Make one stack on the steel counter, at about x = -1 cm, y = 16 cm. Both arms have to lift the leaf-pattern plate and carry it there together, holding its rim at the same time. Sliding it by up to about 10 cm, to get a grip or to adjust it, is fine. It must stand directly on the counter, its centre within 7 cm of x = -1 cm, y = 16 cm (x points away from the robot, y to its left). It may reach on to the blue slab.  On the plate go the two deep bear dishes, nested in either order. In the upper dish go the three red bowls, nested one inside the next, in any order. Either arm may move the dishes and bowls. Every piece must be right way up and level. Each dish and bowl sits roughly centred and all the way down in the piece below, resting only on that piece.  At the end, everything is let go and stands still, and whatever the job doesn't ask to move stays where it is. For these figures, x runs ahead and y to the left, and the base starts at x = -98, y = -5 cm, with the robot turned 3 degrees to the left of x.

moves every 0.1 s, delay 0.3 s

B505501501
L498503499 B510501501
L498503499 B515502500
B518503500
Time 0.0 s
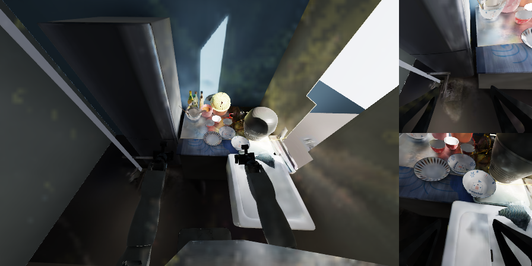C548 R580683360506564576599486504089e577648210 L435677362489560579599516501089e449648211 E500549

B519503500
B520503500
B520503500
B520503500
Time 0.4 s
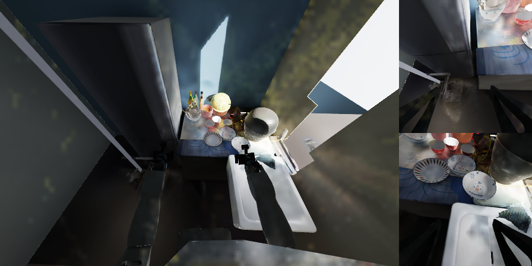C549 R583691358505564577599486506089e581656207 L437685358488560579599516503089e453656206 E500549

B520503500
B519504500
B519504500
B519504500
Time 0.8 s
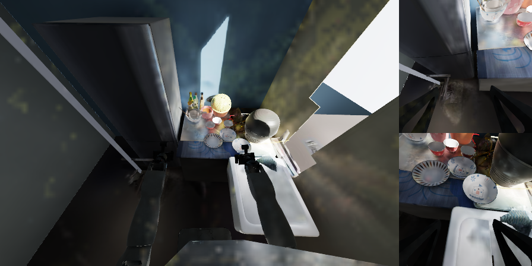C549 R582687364507564576599486503089e576652214 L437680368490560579599516500089e448651216 E500549

B520503500
B520503500
B520503500
B520503500
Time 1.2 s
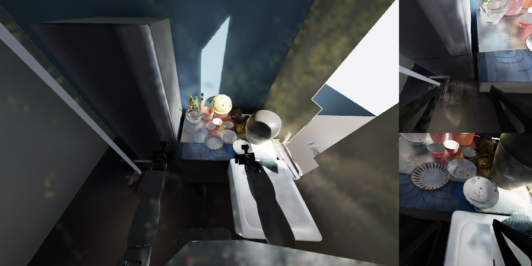C548 R580684358507564576599486503089e574649208 L434677362490560579599516500089e446649210 E500549

B520503500
B519503500
B519503500
B519503500
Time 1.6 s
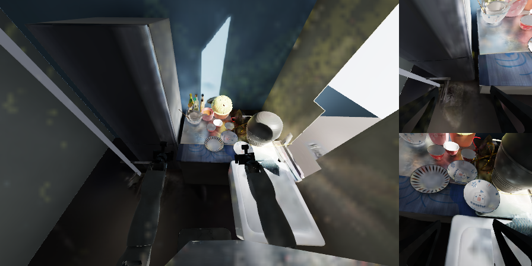C548 R581687361506564576599486504089e577652211 L436681363489560579599516501089e449652211 E500549

B519503500
B520503500
B520504500
B520504500
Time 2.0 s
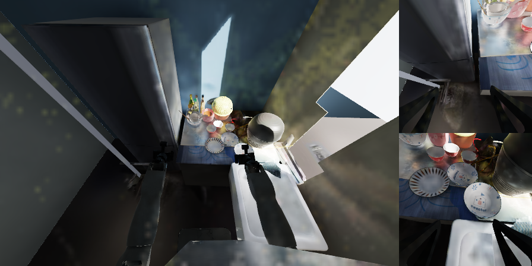C548 R582688362507564576599486503089e577654212 L437682366490560579599516500089e449653214 E500549

B520504500
B520503500
B520503500
B519503500
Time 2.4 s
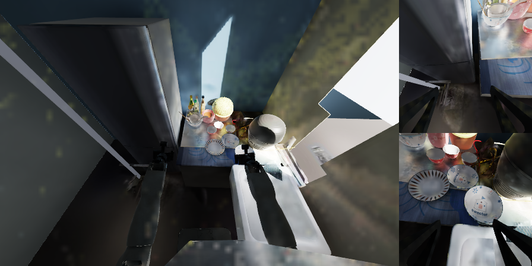C549 R582689361506564576599486504089e578654211 L437683364489560579599516501089e450654212 E500549

B519503500
B519503500
B519503500
B520503500
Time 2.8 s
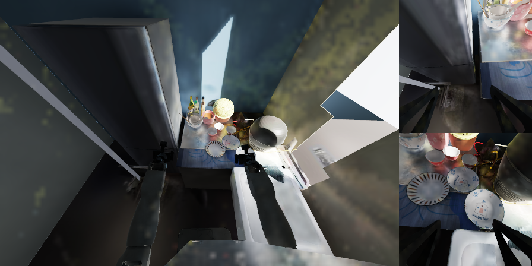C549 R588687361506564576599486504089e584652211 L443680364489560579599516501089e456651213 E500549

B520503500
B520503500
B520504500
B520504500
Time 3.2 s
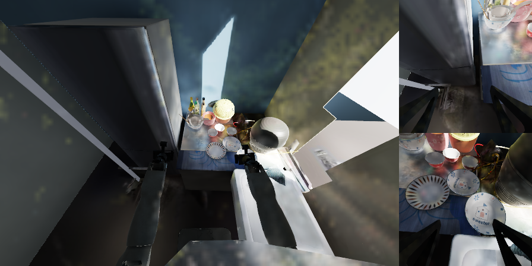C548 R585686361507564576599486503089e580652211 L439680364490560579599516500089e452651213 E500549

B515503500
B510502500
B505501500
hold
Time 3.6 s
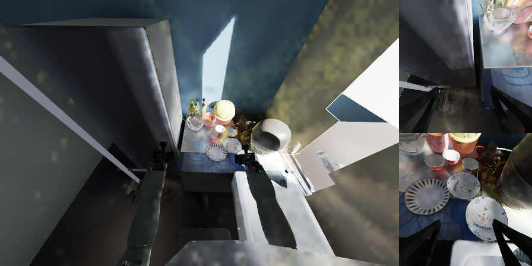C549 R585690359506564576599486504089e581655209 L439683362489560579599516501089e452654210 E500549

hold
hold
R501500495 L501499495 B506502500
R501500490 L501499490 B511502500
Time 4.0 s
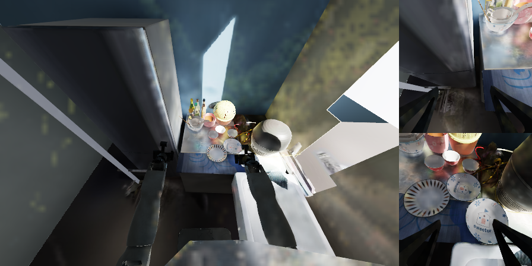C549 R579691359507564576599486504089e574656209 L434684362490560579599516501089e446655210 E500549

R501500487 L502500488 B515503500
R502502486 L502502486 B518503500
R503501487 L501501486 B519503500
R503500487 L501500486 B520503500
R503500487 L502500486 B520503500
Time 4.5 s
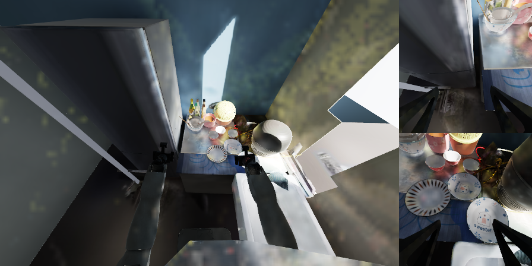C549 R581686359507564576599486503089e575651209 L437680364491560580599516499089e447651212 E500549

R502500487 L502500486 B520503500
R502500487 L502501486 B520503500
R502500487 L502501486 B520503500
R503500486 L502501486 B520504500
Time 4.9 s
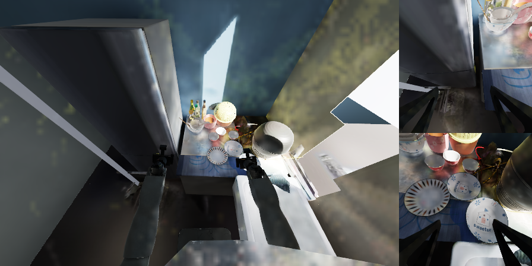C549 R579686356507564576599485503089e573651206 L434680361491560580599516499089e445651209 E500549

R502501486 L502500486 B520504500
R502500487 L501500486 B520504500
R502500487 L501500486 B519503500
R502500487 L502500486 B519503500
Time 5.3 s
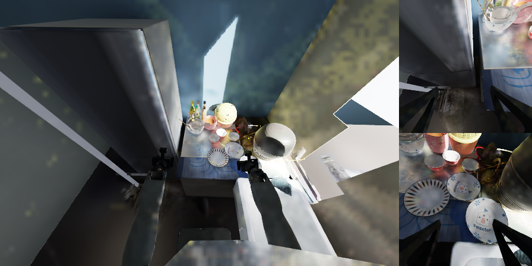C548 R587686349507564576599485503089e581650199 L442680353490560579599516500089e453650201 E500549

R502500487 L503500486 B519503500
R502500486 L502500486 B520503500
R502500487 L501500486 B520503500
R502500487 L501499487 B520503500
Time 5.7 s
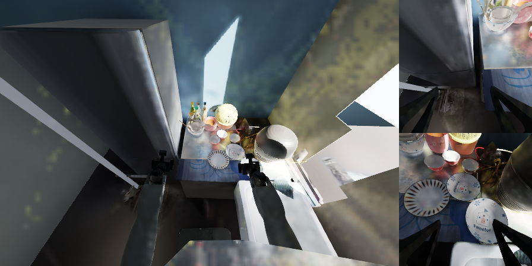C549 R583687342507564576599485504089e577651192 L438681345490560579599516500089e449651194 E500549

R501500487 L502500486 B520503500
R501500487 L503500486 B520503500
R502501486 L502500486 B520504500
R502500486 L501500486 B520504500
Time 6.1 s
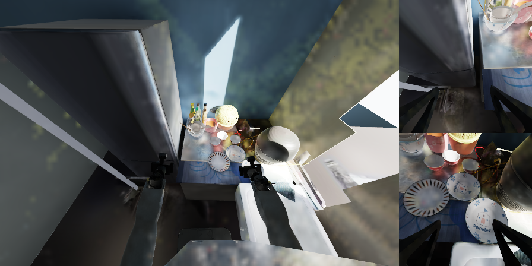C548 R588685342506564577599485505089e585648191 L443679343489560579599516502089e456648191 E500549

R502500487 L501499487 B519504500
R501500487 L501499486 B519503500
R502500487 L502500486 B519503500
R502500487 L502500486 B520503500
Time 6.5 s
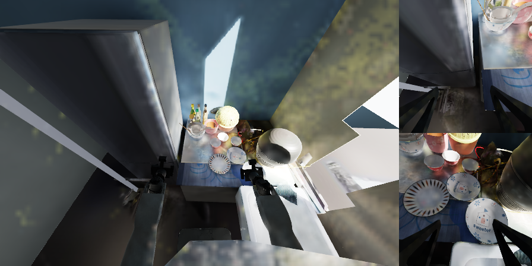C549 R587688332507564576599485504089e582649182 L443682335490560579599516500089e454650183 E500549

R502500487 L501500486 B520503500
R501500487 L501499487 B520503500
R502500487 L501499487 B520503500
R502500486 L501500486 B520503500
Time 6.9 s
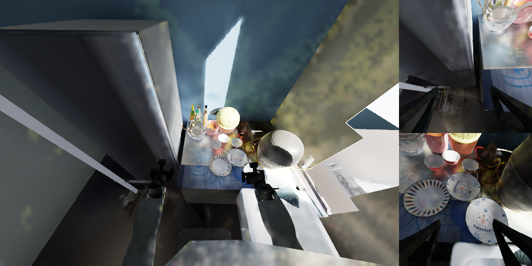C549 R587688328507564576599485504089e581648178 L443683330490560579599516500089e453649179 E500549

R502500486 L502500486 B520503500
R501500487 L502500486 B520504500
R501500487 L501499486 B519504500
R501500487 L501499486 B519504500
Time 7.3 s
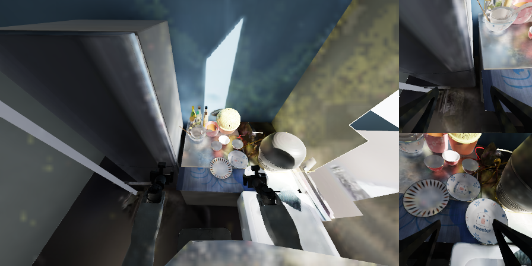C548 R585689324507564576599485504089e579647174 L440683326490560579599516500089e450648175 E500549

R502500486 L501500486 B519503500
R502500486 L501500486 B519503500
R502500487 L502500486 B520503500
R501500487 L501499487 B520503500
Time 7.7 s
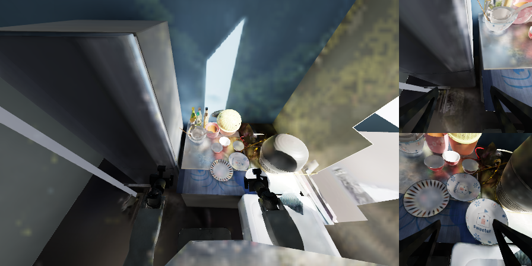C548 R590687320507564576599485503089e582643170 L445682323490560579599516500089e454645172 E500549

R501500487 L502499487 B520503500
R501500487 L502499486 B520503500
R502500487 L502499486 B520503500
R502500487 L501500486 B520503500
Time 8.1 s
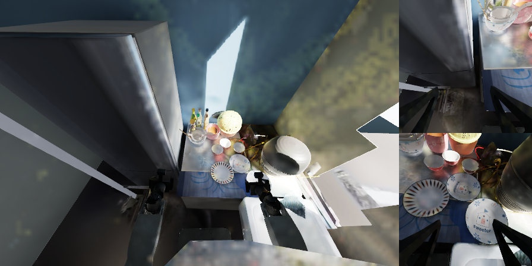C549 R586686318507564576599485503089e577640169 L441681322491560579599516500089e450642171 E500549

R501500487 L501500486 B520504500
R501500486 L501499486 B520504500
R501500486 L502499486 B519504500
R502500487 L502499487 B519503500
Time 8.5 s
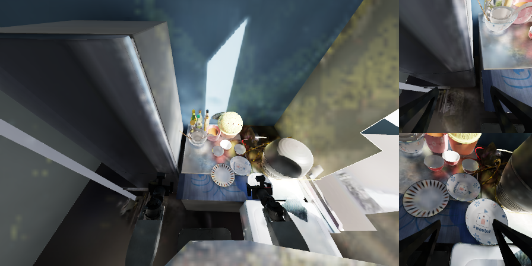C548 R588686307507564576599485503089e579637158 L443680311490560579599516500089e452639159 E500549

R502500487 L502500487 B519503500
R501499487 L502500486 B520503500
R500500491 L501499491 B515503500
R499500496 L500499496 B510502500
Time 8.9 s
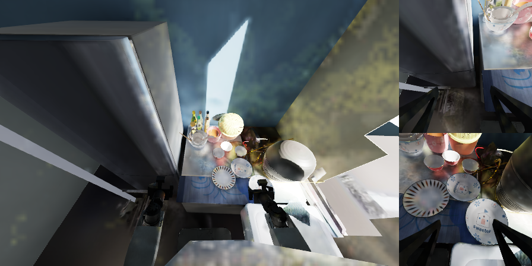C549 R591689303507564576599485504089e582638154 L446683306490560579599516501089e455639155 E500549

B505501500
L500498500
L500498500
hold
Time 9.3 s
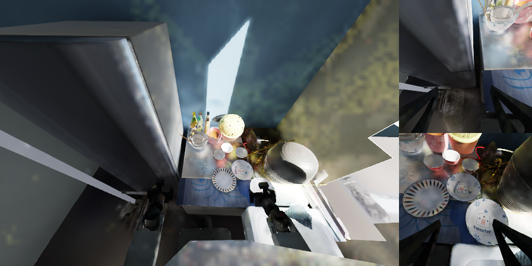C550 R591693296507564576599485504089e581639148 L445687300490561579599516500089e455641149 E500549

hold
hold
hold
R499502500500498498500 L505502502502505502500
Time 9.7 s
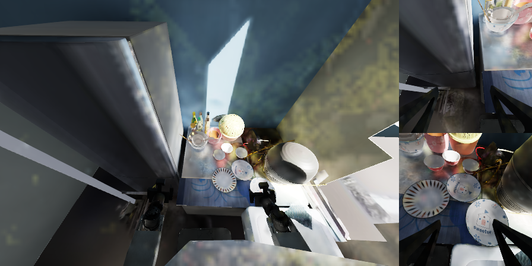C549 R592687298506564576599485504089e584633150 L447681301490560579599516501089e456635150 E500549

R498503501501496496500 L510504504503509504500
R496505500501493494495 L516508506504515507494
R495508499500491493495 L517511507506519509494
R494510498500487490492 L522513510508524512491
R493512498501484487495 L525515511509528514494
R492514498502482485491 L528515514510530514491
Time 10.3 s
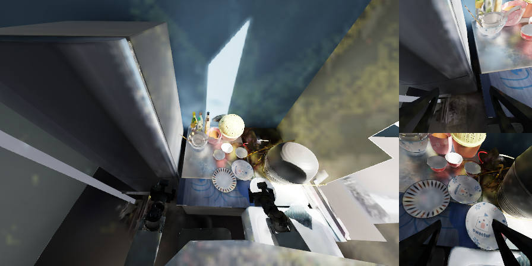C549 R591687299505562578597480510086e588633150 L452681303498554584597523488085e449635151 E500549

R492515498502481484494 L527513516511531515494
R492515498501481484491 L526514517511531516492
R492514499501481484494 L525513517511530515495
R492513501502481484490 L524512518511529515491
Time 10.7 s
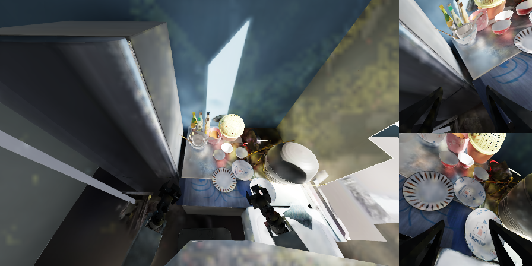C549 R586691299498560580588463530075e601630151 L465687306522545587580542457073e431633157 E500549

R492512502503480484494 L524512519511529515494
R492513501503480484491 L525512519511529514491
R493513501502481484494 L522510520511527513494
R498508502501489490500 L512505517508517509500
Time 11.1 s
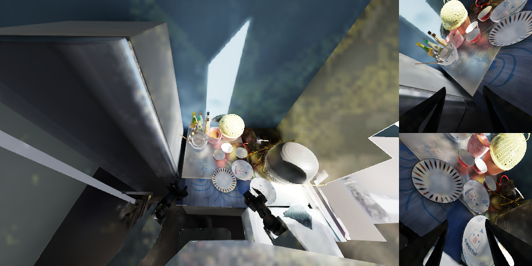C549 R581697298489559580566445550062e615627156 L479693310550540577545564438062e416634172 E500549

R497507503502489490494 L511505516507516509494
R498505501501492493494 L508505510505513507494
R494509500501488491500 L514511508505517509500
R500505503502492493500 L509505512505512506500
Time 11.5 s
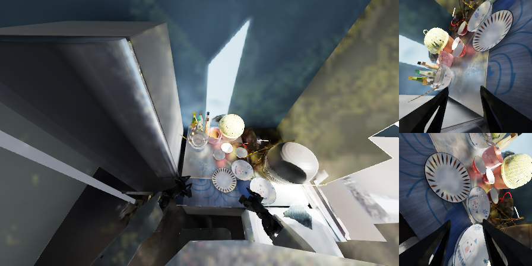C549 R578701298482560578543433561053e626625163 L488697316568540562513577437053e410636189 E500549

R496508502502489490494 L512505516507516508494
R498505502501493493494 L508503513506512506494
R494509501501488491500 L514506514507516508500
R499505503502492493500 L509504513505512506500
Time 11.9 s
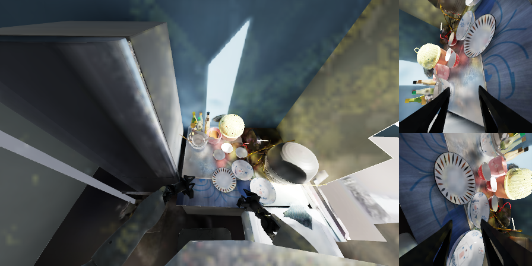C549 R575703298477560576526428564047e630624168 L495701316576543549491581442047e409637199 E500549

R497511503502489490494 L517510513507519510495
R494514505503485487494 L525509517510525512495
R489521505502482485493 L534515521512531514492
R493520510503484486500 L538517526513532514495e523498574
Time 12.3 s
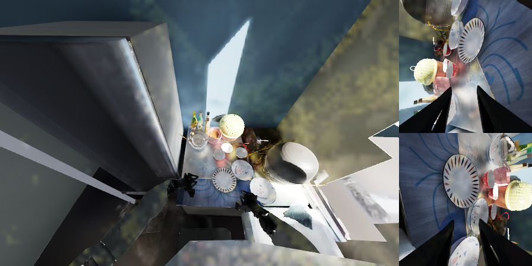C549 R573706297473562574509425566041e634623173 L500704318580548536471583452042e410638210 E500549

R494521513503488490500 L540526525513530514500e529496575
R495522513502492493500 L542536523512529514500e536495577
R496519509501495495500 L536534521510524512500e534493568
R495513506500497497500 L531529520508519510500e531492559
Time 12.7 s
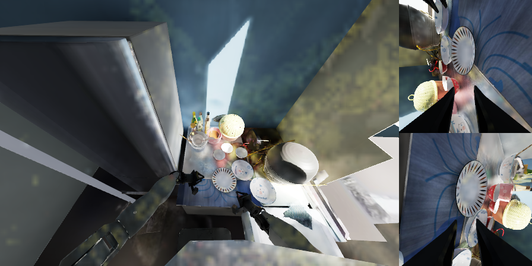C549 R568715298468565569481424562033e636625181 L511710322581556516448582475033e415639226 E500549

R497506504 L520516519506512506500e522493542
R500503502 L508505517504506503500e512495524
L500498512
L495499507
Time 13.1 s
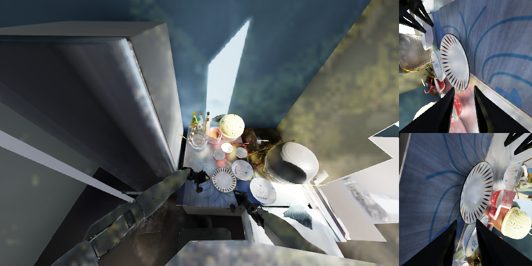C549 R566721301468566568472425560033e634628186 L522721324577564502436577495033e423638242 E500549

L495501503
L495502502
L497501501
L498501501
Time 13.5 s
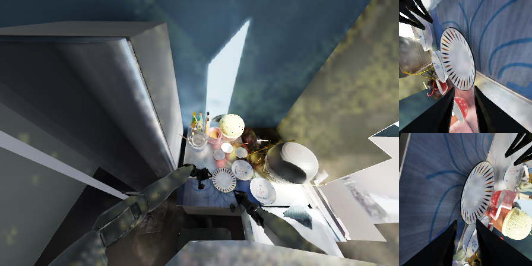C549 R566721301468566568472425560033e634628187 L524720328576565502435576500033e426637248 E500549

hold
hold
hold
hold
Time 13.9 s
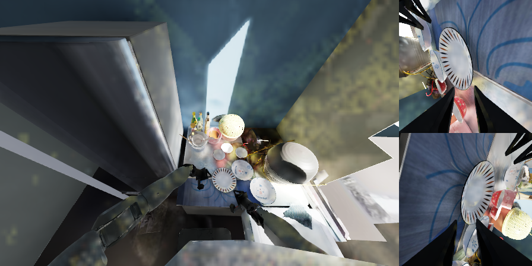C549 R566721301468566568471425560033e634629187 L523720328576565502435576500033e426637248 E500549

R497508503 L503509498
R494516506 L506519496
R491520511501500500493 L511526496500500501492
R489520516501500501493 L522522498500500500492e521501513
R492517517501500501493 L525516499500500499493e521500515
R494513517 L522509507
R496506511500500500476 L512503511502499500476
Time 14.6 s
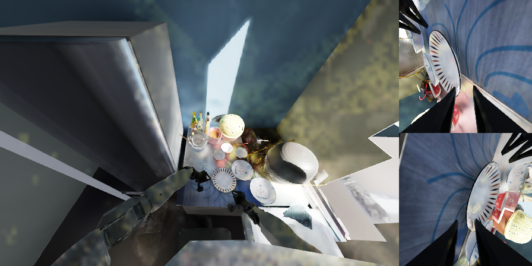C549 R564728303468567567471425560027e630632189 L524730325575567501433575499027e429638249 E500549

R499502505500501500478 L506501506501499500477
R500499501500500500492 L502502502501499501491
R500502498 L501501500
R501502497 L503500499
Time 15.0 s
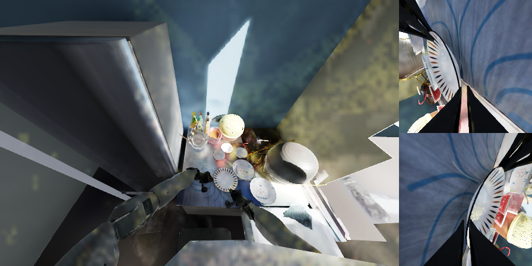C549 R562732309467565568472424559006e625636193 L530732327576565501435576499005e435638253 E500549

R501502497 L502500499
R501502498 L502500499
R500502498
R500502498
R501502498
R500502498
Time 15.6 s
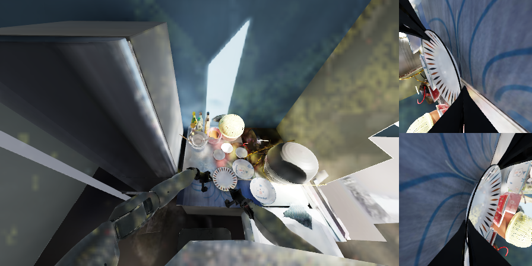C549 R561732310467565569472424558004e625636194 L530733328576566502434576499000e435638253 E500549

R500502498
hold
R500501499
R500501499
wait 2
L497498500
L494495500
L490492500
L487490500
L487490501500500500514e481491504
L489491500500500500507e482491506
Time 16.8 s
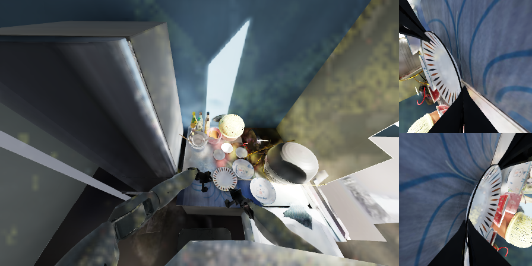C549 R561732310467565568472424559004e625636194 L530733327575566502434575500000e435638253 E500549

L492492502500501501534
L497489507501500500528
L499491508501500500518
L500495504
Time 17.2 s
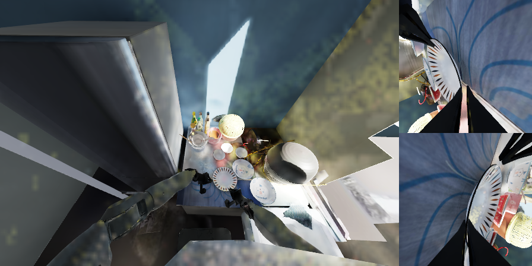C549 R561732310467565568472424559004e625636194 L527731324575566500434575498013e429636252 E500549

L498498503
L498499502
L498499502
L498498502
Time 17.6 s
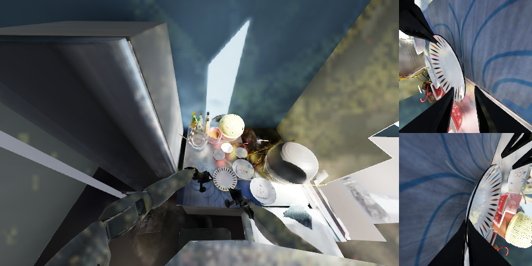C549 R561732310467565568472424559004e625636194 L527728326575566501434575499035e428635253 E500549

L498498502
L499499502
hold
hold
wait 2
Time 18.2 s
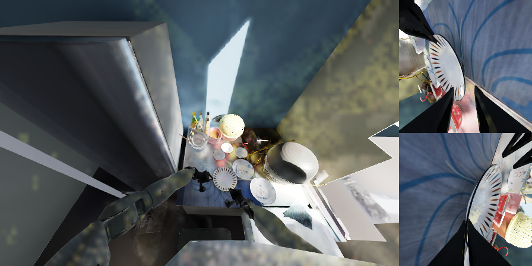C549 R561732310467565568472424559004e625636194 L526728326575566501434575499035e428635253 E500549

L505504500
L508508501
L511511503
L516511501
L516510501501500500490
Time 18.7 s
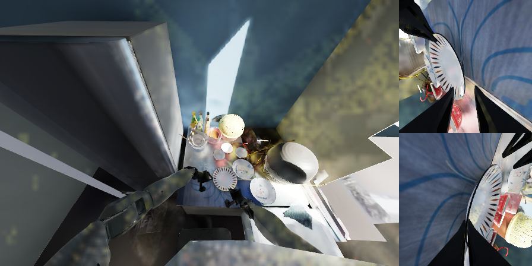C549 R561732310467565568472424559004e625636194 L526729327575566501434575499035e429635253 E500549

L514509501501500500490e513499509
L508505501500500500469e507498508
L502500504500500500475
L500499505501499500490
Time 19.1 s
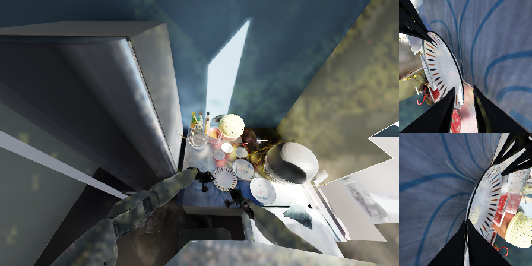C549 R561732310467565568472424559004e625636194 L531733327575566501434575499028e434636255 E500549

L499500505501499500495
L498500505501499500495
L498501505501499501495
L498500505
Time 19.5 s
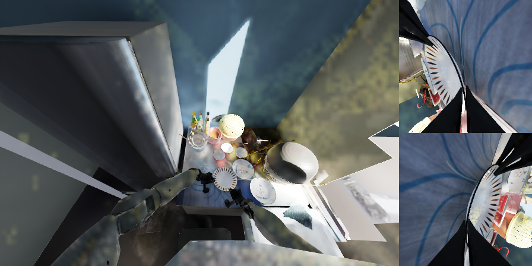C549 R561732310467565568472424559004e625636194 L533734325576565499435576499006e436636256 E500549

L498500504
L498501504
L499500504
L499500504
L498500503
L499500503
L499500503
L499500503
L499500503
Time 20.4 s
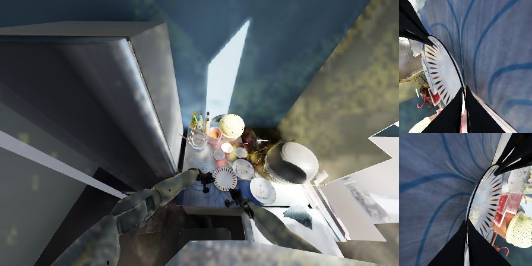C549 R561732310467565568472424559004e624636194 L534734325576565499435576499006e436636256 E500549

L499500502
L500500503
L499500503
L500500502
L499500503
R496498498500500501497 L494497501
R491496495500500502497 L489495498501499502495
R483491493500500503497 L482488494501499503495
R477487492500499504497 L474483493500498503495
R474478497500495503497 L468475495500495502495
R473471503500493502497 L467469497500492500495e453487485
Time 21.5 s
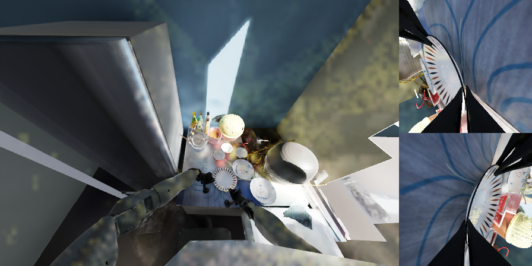C549 R560731309466565568472424559004e625636193 L532733325574567500433574499006e433636255 E500549

R468473514501487501497 L458473502501487499495e452486480
R462478523501483501497 L451478507502484498495
R459488529501481500497 L445487509501480498495
R471494522501487501497 L463495506501487499495
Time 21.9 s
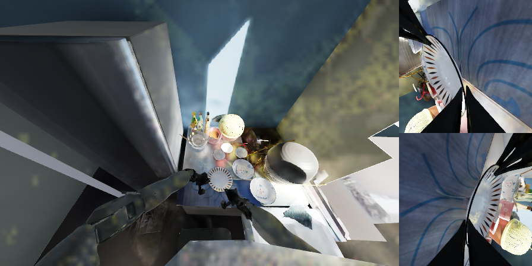C549 R550723308460564565471424558004e625636194 L521724322571570505430571493006e418633249 E500549

R472499522500488501497 L461500507501486499495
R480499517500490501497 L475499506501491499495
R473498524501487500497 L465499508501486499495
R478497521502491500497 L475496508501491499495
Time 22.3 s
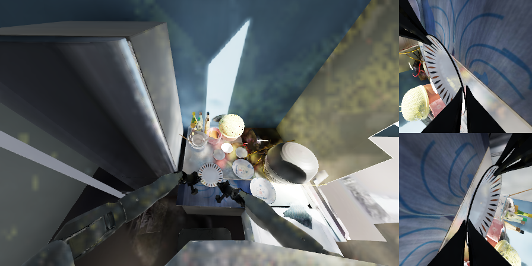C549 R536720316446564555459423550004e622639207 L504721324569570521434572478006e405629240 E500549

R472498525501488500497 L465498509501487499495
R479498519501490501497 L475497506501491499495
R473500522501489500497 L470501506501490499495
R466502526501488500497 L463502510502489499495
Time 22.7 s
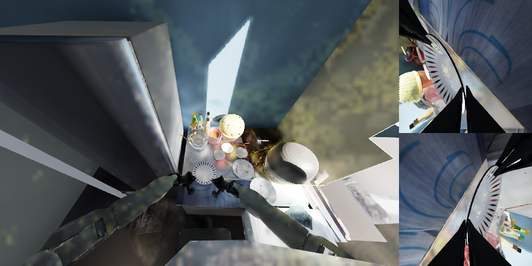C549 R526720323439564546452423543004e617641218 L494721326564570531438571468006e401628235 E500549

R464507524501490500497 L461508508501491499495
R468509520501494500497 L464511508501494499495
R481513510 L479514504
R493515505 L491516501
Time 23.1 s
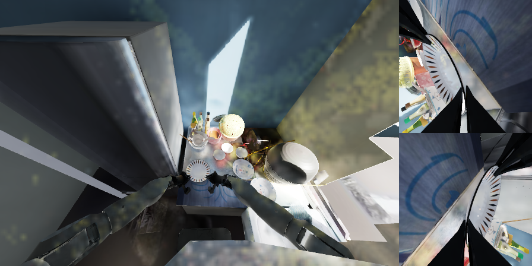C549 R514722330432564536446423536004e609643229 L482723328559570540443571459006e398627231 E500549

R500512503 L498513500
R502508503 L501508501
R502504505 L500504502
R501504505 L499504502
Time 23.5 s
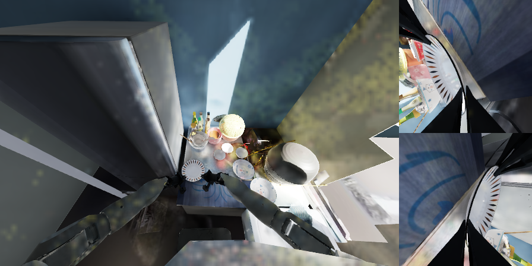C549 R507728333431564533445423534004e601644235 L475729330557570542444571457006e398627231 E500549

R501501504 L499501502
R501498504 L499499502
R502498503 L500498501
R501498503 L500497501
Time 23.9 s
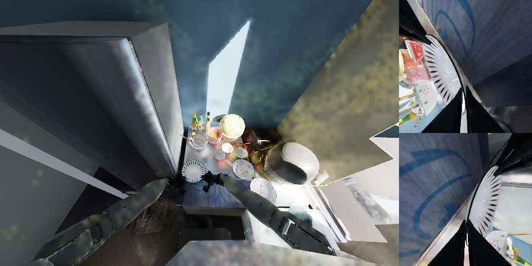C549 R507732333431564533445423534004e599645236 L475732330557570543445571457006e400629231 E500549

R501498503 L499497501
R501498503 L499497501
R501498503 L500498501
R501498502
R501499502
R501499501
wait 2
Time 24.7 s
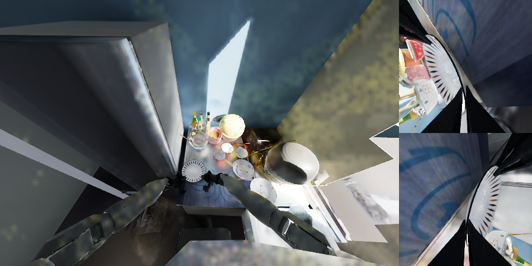C549 R507731333431564533445423533004e599644236 L475732330557570543445572457006e401629231 E500549

hold
R501500501500500500517 L500500500500500500515
R501500501500500500517 L500500499500500500515
R500499502500501500513 L500500499500500500512
R496496502 L505503494
R495496501 L508504492
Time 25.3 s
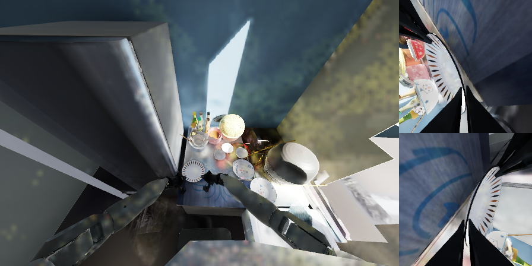C549 R508732333431565533444424533013e599644236 L474732331557569544445572458012e400628231 E500549

R495496501 L506503493
R496498501 L504502496
R502494498 L499496495
R509490496 L495492493
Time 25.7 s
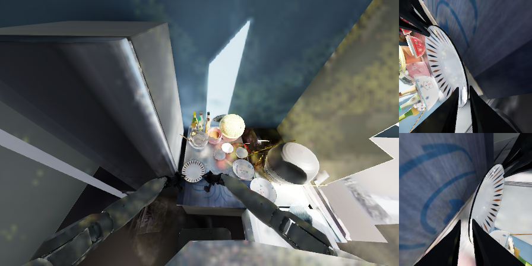C549 R509732333432565533443425533019e600644236 L472731332556569545445572458018e400628231 E500549

R518484491500500500507 L489485490500501499507
R529482489500500500507 L480482486500500500507
R544483489498511498507 L475474482500500501507
R556487489495521496500 L473470477
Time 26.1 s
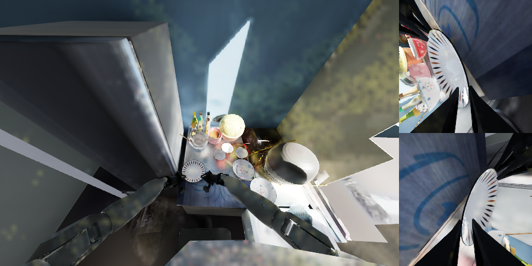C549 R508729332431564533445423533021e602644234 L473729330557569544445572458020e398626230 E500549

R559492486492527496500 L474467472
R557498483491529495500 L476466469
R556499485491530495500 L478466469
R553495487492530497505 L480467470
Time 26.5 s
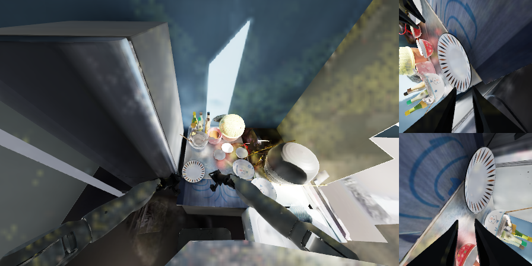C549 R527720331441567545451426546028e614642224 L466718324558568544445573459027e387618224 E500549

R554496488492530496506 L483476477
R556496489491531495500 L487484484
R555497490491531496500 L493492492
R554496491492531497500 L497498496
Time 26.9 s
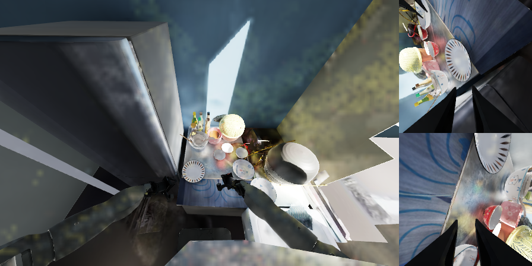C549 R550719328469576557474436572031e619640209 L459704313558569544445573459027e375606217 E500549

R551502491493528497500 L500499498
R548507492493525497500
R535510493495517498500
R524509495497511498500
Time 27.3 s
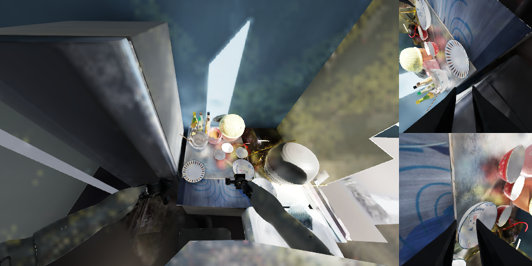C549 R575717326500583555506445583033e619640202 L456702310557569544444572459027e372601215 E500549

R511505497498505499500
R503503498e494503497
Re494502497
R499501499
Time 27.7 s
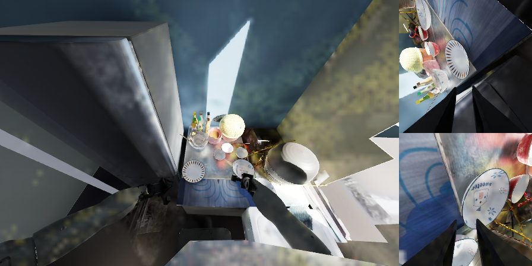C549 R588719325515586549524449583033e618641201 L456702310557569544444572459027e372601215 E500549

R499502498
R500502499
hold
hold
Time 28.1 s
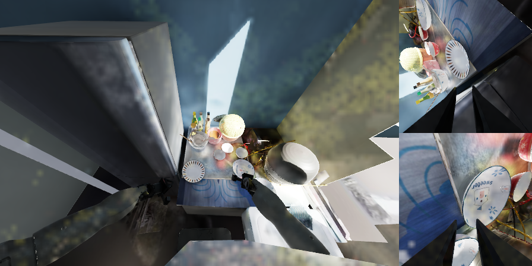C549 R589719325515586548525450583033e616642200 L457702310557569544444572459027e372601215 E500549

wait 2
R501507501
R501514503
R502521507
R502522511
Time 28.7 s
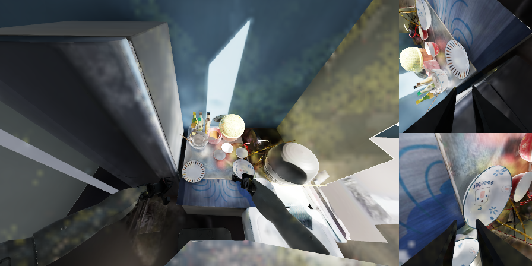C549 R589720324515587548525450583033e616642201 L457702310557569544444572459027e372601215 E500549

R502517513
R501514512e486506509
R500507507501500501467e490504504
R499502504501500501467
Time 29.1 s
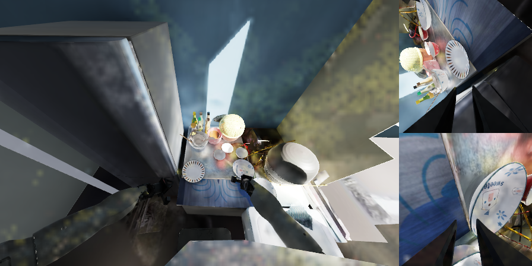C549 R590728326515587547524451584033e612643202 L457702310557569544444572459027e372601215 E500549

R499499502501500500482
hold
hold
hold
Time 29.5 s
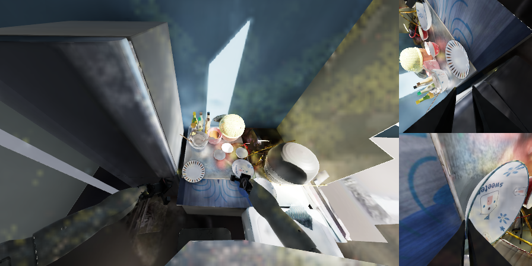C549 R590731329514586549524449583004e609645205 L457702310557569544444572459027e372601215 E500549

R497490500
R494480500
R493473501
R495469505
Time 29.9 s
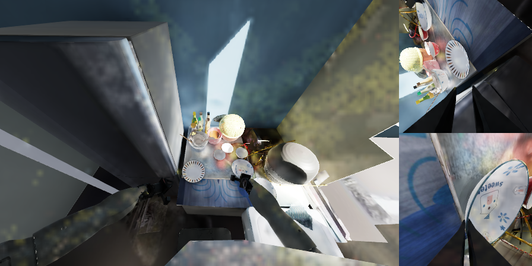C549 R590730329514586548524450583004e609645204 L457702310557569544444572459027e372601215 E500549

R500477509503500499497
R503486511504500499497
R504493508
R503494507
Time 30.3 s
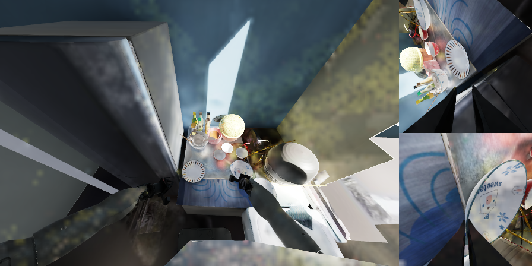C549 R585724325513588545525453585004e611644203 L457702310557569544444572459027e372601215 E500549

R503494507
R503493507
R502494506
R501496505
R500498502
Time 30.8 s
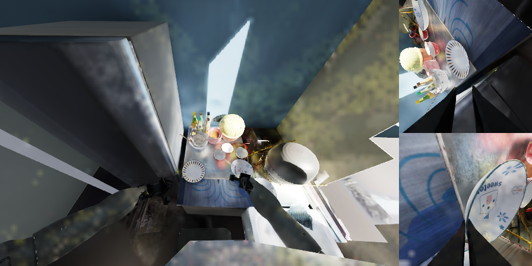C549 R586723326513588546525452584004e612644203 L457702310557569544444572459027e372601215 E500549

R501498502
R500499501
hold
hold
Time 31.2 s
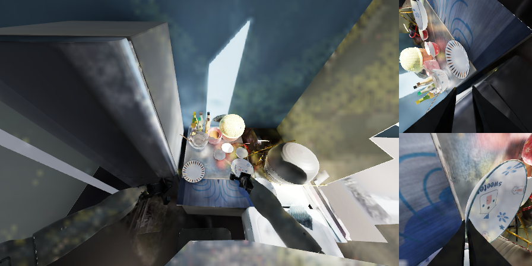C549 R586722327514587547525451583004e612644203 L457702310557569544444572459027e372601215 E500549

R492498501500498500497
R484497501500495500497
R466495501500490501497
R453495500499486501497
R442494500499482501497
R437492502500480501497
R435491504501480501497
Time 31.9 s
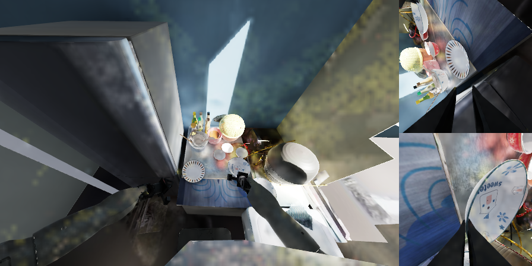C549 R578721328510587549517450585004e612644204 L457702310557569544444572459027e372601215 E500549

R436492505501480501497
R434495504500478502497
R434498503500478502497
R436499503500478501497
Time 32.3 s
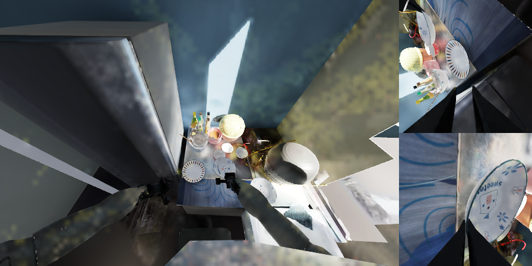C549 R553719327495587549492450587004e610644210 L457702310557569544444572459027e372601215 E500549

R435499503500478501497
R438499504500480502497
R442498505500482502497
R454500504500490501497
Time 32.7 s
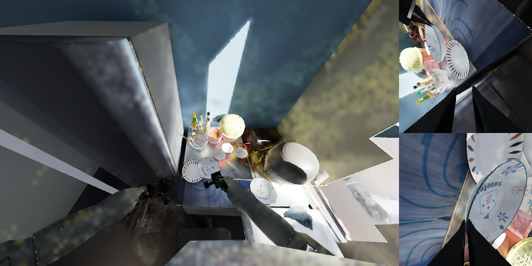C549 R527718327478587545466450580004e604646219 L457702310557569544444572459027e372601215 E500549

R464503502499497500497
R479513499
R489522496
R497524496
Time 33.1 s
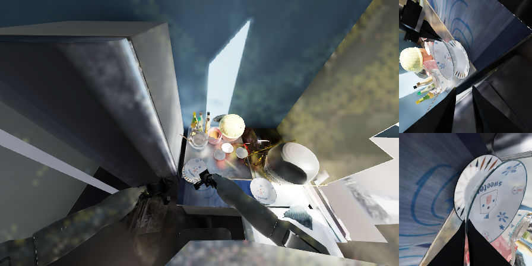C549 R506718328468586540451449571004e596647228 L457702310557569544444572459027e372601215 E500549

R500521497
R499515497
R495510497
R495505498
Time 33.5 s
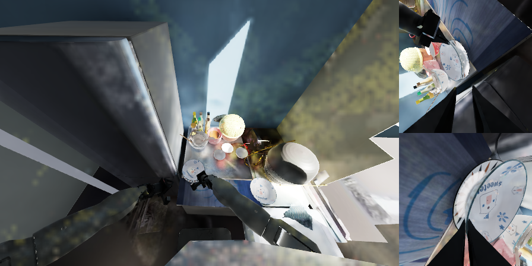C549 R503725328469586540451450571004e591648229 L457702310557569544444572459027e372601215 E500549

R495502497
R496501498
R497501498
R497501497
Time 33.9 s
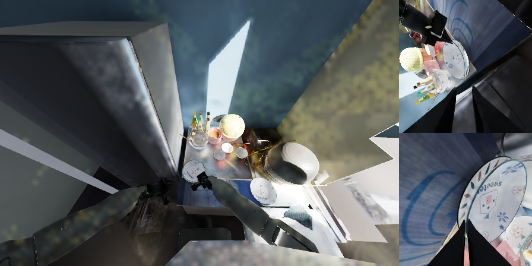C549 R503728328469586540451450571004e590648229 L457702310557569544444572459027e372601215 E500549

R497501497
R497501498
R498501498
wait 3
R500500500500500500514
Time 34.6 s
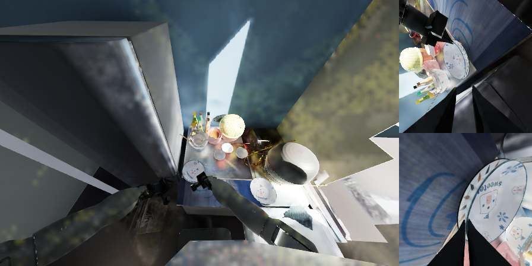C549 R503728328469586539451450571004e589648230 L457702310557569544444572459027e372601215 E500549

R500500500500500500510
R500500499500500500507
R501502498
R502502498
R502502498
R505496497
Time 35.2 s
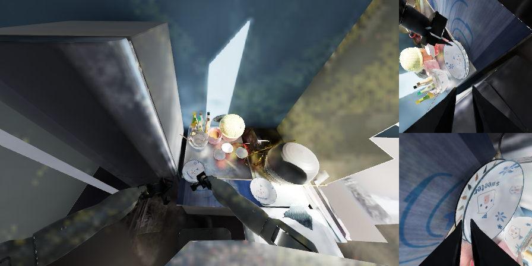C549 R502728328468586540451449571014e590648229 L457702310557569544444572459027e372601215 E500549

R509490496
R516481496500500500509
R523478496500500500509
R538479489500503499512
R551483481500505499508
R563494471499507498505
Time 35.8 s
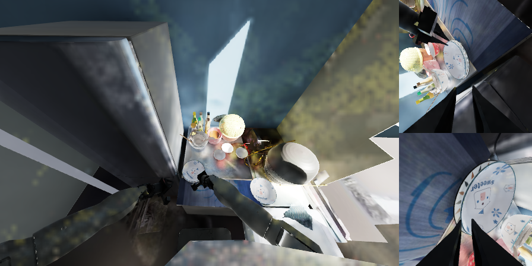C549 R504721328467585540451448570019e594648228 L457702310557569544444572459027e372601215 E500549

R569502466498508497500
R569504465498509498500
R567503466499509498500
R567502466499509498500
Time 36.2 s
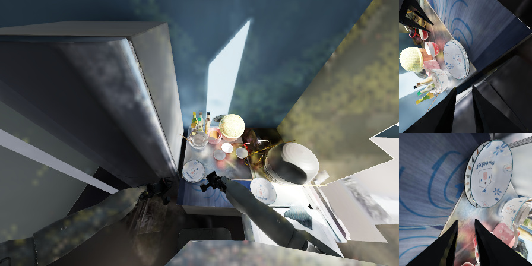C549 R523714322470585543456448573028e609644219 L457702310557569544444572459027e372601215 E500549

R567502465499508498500
R567502465499508498500
R567503464498509498500
R566502464498509498505
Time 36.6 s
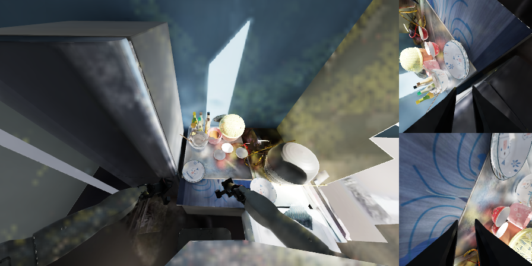C549 R549713312477585547466448578029e626636204 L457702310557569544444572459027e372601215 E500549

R565502464498508498505e537461474
R562502465498507498500e535459477
R542503475498504498500
R540502478499505498500
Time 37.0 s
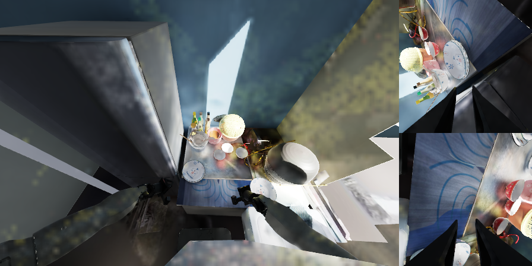C549 R575712301483585549476448582031e640624192 L457702310557569544444572459027e372601215 E500549

R525501484499504500500
R537502479499505499500
R530503482498504499500
R539503479499504498500
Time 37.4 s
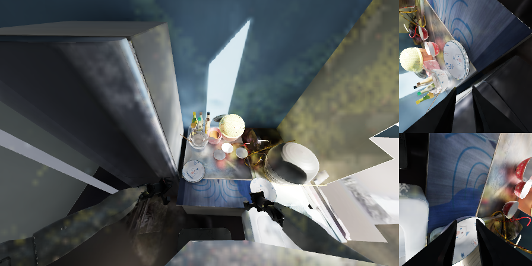C549 R592711293488586550482448584033e650613185 L457702310557569544444572459027e372601215 E500549

R529504480498503499500
R538507479499504498500
R544512474498505499500
R540512478498505499500
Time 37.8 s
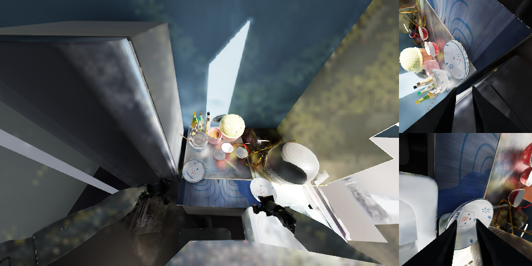C549 R605710288491586551487448585033e655605181 L457702310557569544444572459027e372601215 E500549

R529513479497503499500
R513507489e505492501
R505502496e504495504
R504500501
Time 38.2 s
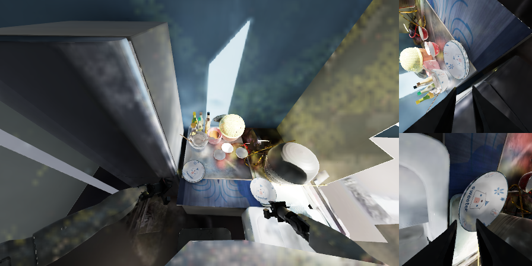C549 R620714281496586550491450586033e658598178 L457702310557569544444572459027e372601215 E500549

R503500501
R503501500
R503501500
R502501500
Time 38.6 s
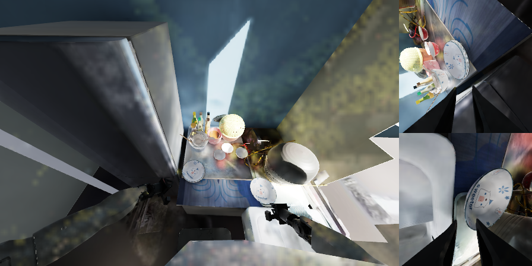C549 R621715280495587550492450586033e659597178 L457702310557569544444572459027e372601215 E500549

hold
hold
hold
R501507502
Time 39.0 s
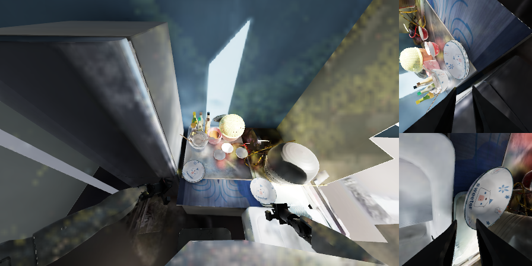C549 R621715280495587550492450586033e659597178 L457702310557569544444572459027e372601215 E500549

R502513505
R502517510
R499519513
R498517513
R498514512
R498507508501499500467
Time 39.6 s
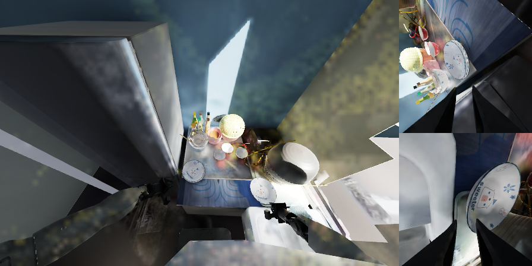C549 R623720281496587549492450586033e657601179 L457702310557569544444572459027e372601215 E500549

R498503503501499500467
R498500501500500500482
R498500500
hold
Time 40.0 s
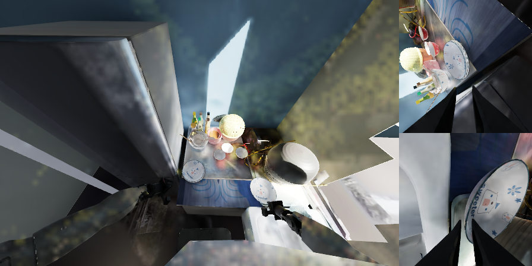C549 R623725285496586550492450586011e653606181 L457702310557569544444572459027e372601215 E500549

hold
R496490501
R493480501
R490474502
R494470507
R498479509
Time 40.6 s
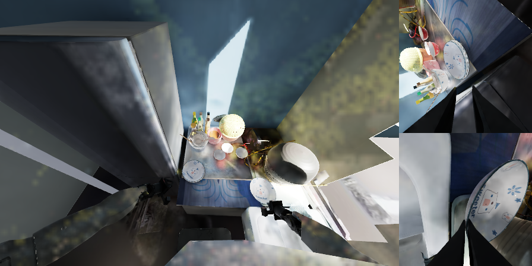C549 R621724284496587549492451587005e654606181 L457702310557569544444572459027e372601215 E500549

R499489509
R500496505
R500497504
R500497505
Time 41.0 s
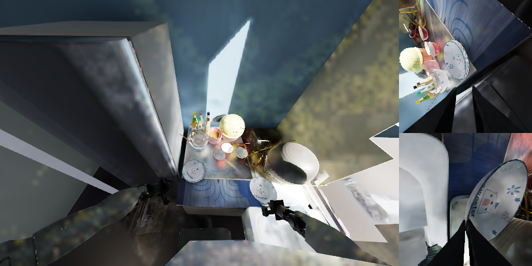C549 R619716284496588548492452587005e657601180 L457702310557569544444572459027e372601215 E500549

R500497505
R500497505
R500497504
R500498503
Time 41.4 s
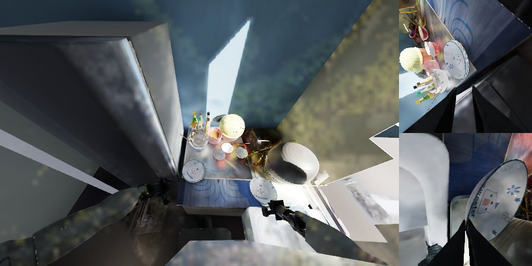C549 R619716284496588548492452587005e657601180 L457702310557569544444572459027e372601215 E500549

R500498503
R499499502
hold
hold
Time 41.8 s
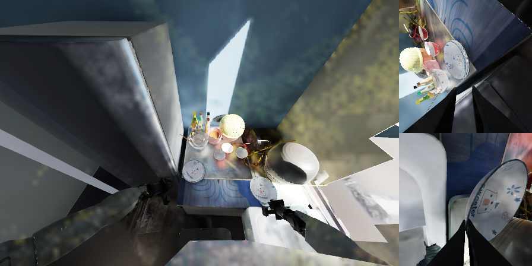C549 R619716285496587549492451587005e657601180 L457702310557569544444572459027e372601215 E500549

hold
hold
R492500502500499500496
R484500505500498500496
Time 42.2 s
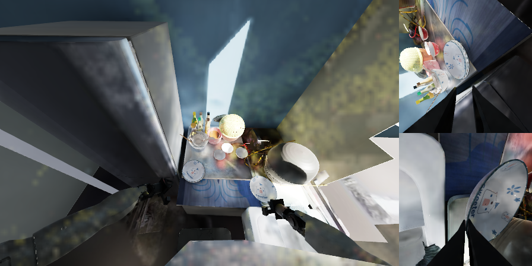C549 R619715285496587549492451587005e657601181 L457702310557569544444572459027e372601215 E500549

R467498512500495500496
R455497519501494501496
R444495527502493501496
R438493531502492501496
R435493532501492501496
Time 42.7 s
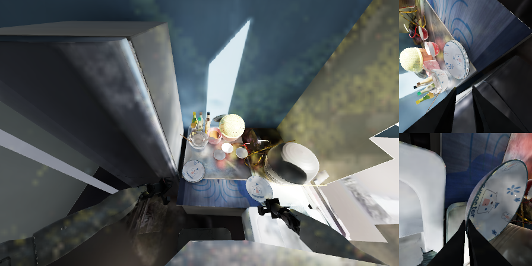C549 R611716287494588548488452587005e655605183 L457702310557569544444572459027e372601215 E500549

R434492533502492501496
R434493533502492501496
R434493532502492502496
R436494532502493501496
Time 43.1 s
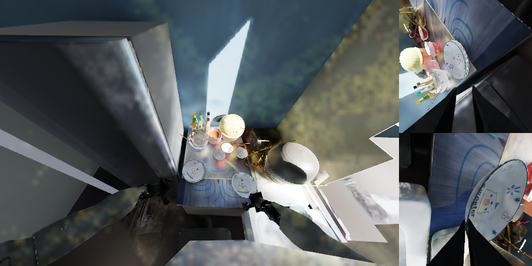C549 R587716295489588547478452585005e647617190 L457702310557569544444572459027e372601215 E500549

R437494531501493501496
R435495530501492501496
R434495530501491501496
R434496530501491501496
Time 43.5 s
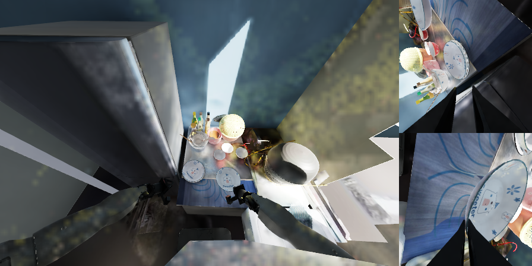C549 R562714305484587546469451581005e635630200 L457702310557569544444572459027e372601215 E500549

R434496530501491501496
R434496529501491501496
R433496529501490501496
R439496525501492501496
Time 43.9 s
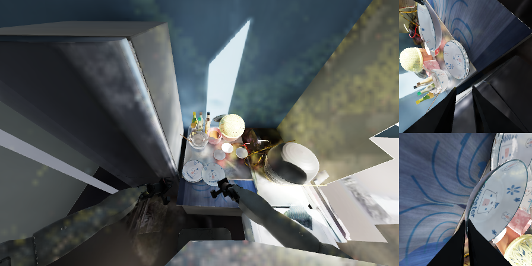C549 R536714314478587544459451577005e620640213 L457702310557569544444572459027e372601215 E500549

R446496522501493501496
R460502517501496501496
R470508512
R484516505
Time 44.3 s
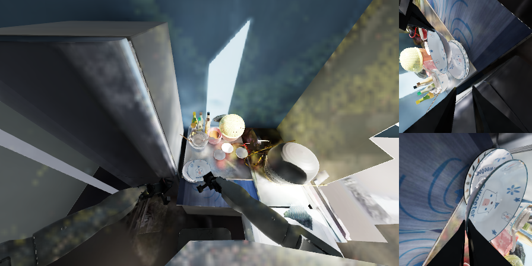C549 R512714324472586542451449571005e604645225 L457702310557569544444572459027e372601215 E500549

R493522500
R498522498
R500520497
R497514497e497500503
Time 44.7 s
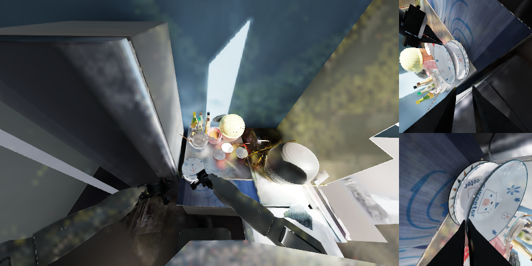C549 R503717328470586542450448570005e595647230 L457702310557569544444572459027e372601215 E500549

R496510498
R497505500
R498501501
R498499501
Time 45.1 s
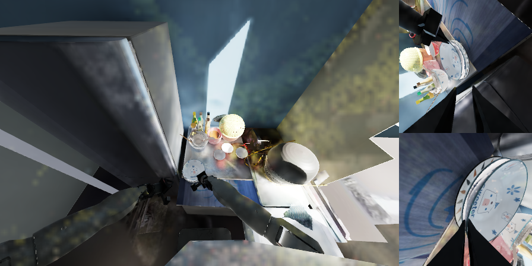C549 R503725328471586542450449570005e593647231 L457702310557569544444572459027e372601215 E500549

hold
hold
R499500500500500500514
R499500500500500500508
R500501499499500500505
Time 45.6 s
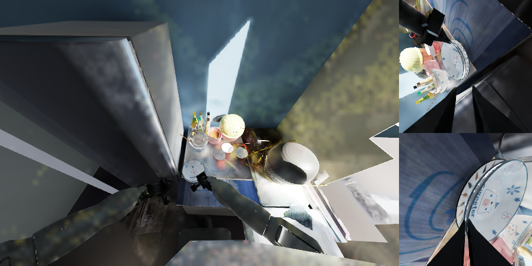C549 R503725327471586542450449570005e593647231 L457702310557569544444572459027e372601215 E500549

R501502497
R501503497
R501502498
R504496497
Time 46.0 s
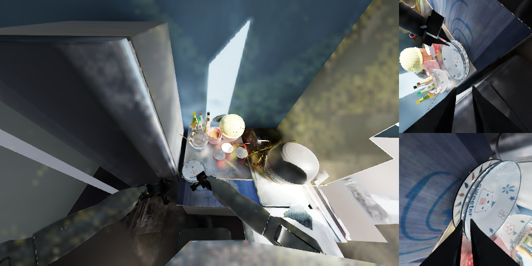C549 R502725328470586542450448569013e592647231 L457702310557569544444572459027e372601215 E500549

R508491496
R513483496500500500509
R520480495500500500509
R532479504499502499514
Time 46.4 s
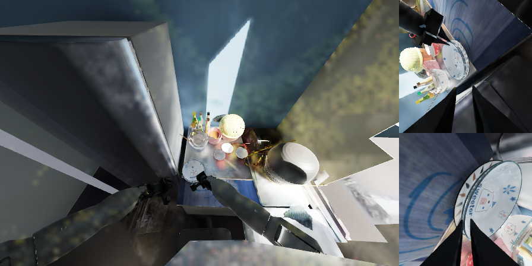C549 R502724328470586542450449570012e593647231 L457702310557569544444572459027e372601215 E500549

R543481511497504498509
R551491526495506497507
R553500537495507496500
R553502544495508496505
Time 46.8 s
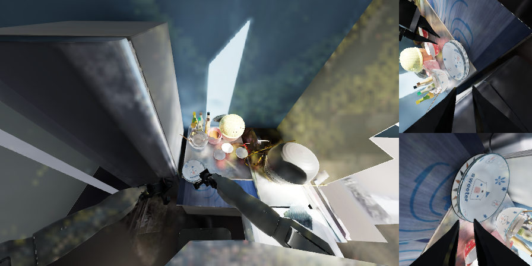C549 R510714329470586542451448570026e601645231 L457702310557569544444572459027e372601215 E500549

R550501545494508496500
R549503543494507496500
R551504543495507496500
R546507539495506497500
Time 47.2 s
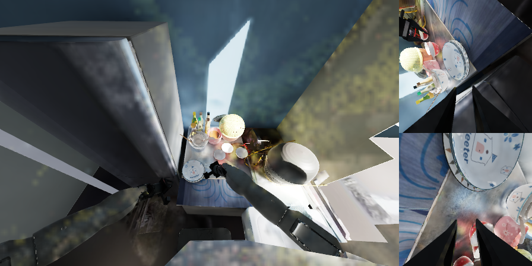C549 R530713343478590538457456579032e606642237 L457702310557569544444572459027e372601215 E500549

R540510534495505498500
R529509524497504498500
R517507515498503499500
R506504506
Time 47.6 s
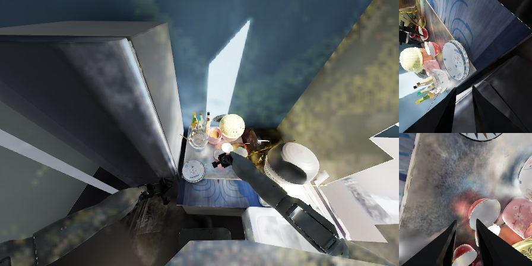C549 R549715360485593534462463585033e605638248 L457702310557569544444572459027e372601215 E500549

R501504500
R500503498
R501503497
R501503497
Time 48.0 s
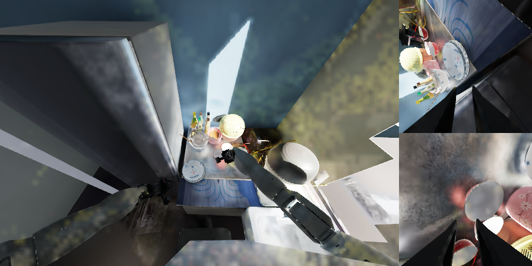C549 R556716367488594533465465587033e604637253 L457702310557569544444572459027e372601215 E500549

R500503498
R501502498
R501502499
R500501499
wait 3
R498507501
R496514503
R494521505
R492522507
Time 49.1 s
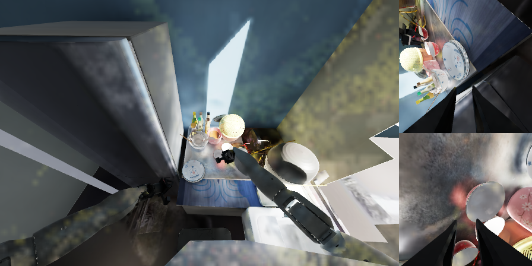C549 R556717367488594532465466587033e603637253 L457702310557569544444572459027e372601215 E500549

R494518509
R495514510
R498507507500500499467
R499501504500499499467
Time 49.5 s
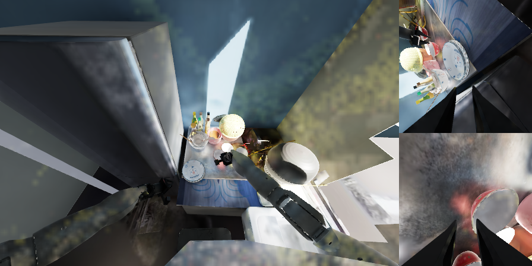C549 R554726367487594531465467588033e598637255 L457702310557569544444572459027e372601215 E500549

R499498502501499500482
hold
hold
hold
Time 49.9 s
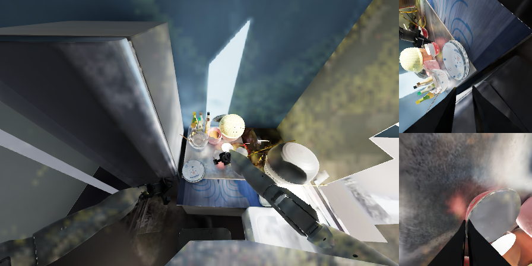C549 R553729370487594532465466587003e595637257 L457702310557569544444572459027e372601215 E500549

R499494499
R498488499
R496477499
R495469499
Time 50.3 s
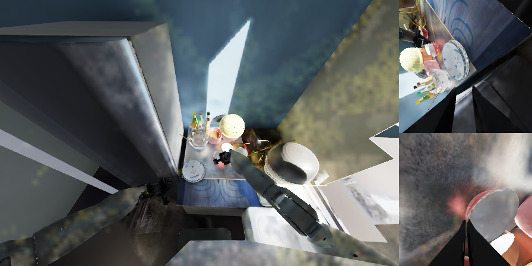C549 R552728369487594531464466587003e595637257 L457702310557569544444572459027e372601215 E500549

R496470502
R498476504
R500488502
R500495502
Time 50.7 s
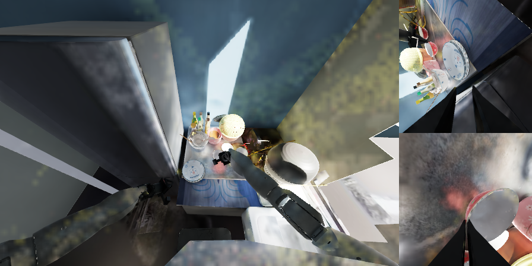C549 R550721367488595530463467587003e598637255 L457702310557569544444572459027e372601215 E500549

R501498502
R500498503
R500497503
R500497503
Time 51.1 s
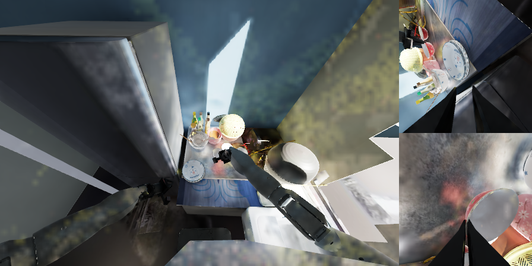C549 R550717367488594531463467587003e600637255 L457702310557569544444572459027e372601215 E500549

R500498502
R501498502
hold
hold
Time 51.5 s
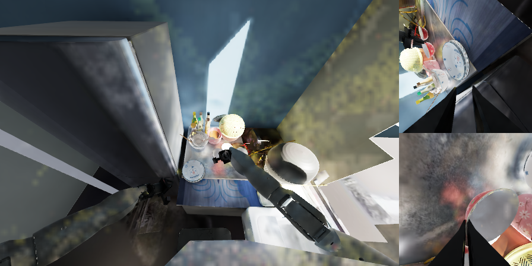C549 R550717367487594531464467587003e600637254 L457702310557569544444572459027e372601215 E500549

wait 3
R493497496
R486493493500499500498
R472488483499496500498
R462486475499495501498
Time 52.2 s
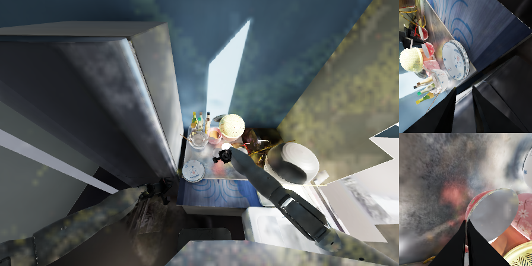C549 R550717367487594531464466587003e600637254 L457702310557569544444572459027e372601215 E500549

R450488469500493501498
R444494465500492501498
R440500461499491501498
R439501462499491502498
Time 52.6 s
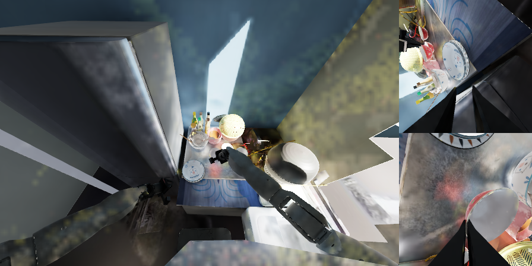C549 R540710362485594532461465585003e600638252 L457702310557569544444572459027e372601215 E500549

R441501464499492501498
R442501466500492501498
R450499473500494501498
R458499477500496501498
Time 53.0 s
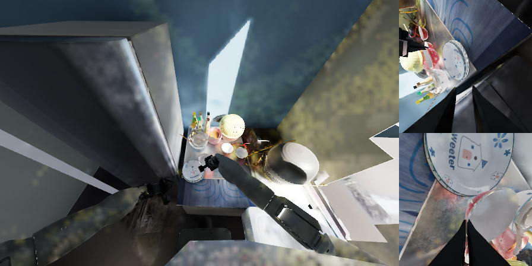C549 R517710347481594528451466580003e595641248 L457702310557569544444572459027e372601215 E500549

R473508484
R482516488
R492523493
R499526496
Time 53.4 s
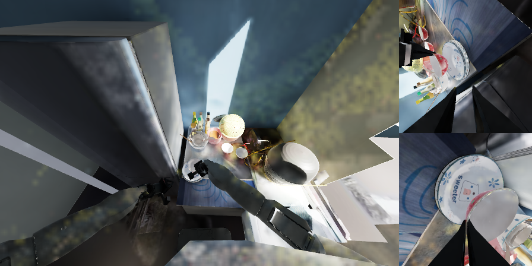C549 R499710337477593527446465576003e588644246 L457702310557569544444572459027e372601215 E500549

R501524497
R500521497
R498515497
R496511498
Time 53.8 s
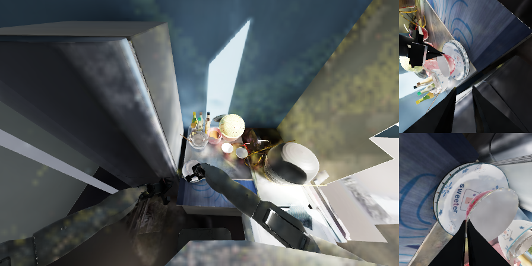C549 R497718336477593528447464577003e584645245 L457702310557569544444572459027e372601215 E500549

R497506497
R498503497
R498502498
R498502497
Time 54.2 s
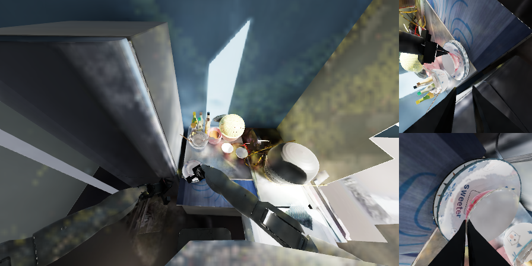C549 R497723336478594527447465577003e582645245 L457702310557569544444572459027e372601215 E500549

R498501497
R498501498
R499501499
hold
hold
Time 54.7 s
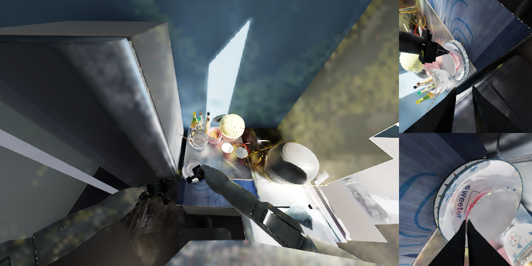C549 R497723335478594527446465577003e582645244 L457702310557569544444572459027e372601215 E500549

hold
R500500500500500500520
R500500500500500500520
R500500499500500500515
hold
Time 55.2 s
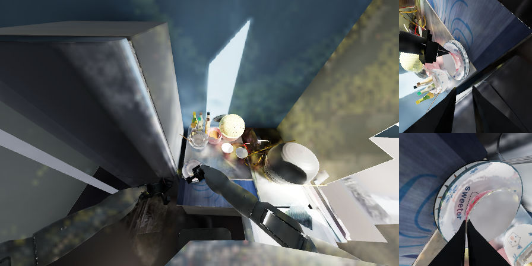C549 R497723335477594527446465577005e582645244 L457702310557569544444572459027e372601215 E500549

hold
hold
hold
R504495499
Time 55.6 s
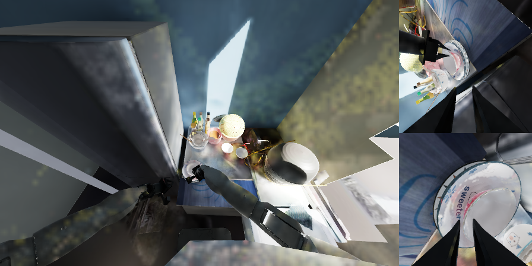C549 R496723335477593528446464576021e582645244 L457702310557569544444572459027e372601215 E500549

R508489499
R513481499500500500505
R519478499500501500505
R532478508500503499505
R543480515499504499500
R553490527499505499500
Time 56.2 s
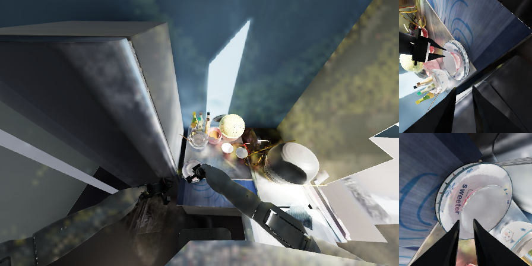C549 R498717335477593528445464575024e586645244 L457702310557569544444572459027e372601215 E500549

R559500535500507499500
R560504539500507498500
R558505537500507499500
R557504537500507499506
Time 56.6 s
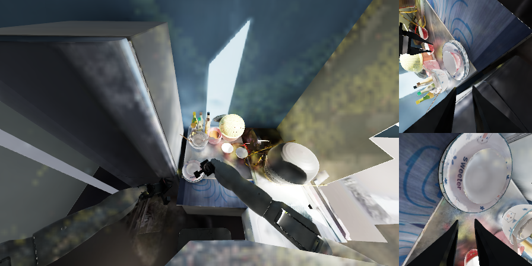C549 R514711342479593528450465579027e595643245 L457702310557569544444572459027e372601215 E500549

R557503537500507499506
R557503538500507499505
R557503539500507499500
R557503538500507499500
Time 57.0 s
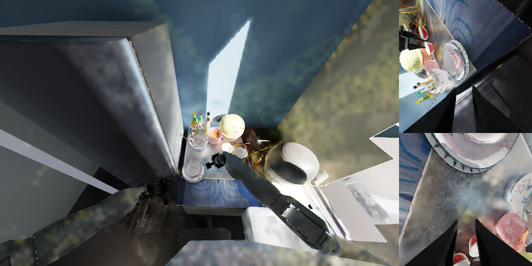C549 R536712357483594530457465583031e601639250 L457702310557569544444572459027e372601215 E500549

R557504538500507499500
R551506535500506499500
R546509531499505499500
R532507522499504500500
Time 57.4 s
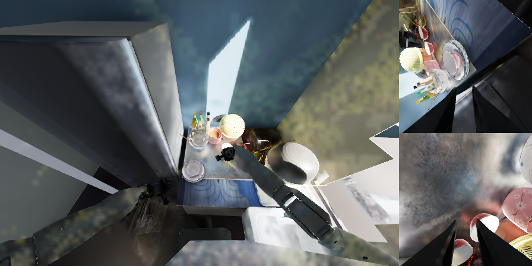C549 R558714372487594532464466587034e603635257 L457702310557569544444572459027e372601215 E500549

R519505516
R506501509
R500501502
hold
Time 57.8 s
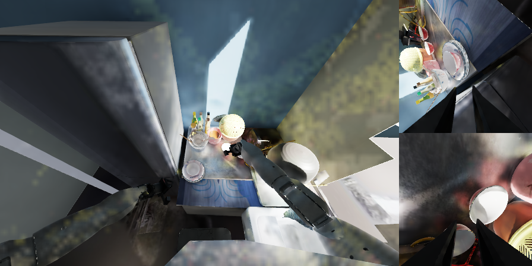C549 R575717383490594532470467589034e602630265 L457702310557569544444572459027e372601215 E500549

R499501499
hold
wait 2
R498508501
R497515504
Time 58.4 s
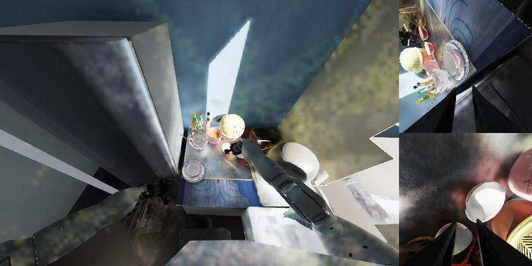C549 R576717385490594532470466589034e601630267 L457702310557569544444572459027e372601215 E500549

R496521506
R494522508
R495517510501500500496
R496513510
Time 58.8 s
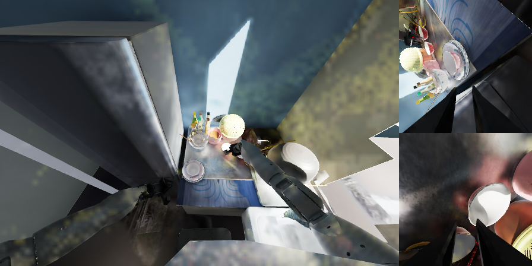C549 R576722385489594532471467590034e598629268 L457702310557569544444572459027e372601215 E500549

R498507506500500499467
R500501502500500499470
R500498502500500500486
hold
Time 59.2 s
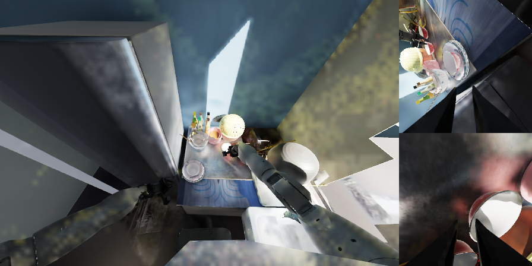C549 R574729387489594532471466589023e590628273 L457702310557569544444572459027e372601215 E500549

R502500501
R502499501
R501493500
R499487499
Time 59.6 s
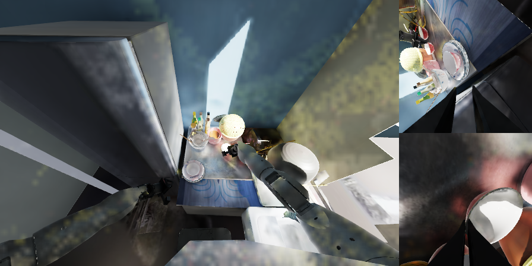C549 R573729388489594532471466589004e589627274 L457702310557569544444572459027e372601215 E500549

R496477499
R497470498
R497472500
R499479500
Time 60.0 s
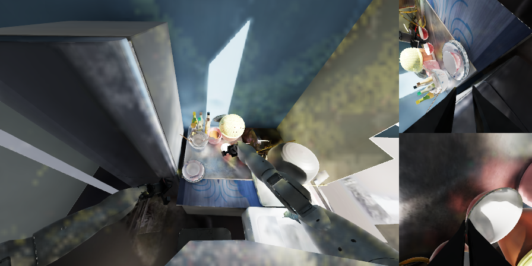C549 R572726387489595531469468589004e591628272 L457702310557569544444572459027e372601215 E500549

R500490500
R500496501
hold
R500498501
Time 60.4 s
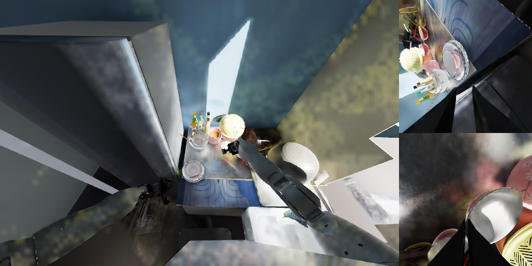C549 R571717386489594531469467589004e597629269 L457702310557569544444572459027e372601215 E500549

R500498502
R500498502
R500498502
R500498501
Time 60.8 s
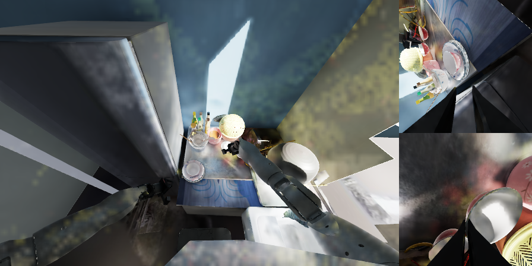C549 R571717386489594531470467589004e598630268 L457702310557569544444572459027e372601215 E500549

R494497497
R487495492500499500497
R472493481500496500497
R461492473499495500497
R452490466499494501497
R448490461498494501497
R445489461499493501497
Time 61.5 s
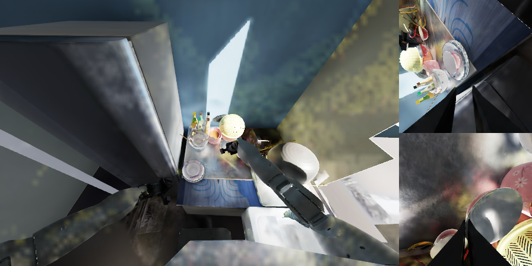C549 R565713383488594532469466589004e599631265 L457702310557569544444572459027e372601215 E500549

R445490461499493500497
R445491462499493501497
R443494463499493501497
R442498462499492501497
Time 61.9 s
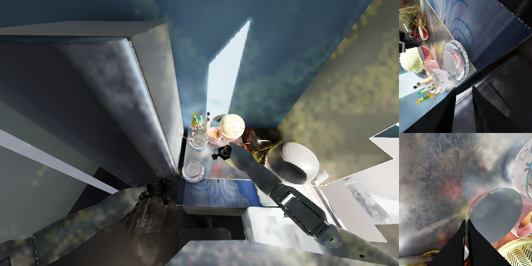C549 R545709367485595528462468587004e600636257 L457702310557569544444572459027e372601215 E500549

R441501461499492501497
R441501461499492502497
R442500461499493501497
R450500467499494501497
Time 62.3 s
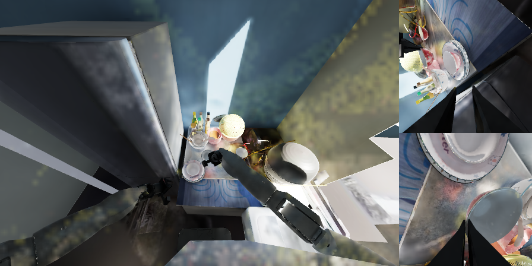C549 R524706354482595526454468583004e596639252 L457702310557569544444572459027e372601215 E500549

R457499472499496501497
R469505482
R477511487
R488519492
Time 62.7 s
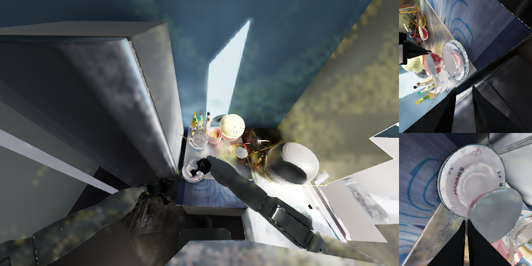C549 R503707339479595522447470579004e590643248 L457702310557569544444572459027e372601215 E500549

R496524496
R501523498
R500520497
R498514497
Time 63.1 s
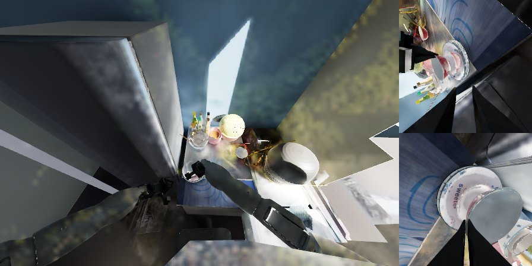C549 R496711335478595523447469579004e585644247 L457702310557569544444572459027e372601215 E500549

R496509498
R496505498
R496503498
R497501498
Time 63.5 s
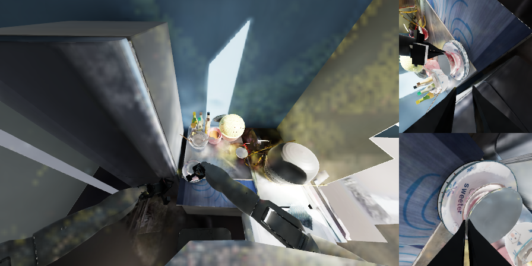C549 R498718335479595522447470579004e583645246 L457702310557569544444572459027e372601215 E500549

R497500498
R497501498
R497501498
R497500499
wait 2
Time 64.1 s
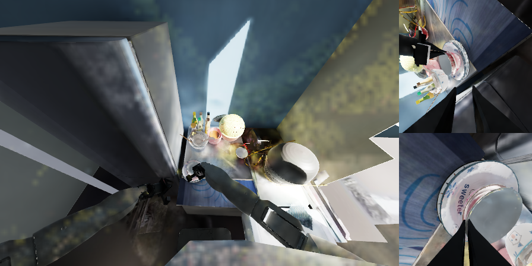C549 R497719335479595522447469579004e583645246 L457702310557569544444572459027e372601215 E500549

hold
hold
R501501500500499500514
R500500500500499500509
R501500500500500500506
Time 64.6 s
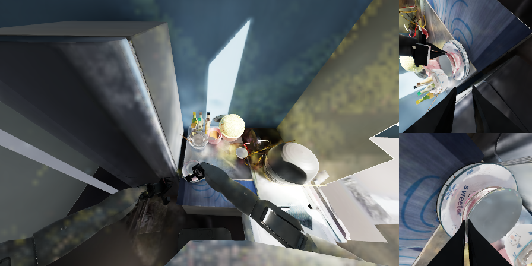C549 R497719335478595522447469579004e582645246 L457702310557569544444572459027e372601215 E500549

hold
hold
hold
R504494499
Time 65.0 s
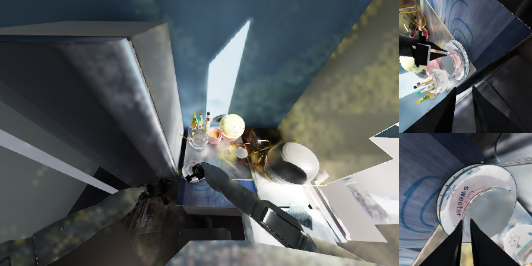C549 R496719335478595522446469578013e582645246 L457702310557569544444572459027e372601215 E500549

R507488499
R512481500500500500509
R518477500500501500509
R534478506500504500513
R547481511500507499508
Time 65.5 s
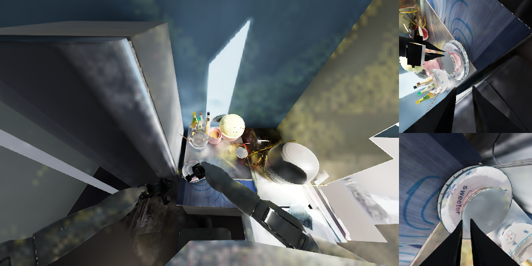C549 R497715334477595523445468578014e585644246 L457702310557569544444572459027e372601215 E500549

R561495516500511498506
R566506519500513498500
R566511518500514498500
R566511518500514498500
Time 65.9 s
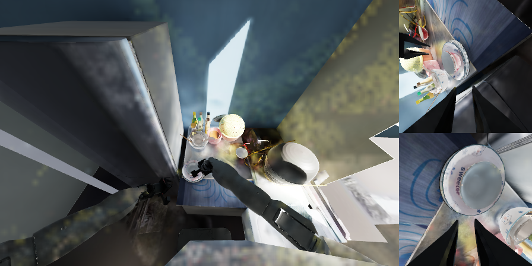C549 R510706339479594525451467581028e594643245 L457702310557569544444572459027e372601215 E500549

R565510518500514499500
R566510520500514499500
R566510520500514499500
R566509519500515498500
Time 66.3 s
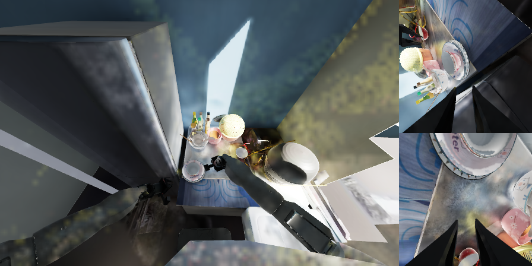C549 R535708348485594530467467588029e603641243 L457702310557569544444572459027e372601215 E500549

R565509519500515498505
R565509519500514499505
R565509520499514499505
R565510520500514499500
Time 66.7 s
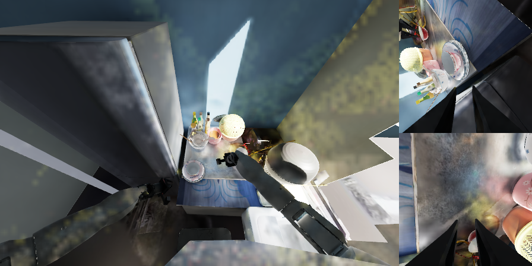C549 R561710358493594533485466593030e609639243 L457702310557569544444572459027e372601215 E500549

R558509521501512499500
R552511518500510499500
R537510512499507500500
R525508508500504500500
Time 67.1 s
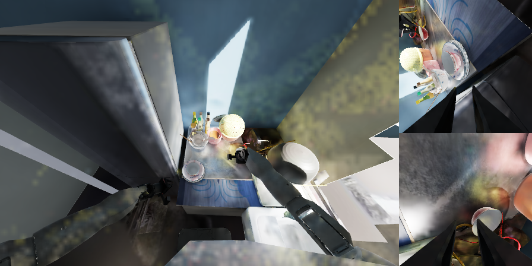C549 R586714366501594534502466594035e612637245 L457702310557569544444572459027e372601215 E500549

R511504504
R502502501
hold
hold
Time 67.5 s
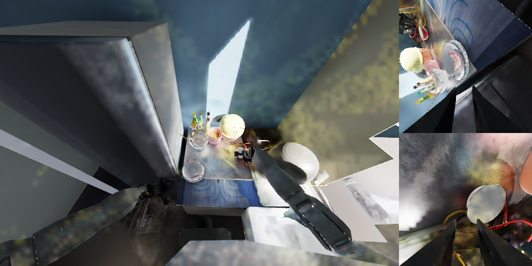C549 R600717371505594534510465593035e612635249 L457702310557569544444572459027e372601215 E500549

hold
hold
hold
R501507502
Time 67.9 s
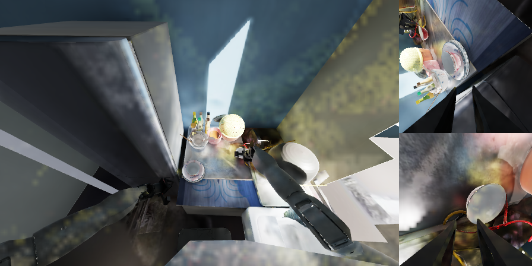C549 R600717371505594534510465593035e612635249 L457702310557569544444572459027e372601215 E500549

R501513506
R501518508499501500496
R499519510
R498517510
R498515508
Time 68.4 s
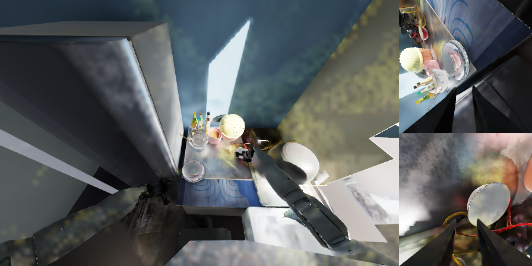C549 R601721372505594534511466593035e610635251 L457702310557569544444572459027e372601215 E500549

R499508505500500500469
R499502503500499500469
R500499502501499500484
hold
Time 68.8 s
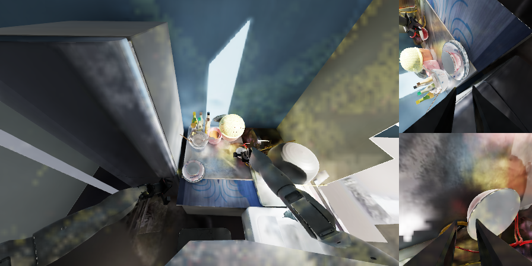C549 R601728375504594533512467594024e605635256 L457702310557569544444572459027e372601215 E500549

hold
hold
R496493498
R490487496
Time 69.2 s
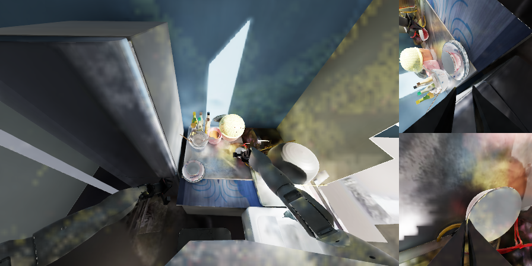C549 R600729375504594533511466594004e604635257 L457702310557569544444572459027e372601215 E500549

R482476495
R477471492
R480474493
R486480496
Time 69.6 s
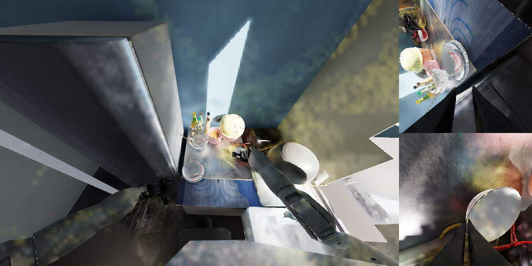C549 R597725374503594533511467594004e605635255 L457702310557569544444572459027e372601215 E500549

R495489498
R500496500
R503498501
R503498501
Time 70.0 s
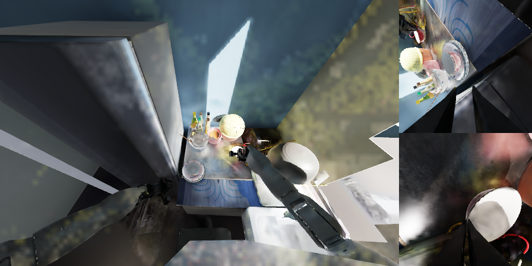C549 R589717371503594533511467594004e608636250 L457702310557569544444572459027e372601215 E500549

R502498501
R502498501
R501499501
hold
hold
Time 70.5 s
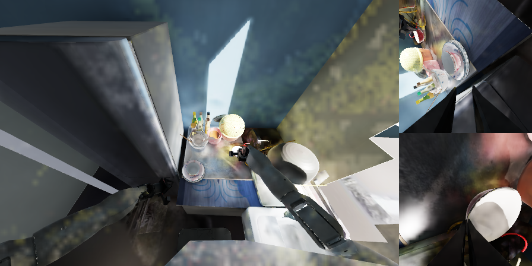C549 R589717371503594533511467594004e608636250 L457702310557569544444572459027e372601215 E500549

R492497497500498500497
R484495494500496500497
R466492487500493500497
R452490481499490500497
R440487478499487501497
R436486476500486501497
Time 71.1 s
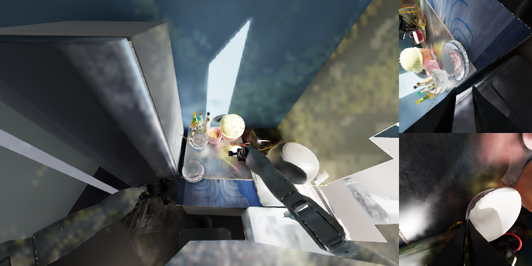C549 R586714370503594534507466594004e609637249 L457702310557569544444572459027e372601215 E500549

R435484476500486501497
R434484476500486501497
R433486477500485501497
R432488478500484501497
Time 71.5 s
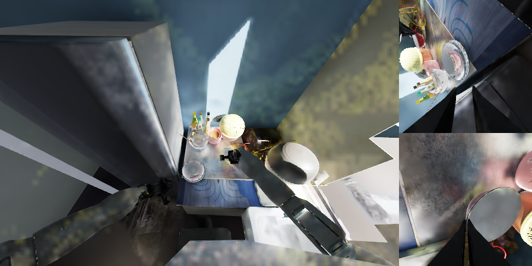C549 R563709361497594533490467594004e608638245 L457702310557569544444572459027e372601215 E500549

R432493477500484501497
R431495478500484502497
R430497477499483502497
R431497477499483501497
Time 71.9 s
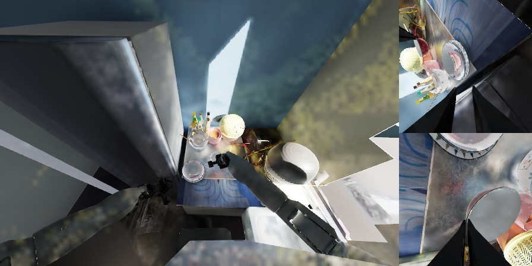C549 R538705350491595531471468590004e604640244 L457702310557569544444572459027e372601215 E500549

R438496481500486501497
R445496484500489501497
R460503489500494501497
R471509493
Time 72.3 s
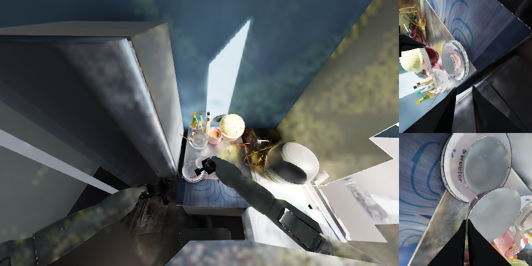C549 R512705339483595526451469581004e595642246 L457702310557569544444572459027e372601215 E500549

R485517497
R494523498
R500524499
R500522498
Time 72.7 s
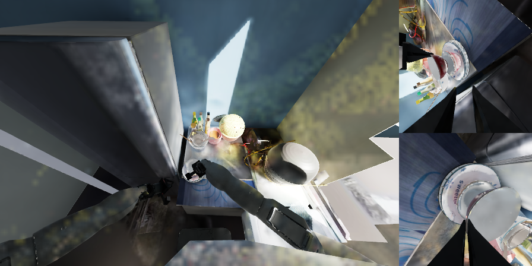C549 R497707335480595525445468577004e587643247 L457702310557569544444572459027e372601215 E500549

R499516498
R496511498
R495505499
R496502500
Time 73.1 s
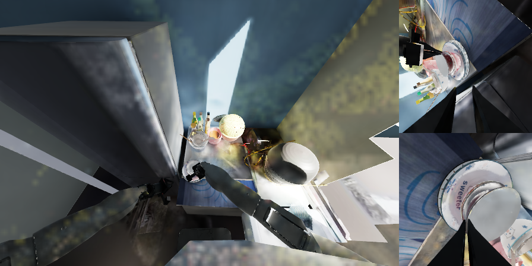C549 R498716335481595525446469578004e585644246 L457702310557569544444572459027e372601215 E500549

R497500499
R497500499
R497500499
R497500500
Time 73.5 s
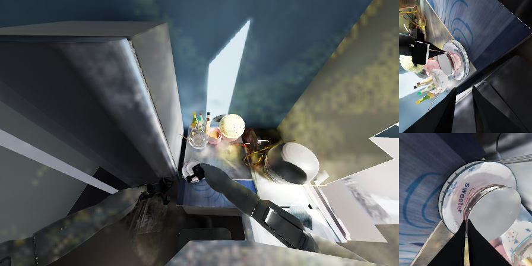C549 R498718334481595525445469578004e584644246 L457702310557569544444572459027e372601215 E500549

R498500500
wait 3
R499500500500500500514
R499500500500500500509
R500500500500500500506
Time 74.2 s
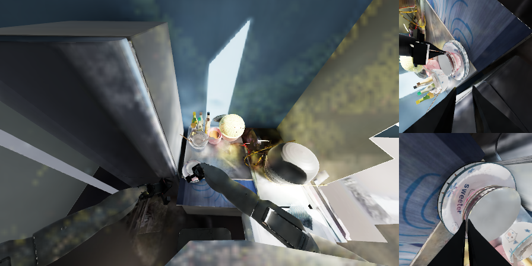C549 R497718334480595525445468578004e584644246 L457702310557569544444572459027e372601215 E500549

hold
hold
hold
R504494499
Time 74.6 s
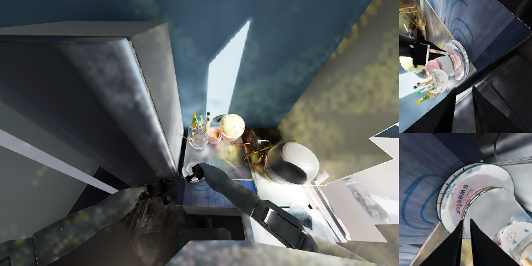C549 R497717335480595525445468577013e584644246 L457702310557569544444572459027e372601215 E500549

R507488499
R513479499500500500510
R519475500500501499510
R529472488500501500519
R537471475500501500515
R542481462500500499518
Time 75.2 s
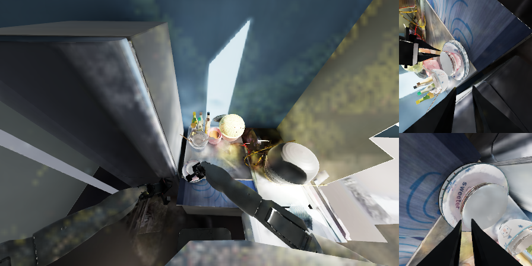C549 R499711335480595525444468577019e588644245 L457702310557569544444572459027e372601215 E500549

R543491457499500499512
R532496464498500499510
R522497475499501499505
R511498490
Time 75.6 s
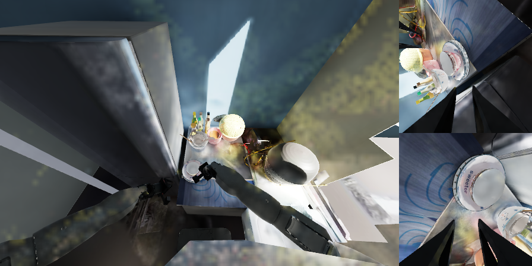C549 R512699327479594527445466576042e602642240 L457702310557569544444572459027e372601215 E500549

R503498497
hold
hold
hold
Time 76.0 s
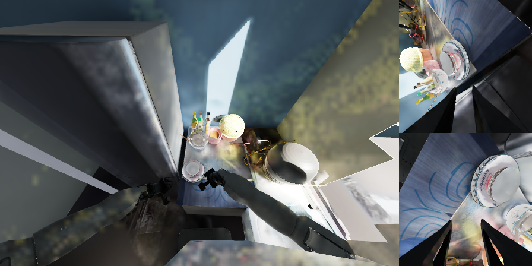C549 R519699317481595525445468577049e612641233 L457702310557569544444572459027e372601215 E500549

hold
hold
hold
hold
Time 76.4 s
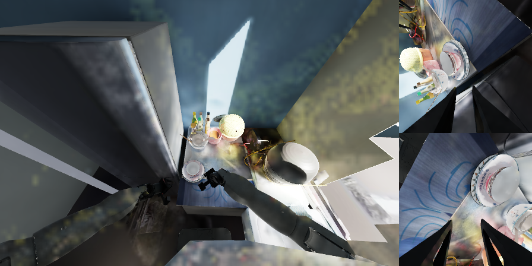C549 R519699318481595526445468577049e612641233 L457702310557569544444572459027e372601215 E500549

hold
hold
hold
hold
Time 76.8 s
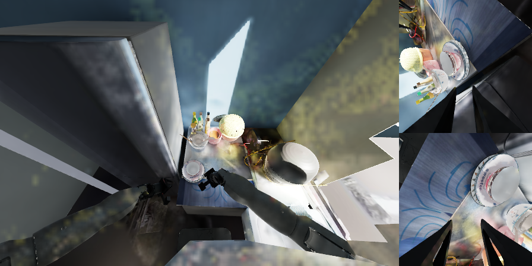C549 R519699318481595526445468577049e612641233 L457702310557569544444572459027e372601215 E500549

hold
hold
hold
hold
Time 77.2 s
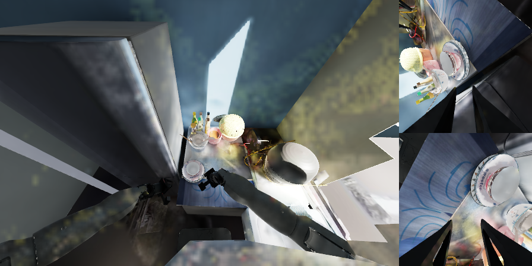C549 R519699318481595526445468577049e612641233 L457702310557569544444572459027e372601215 E500549

done
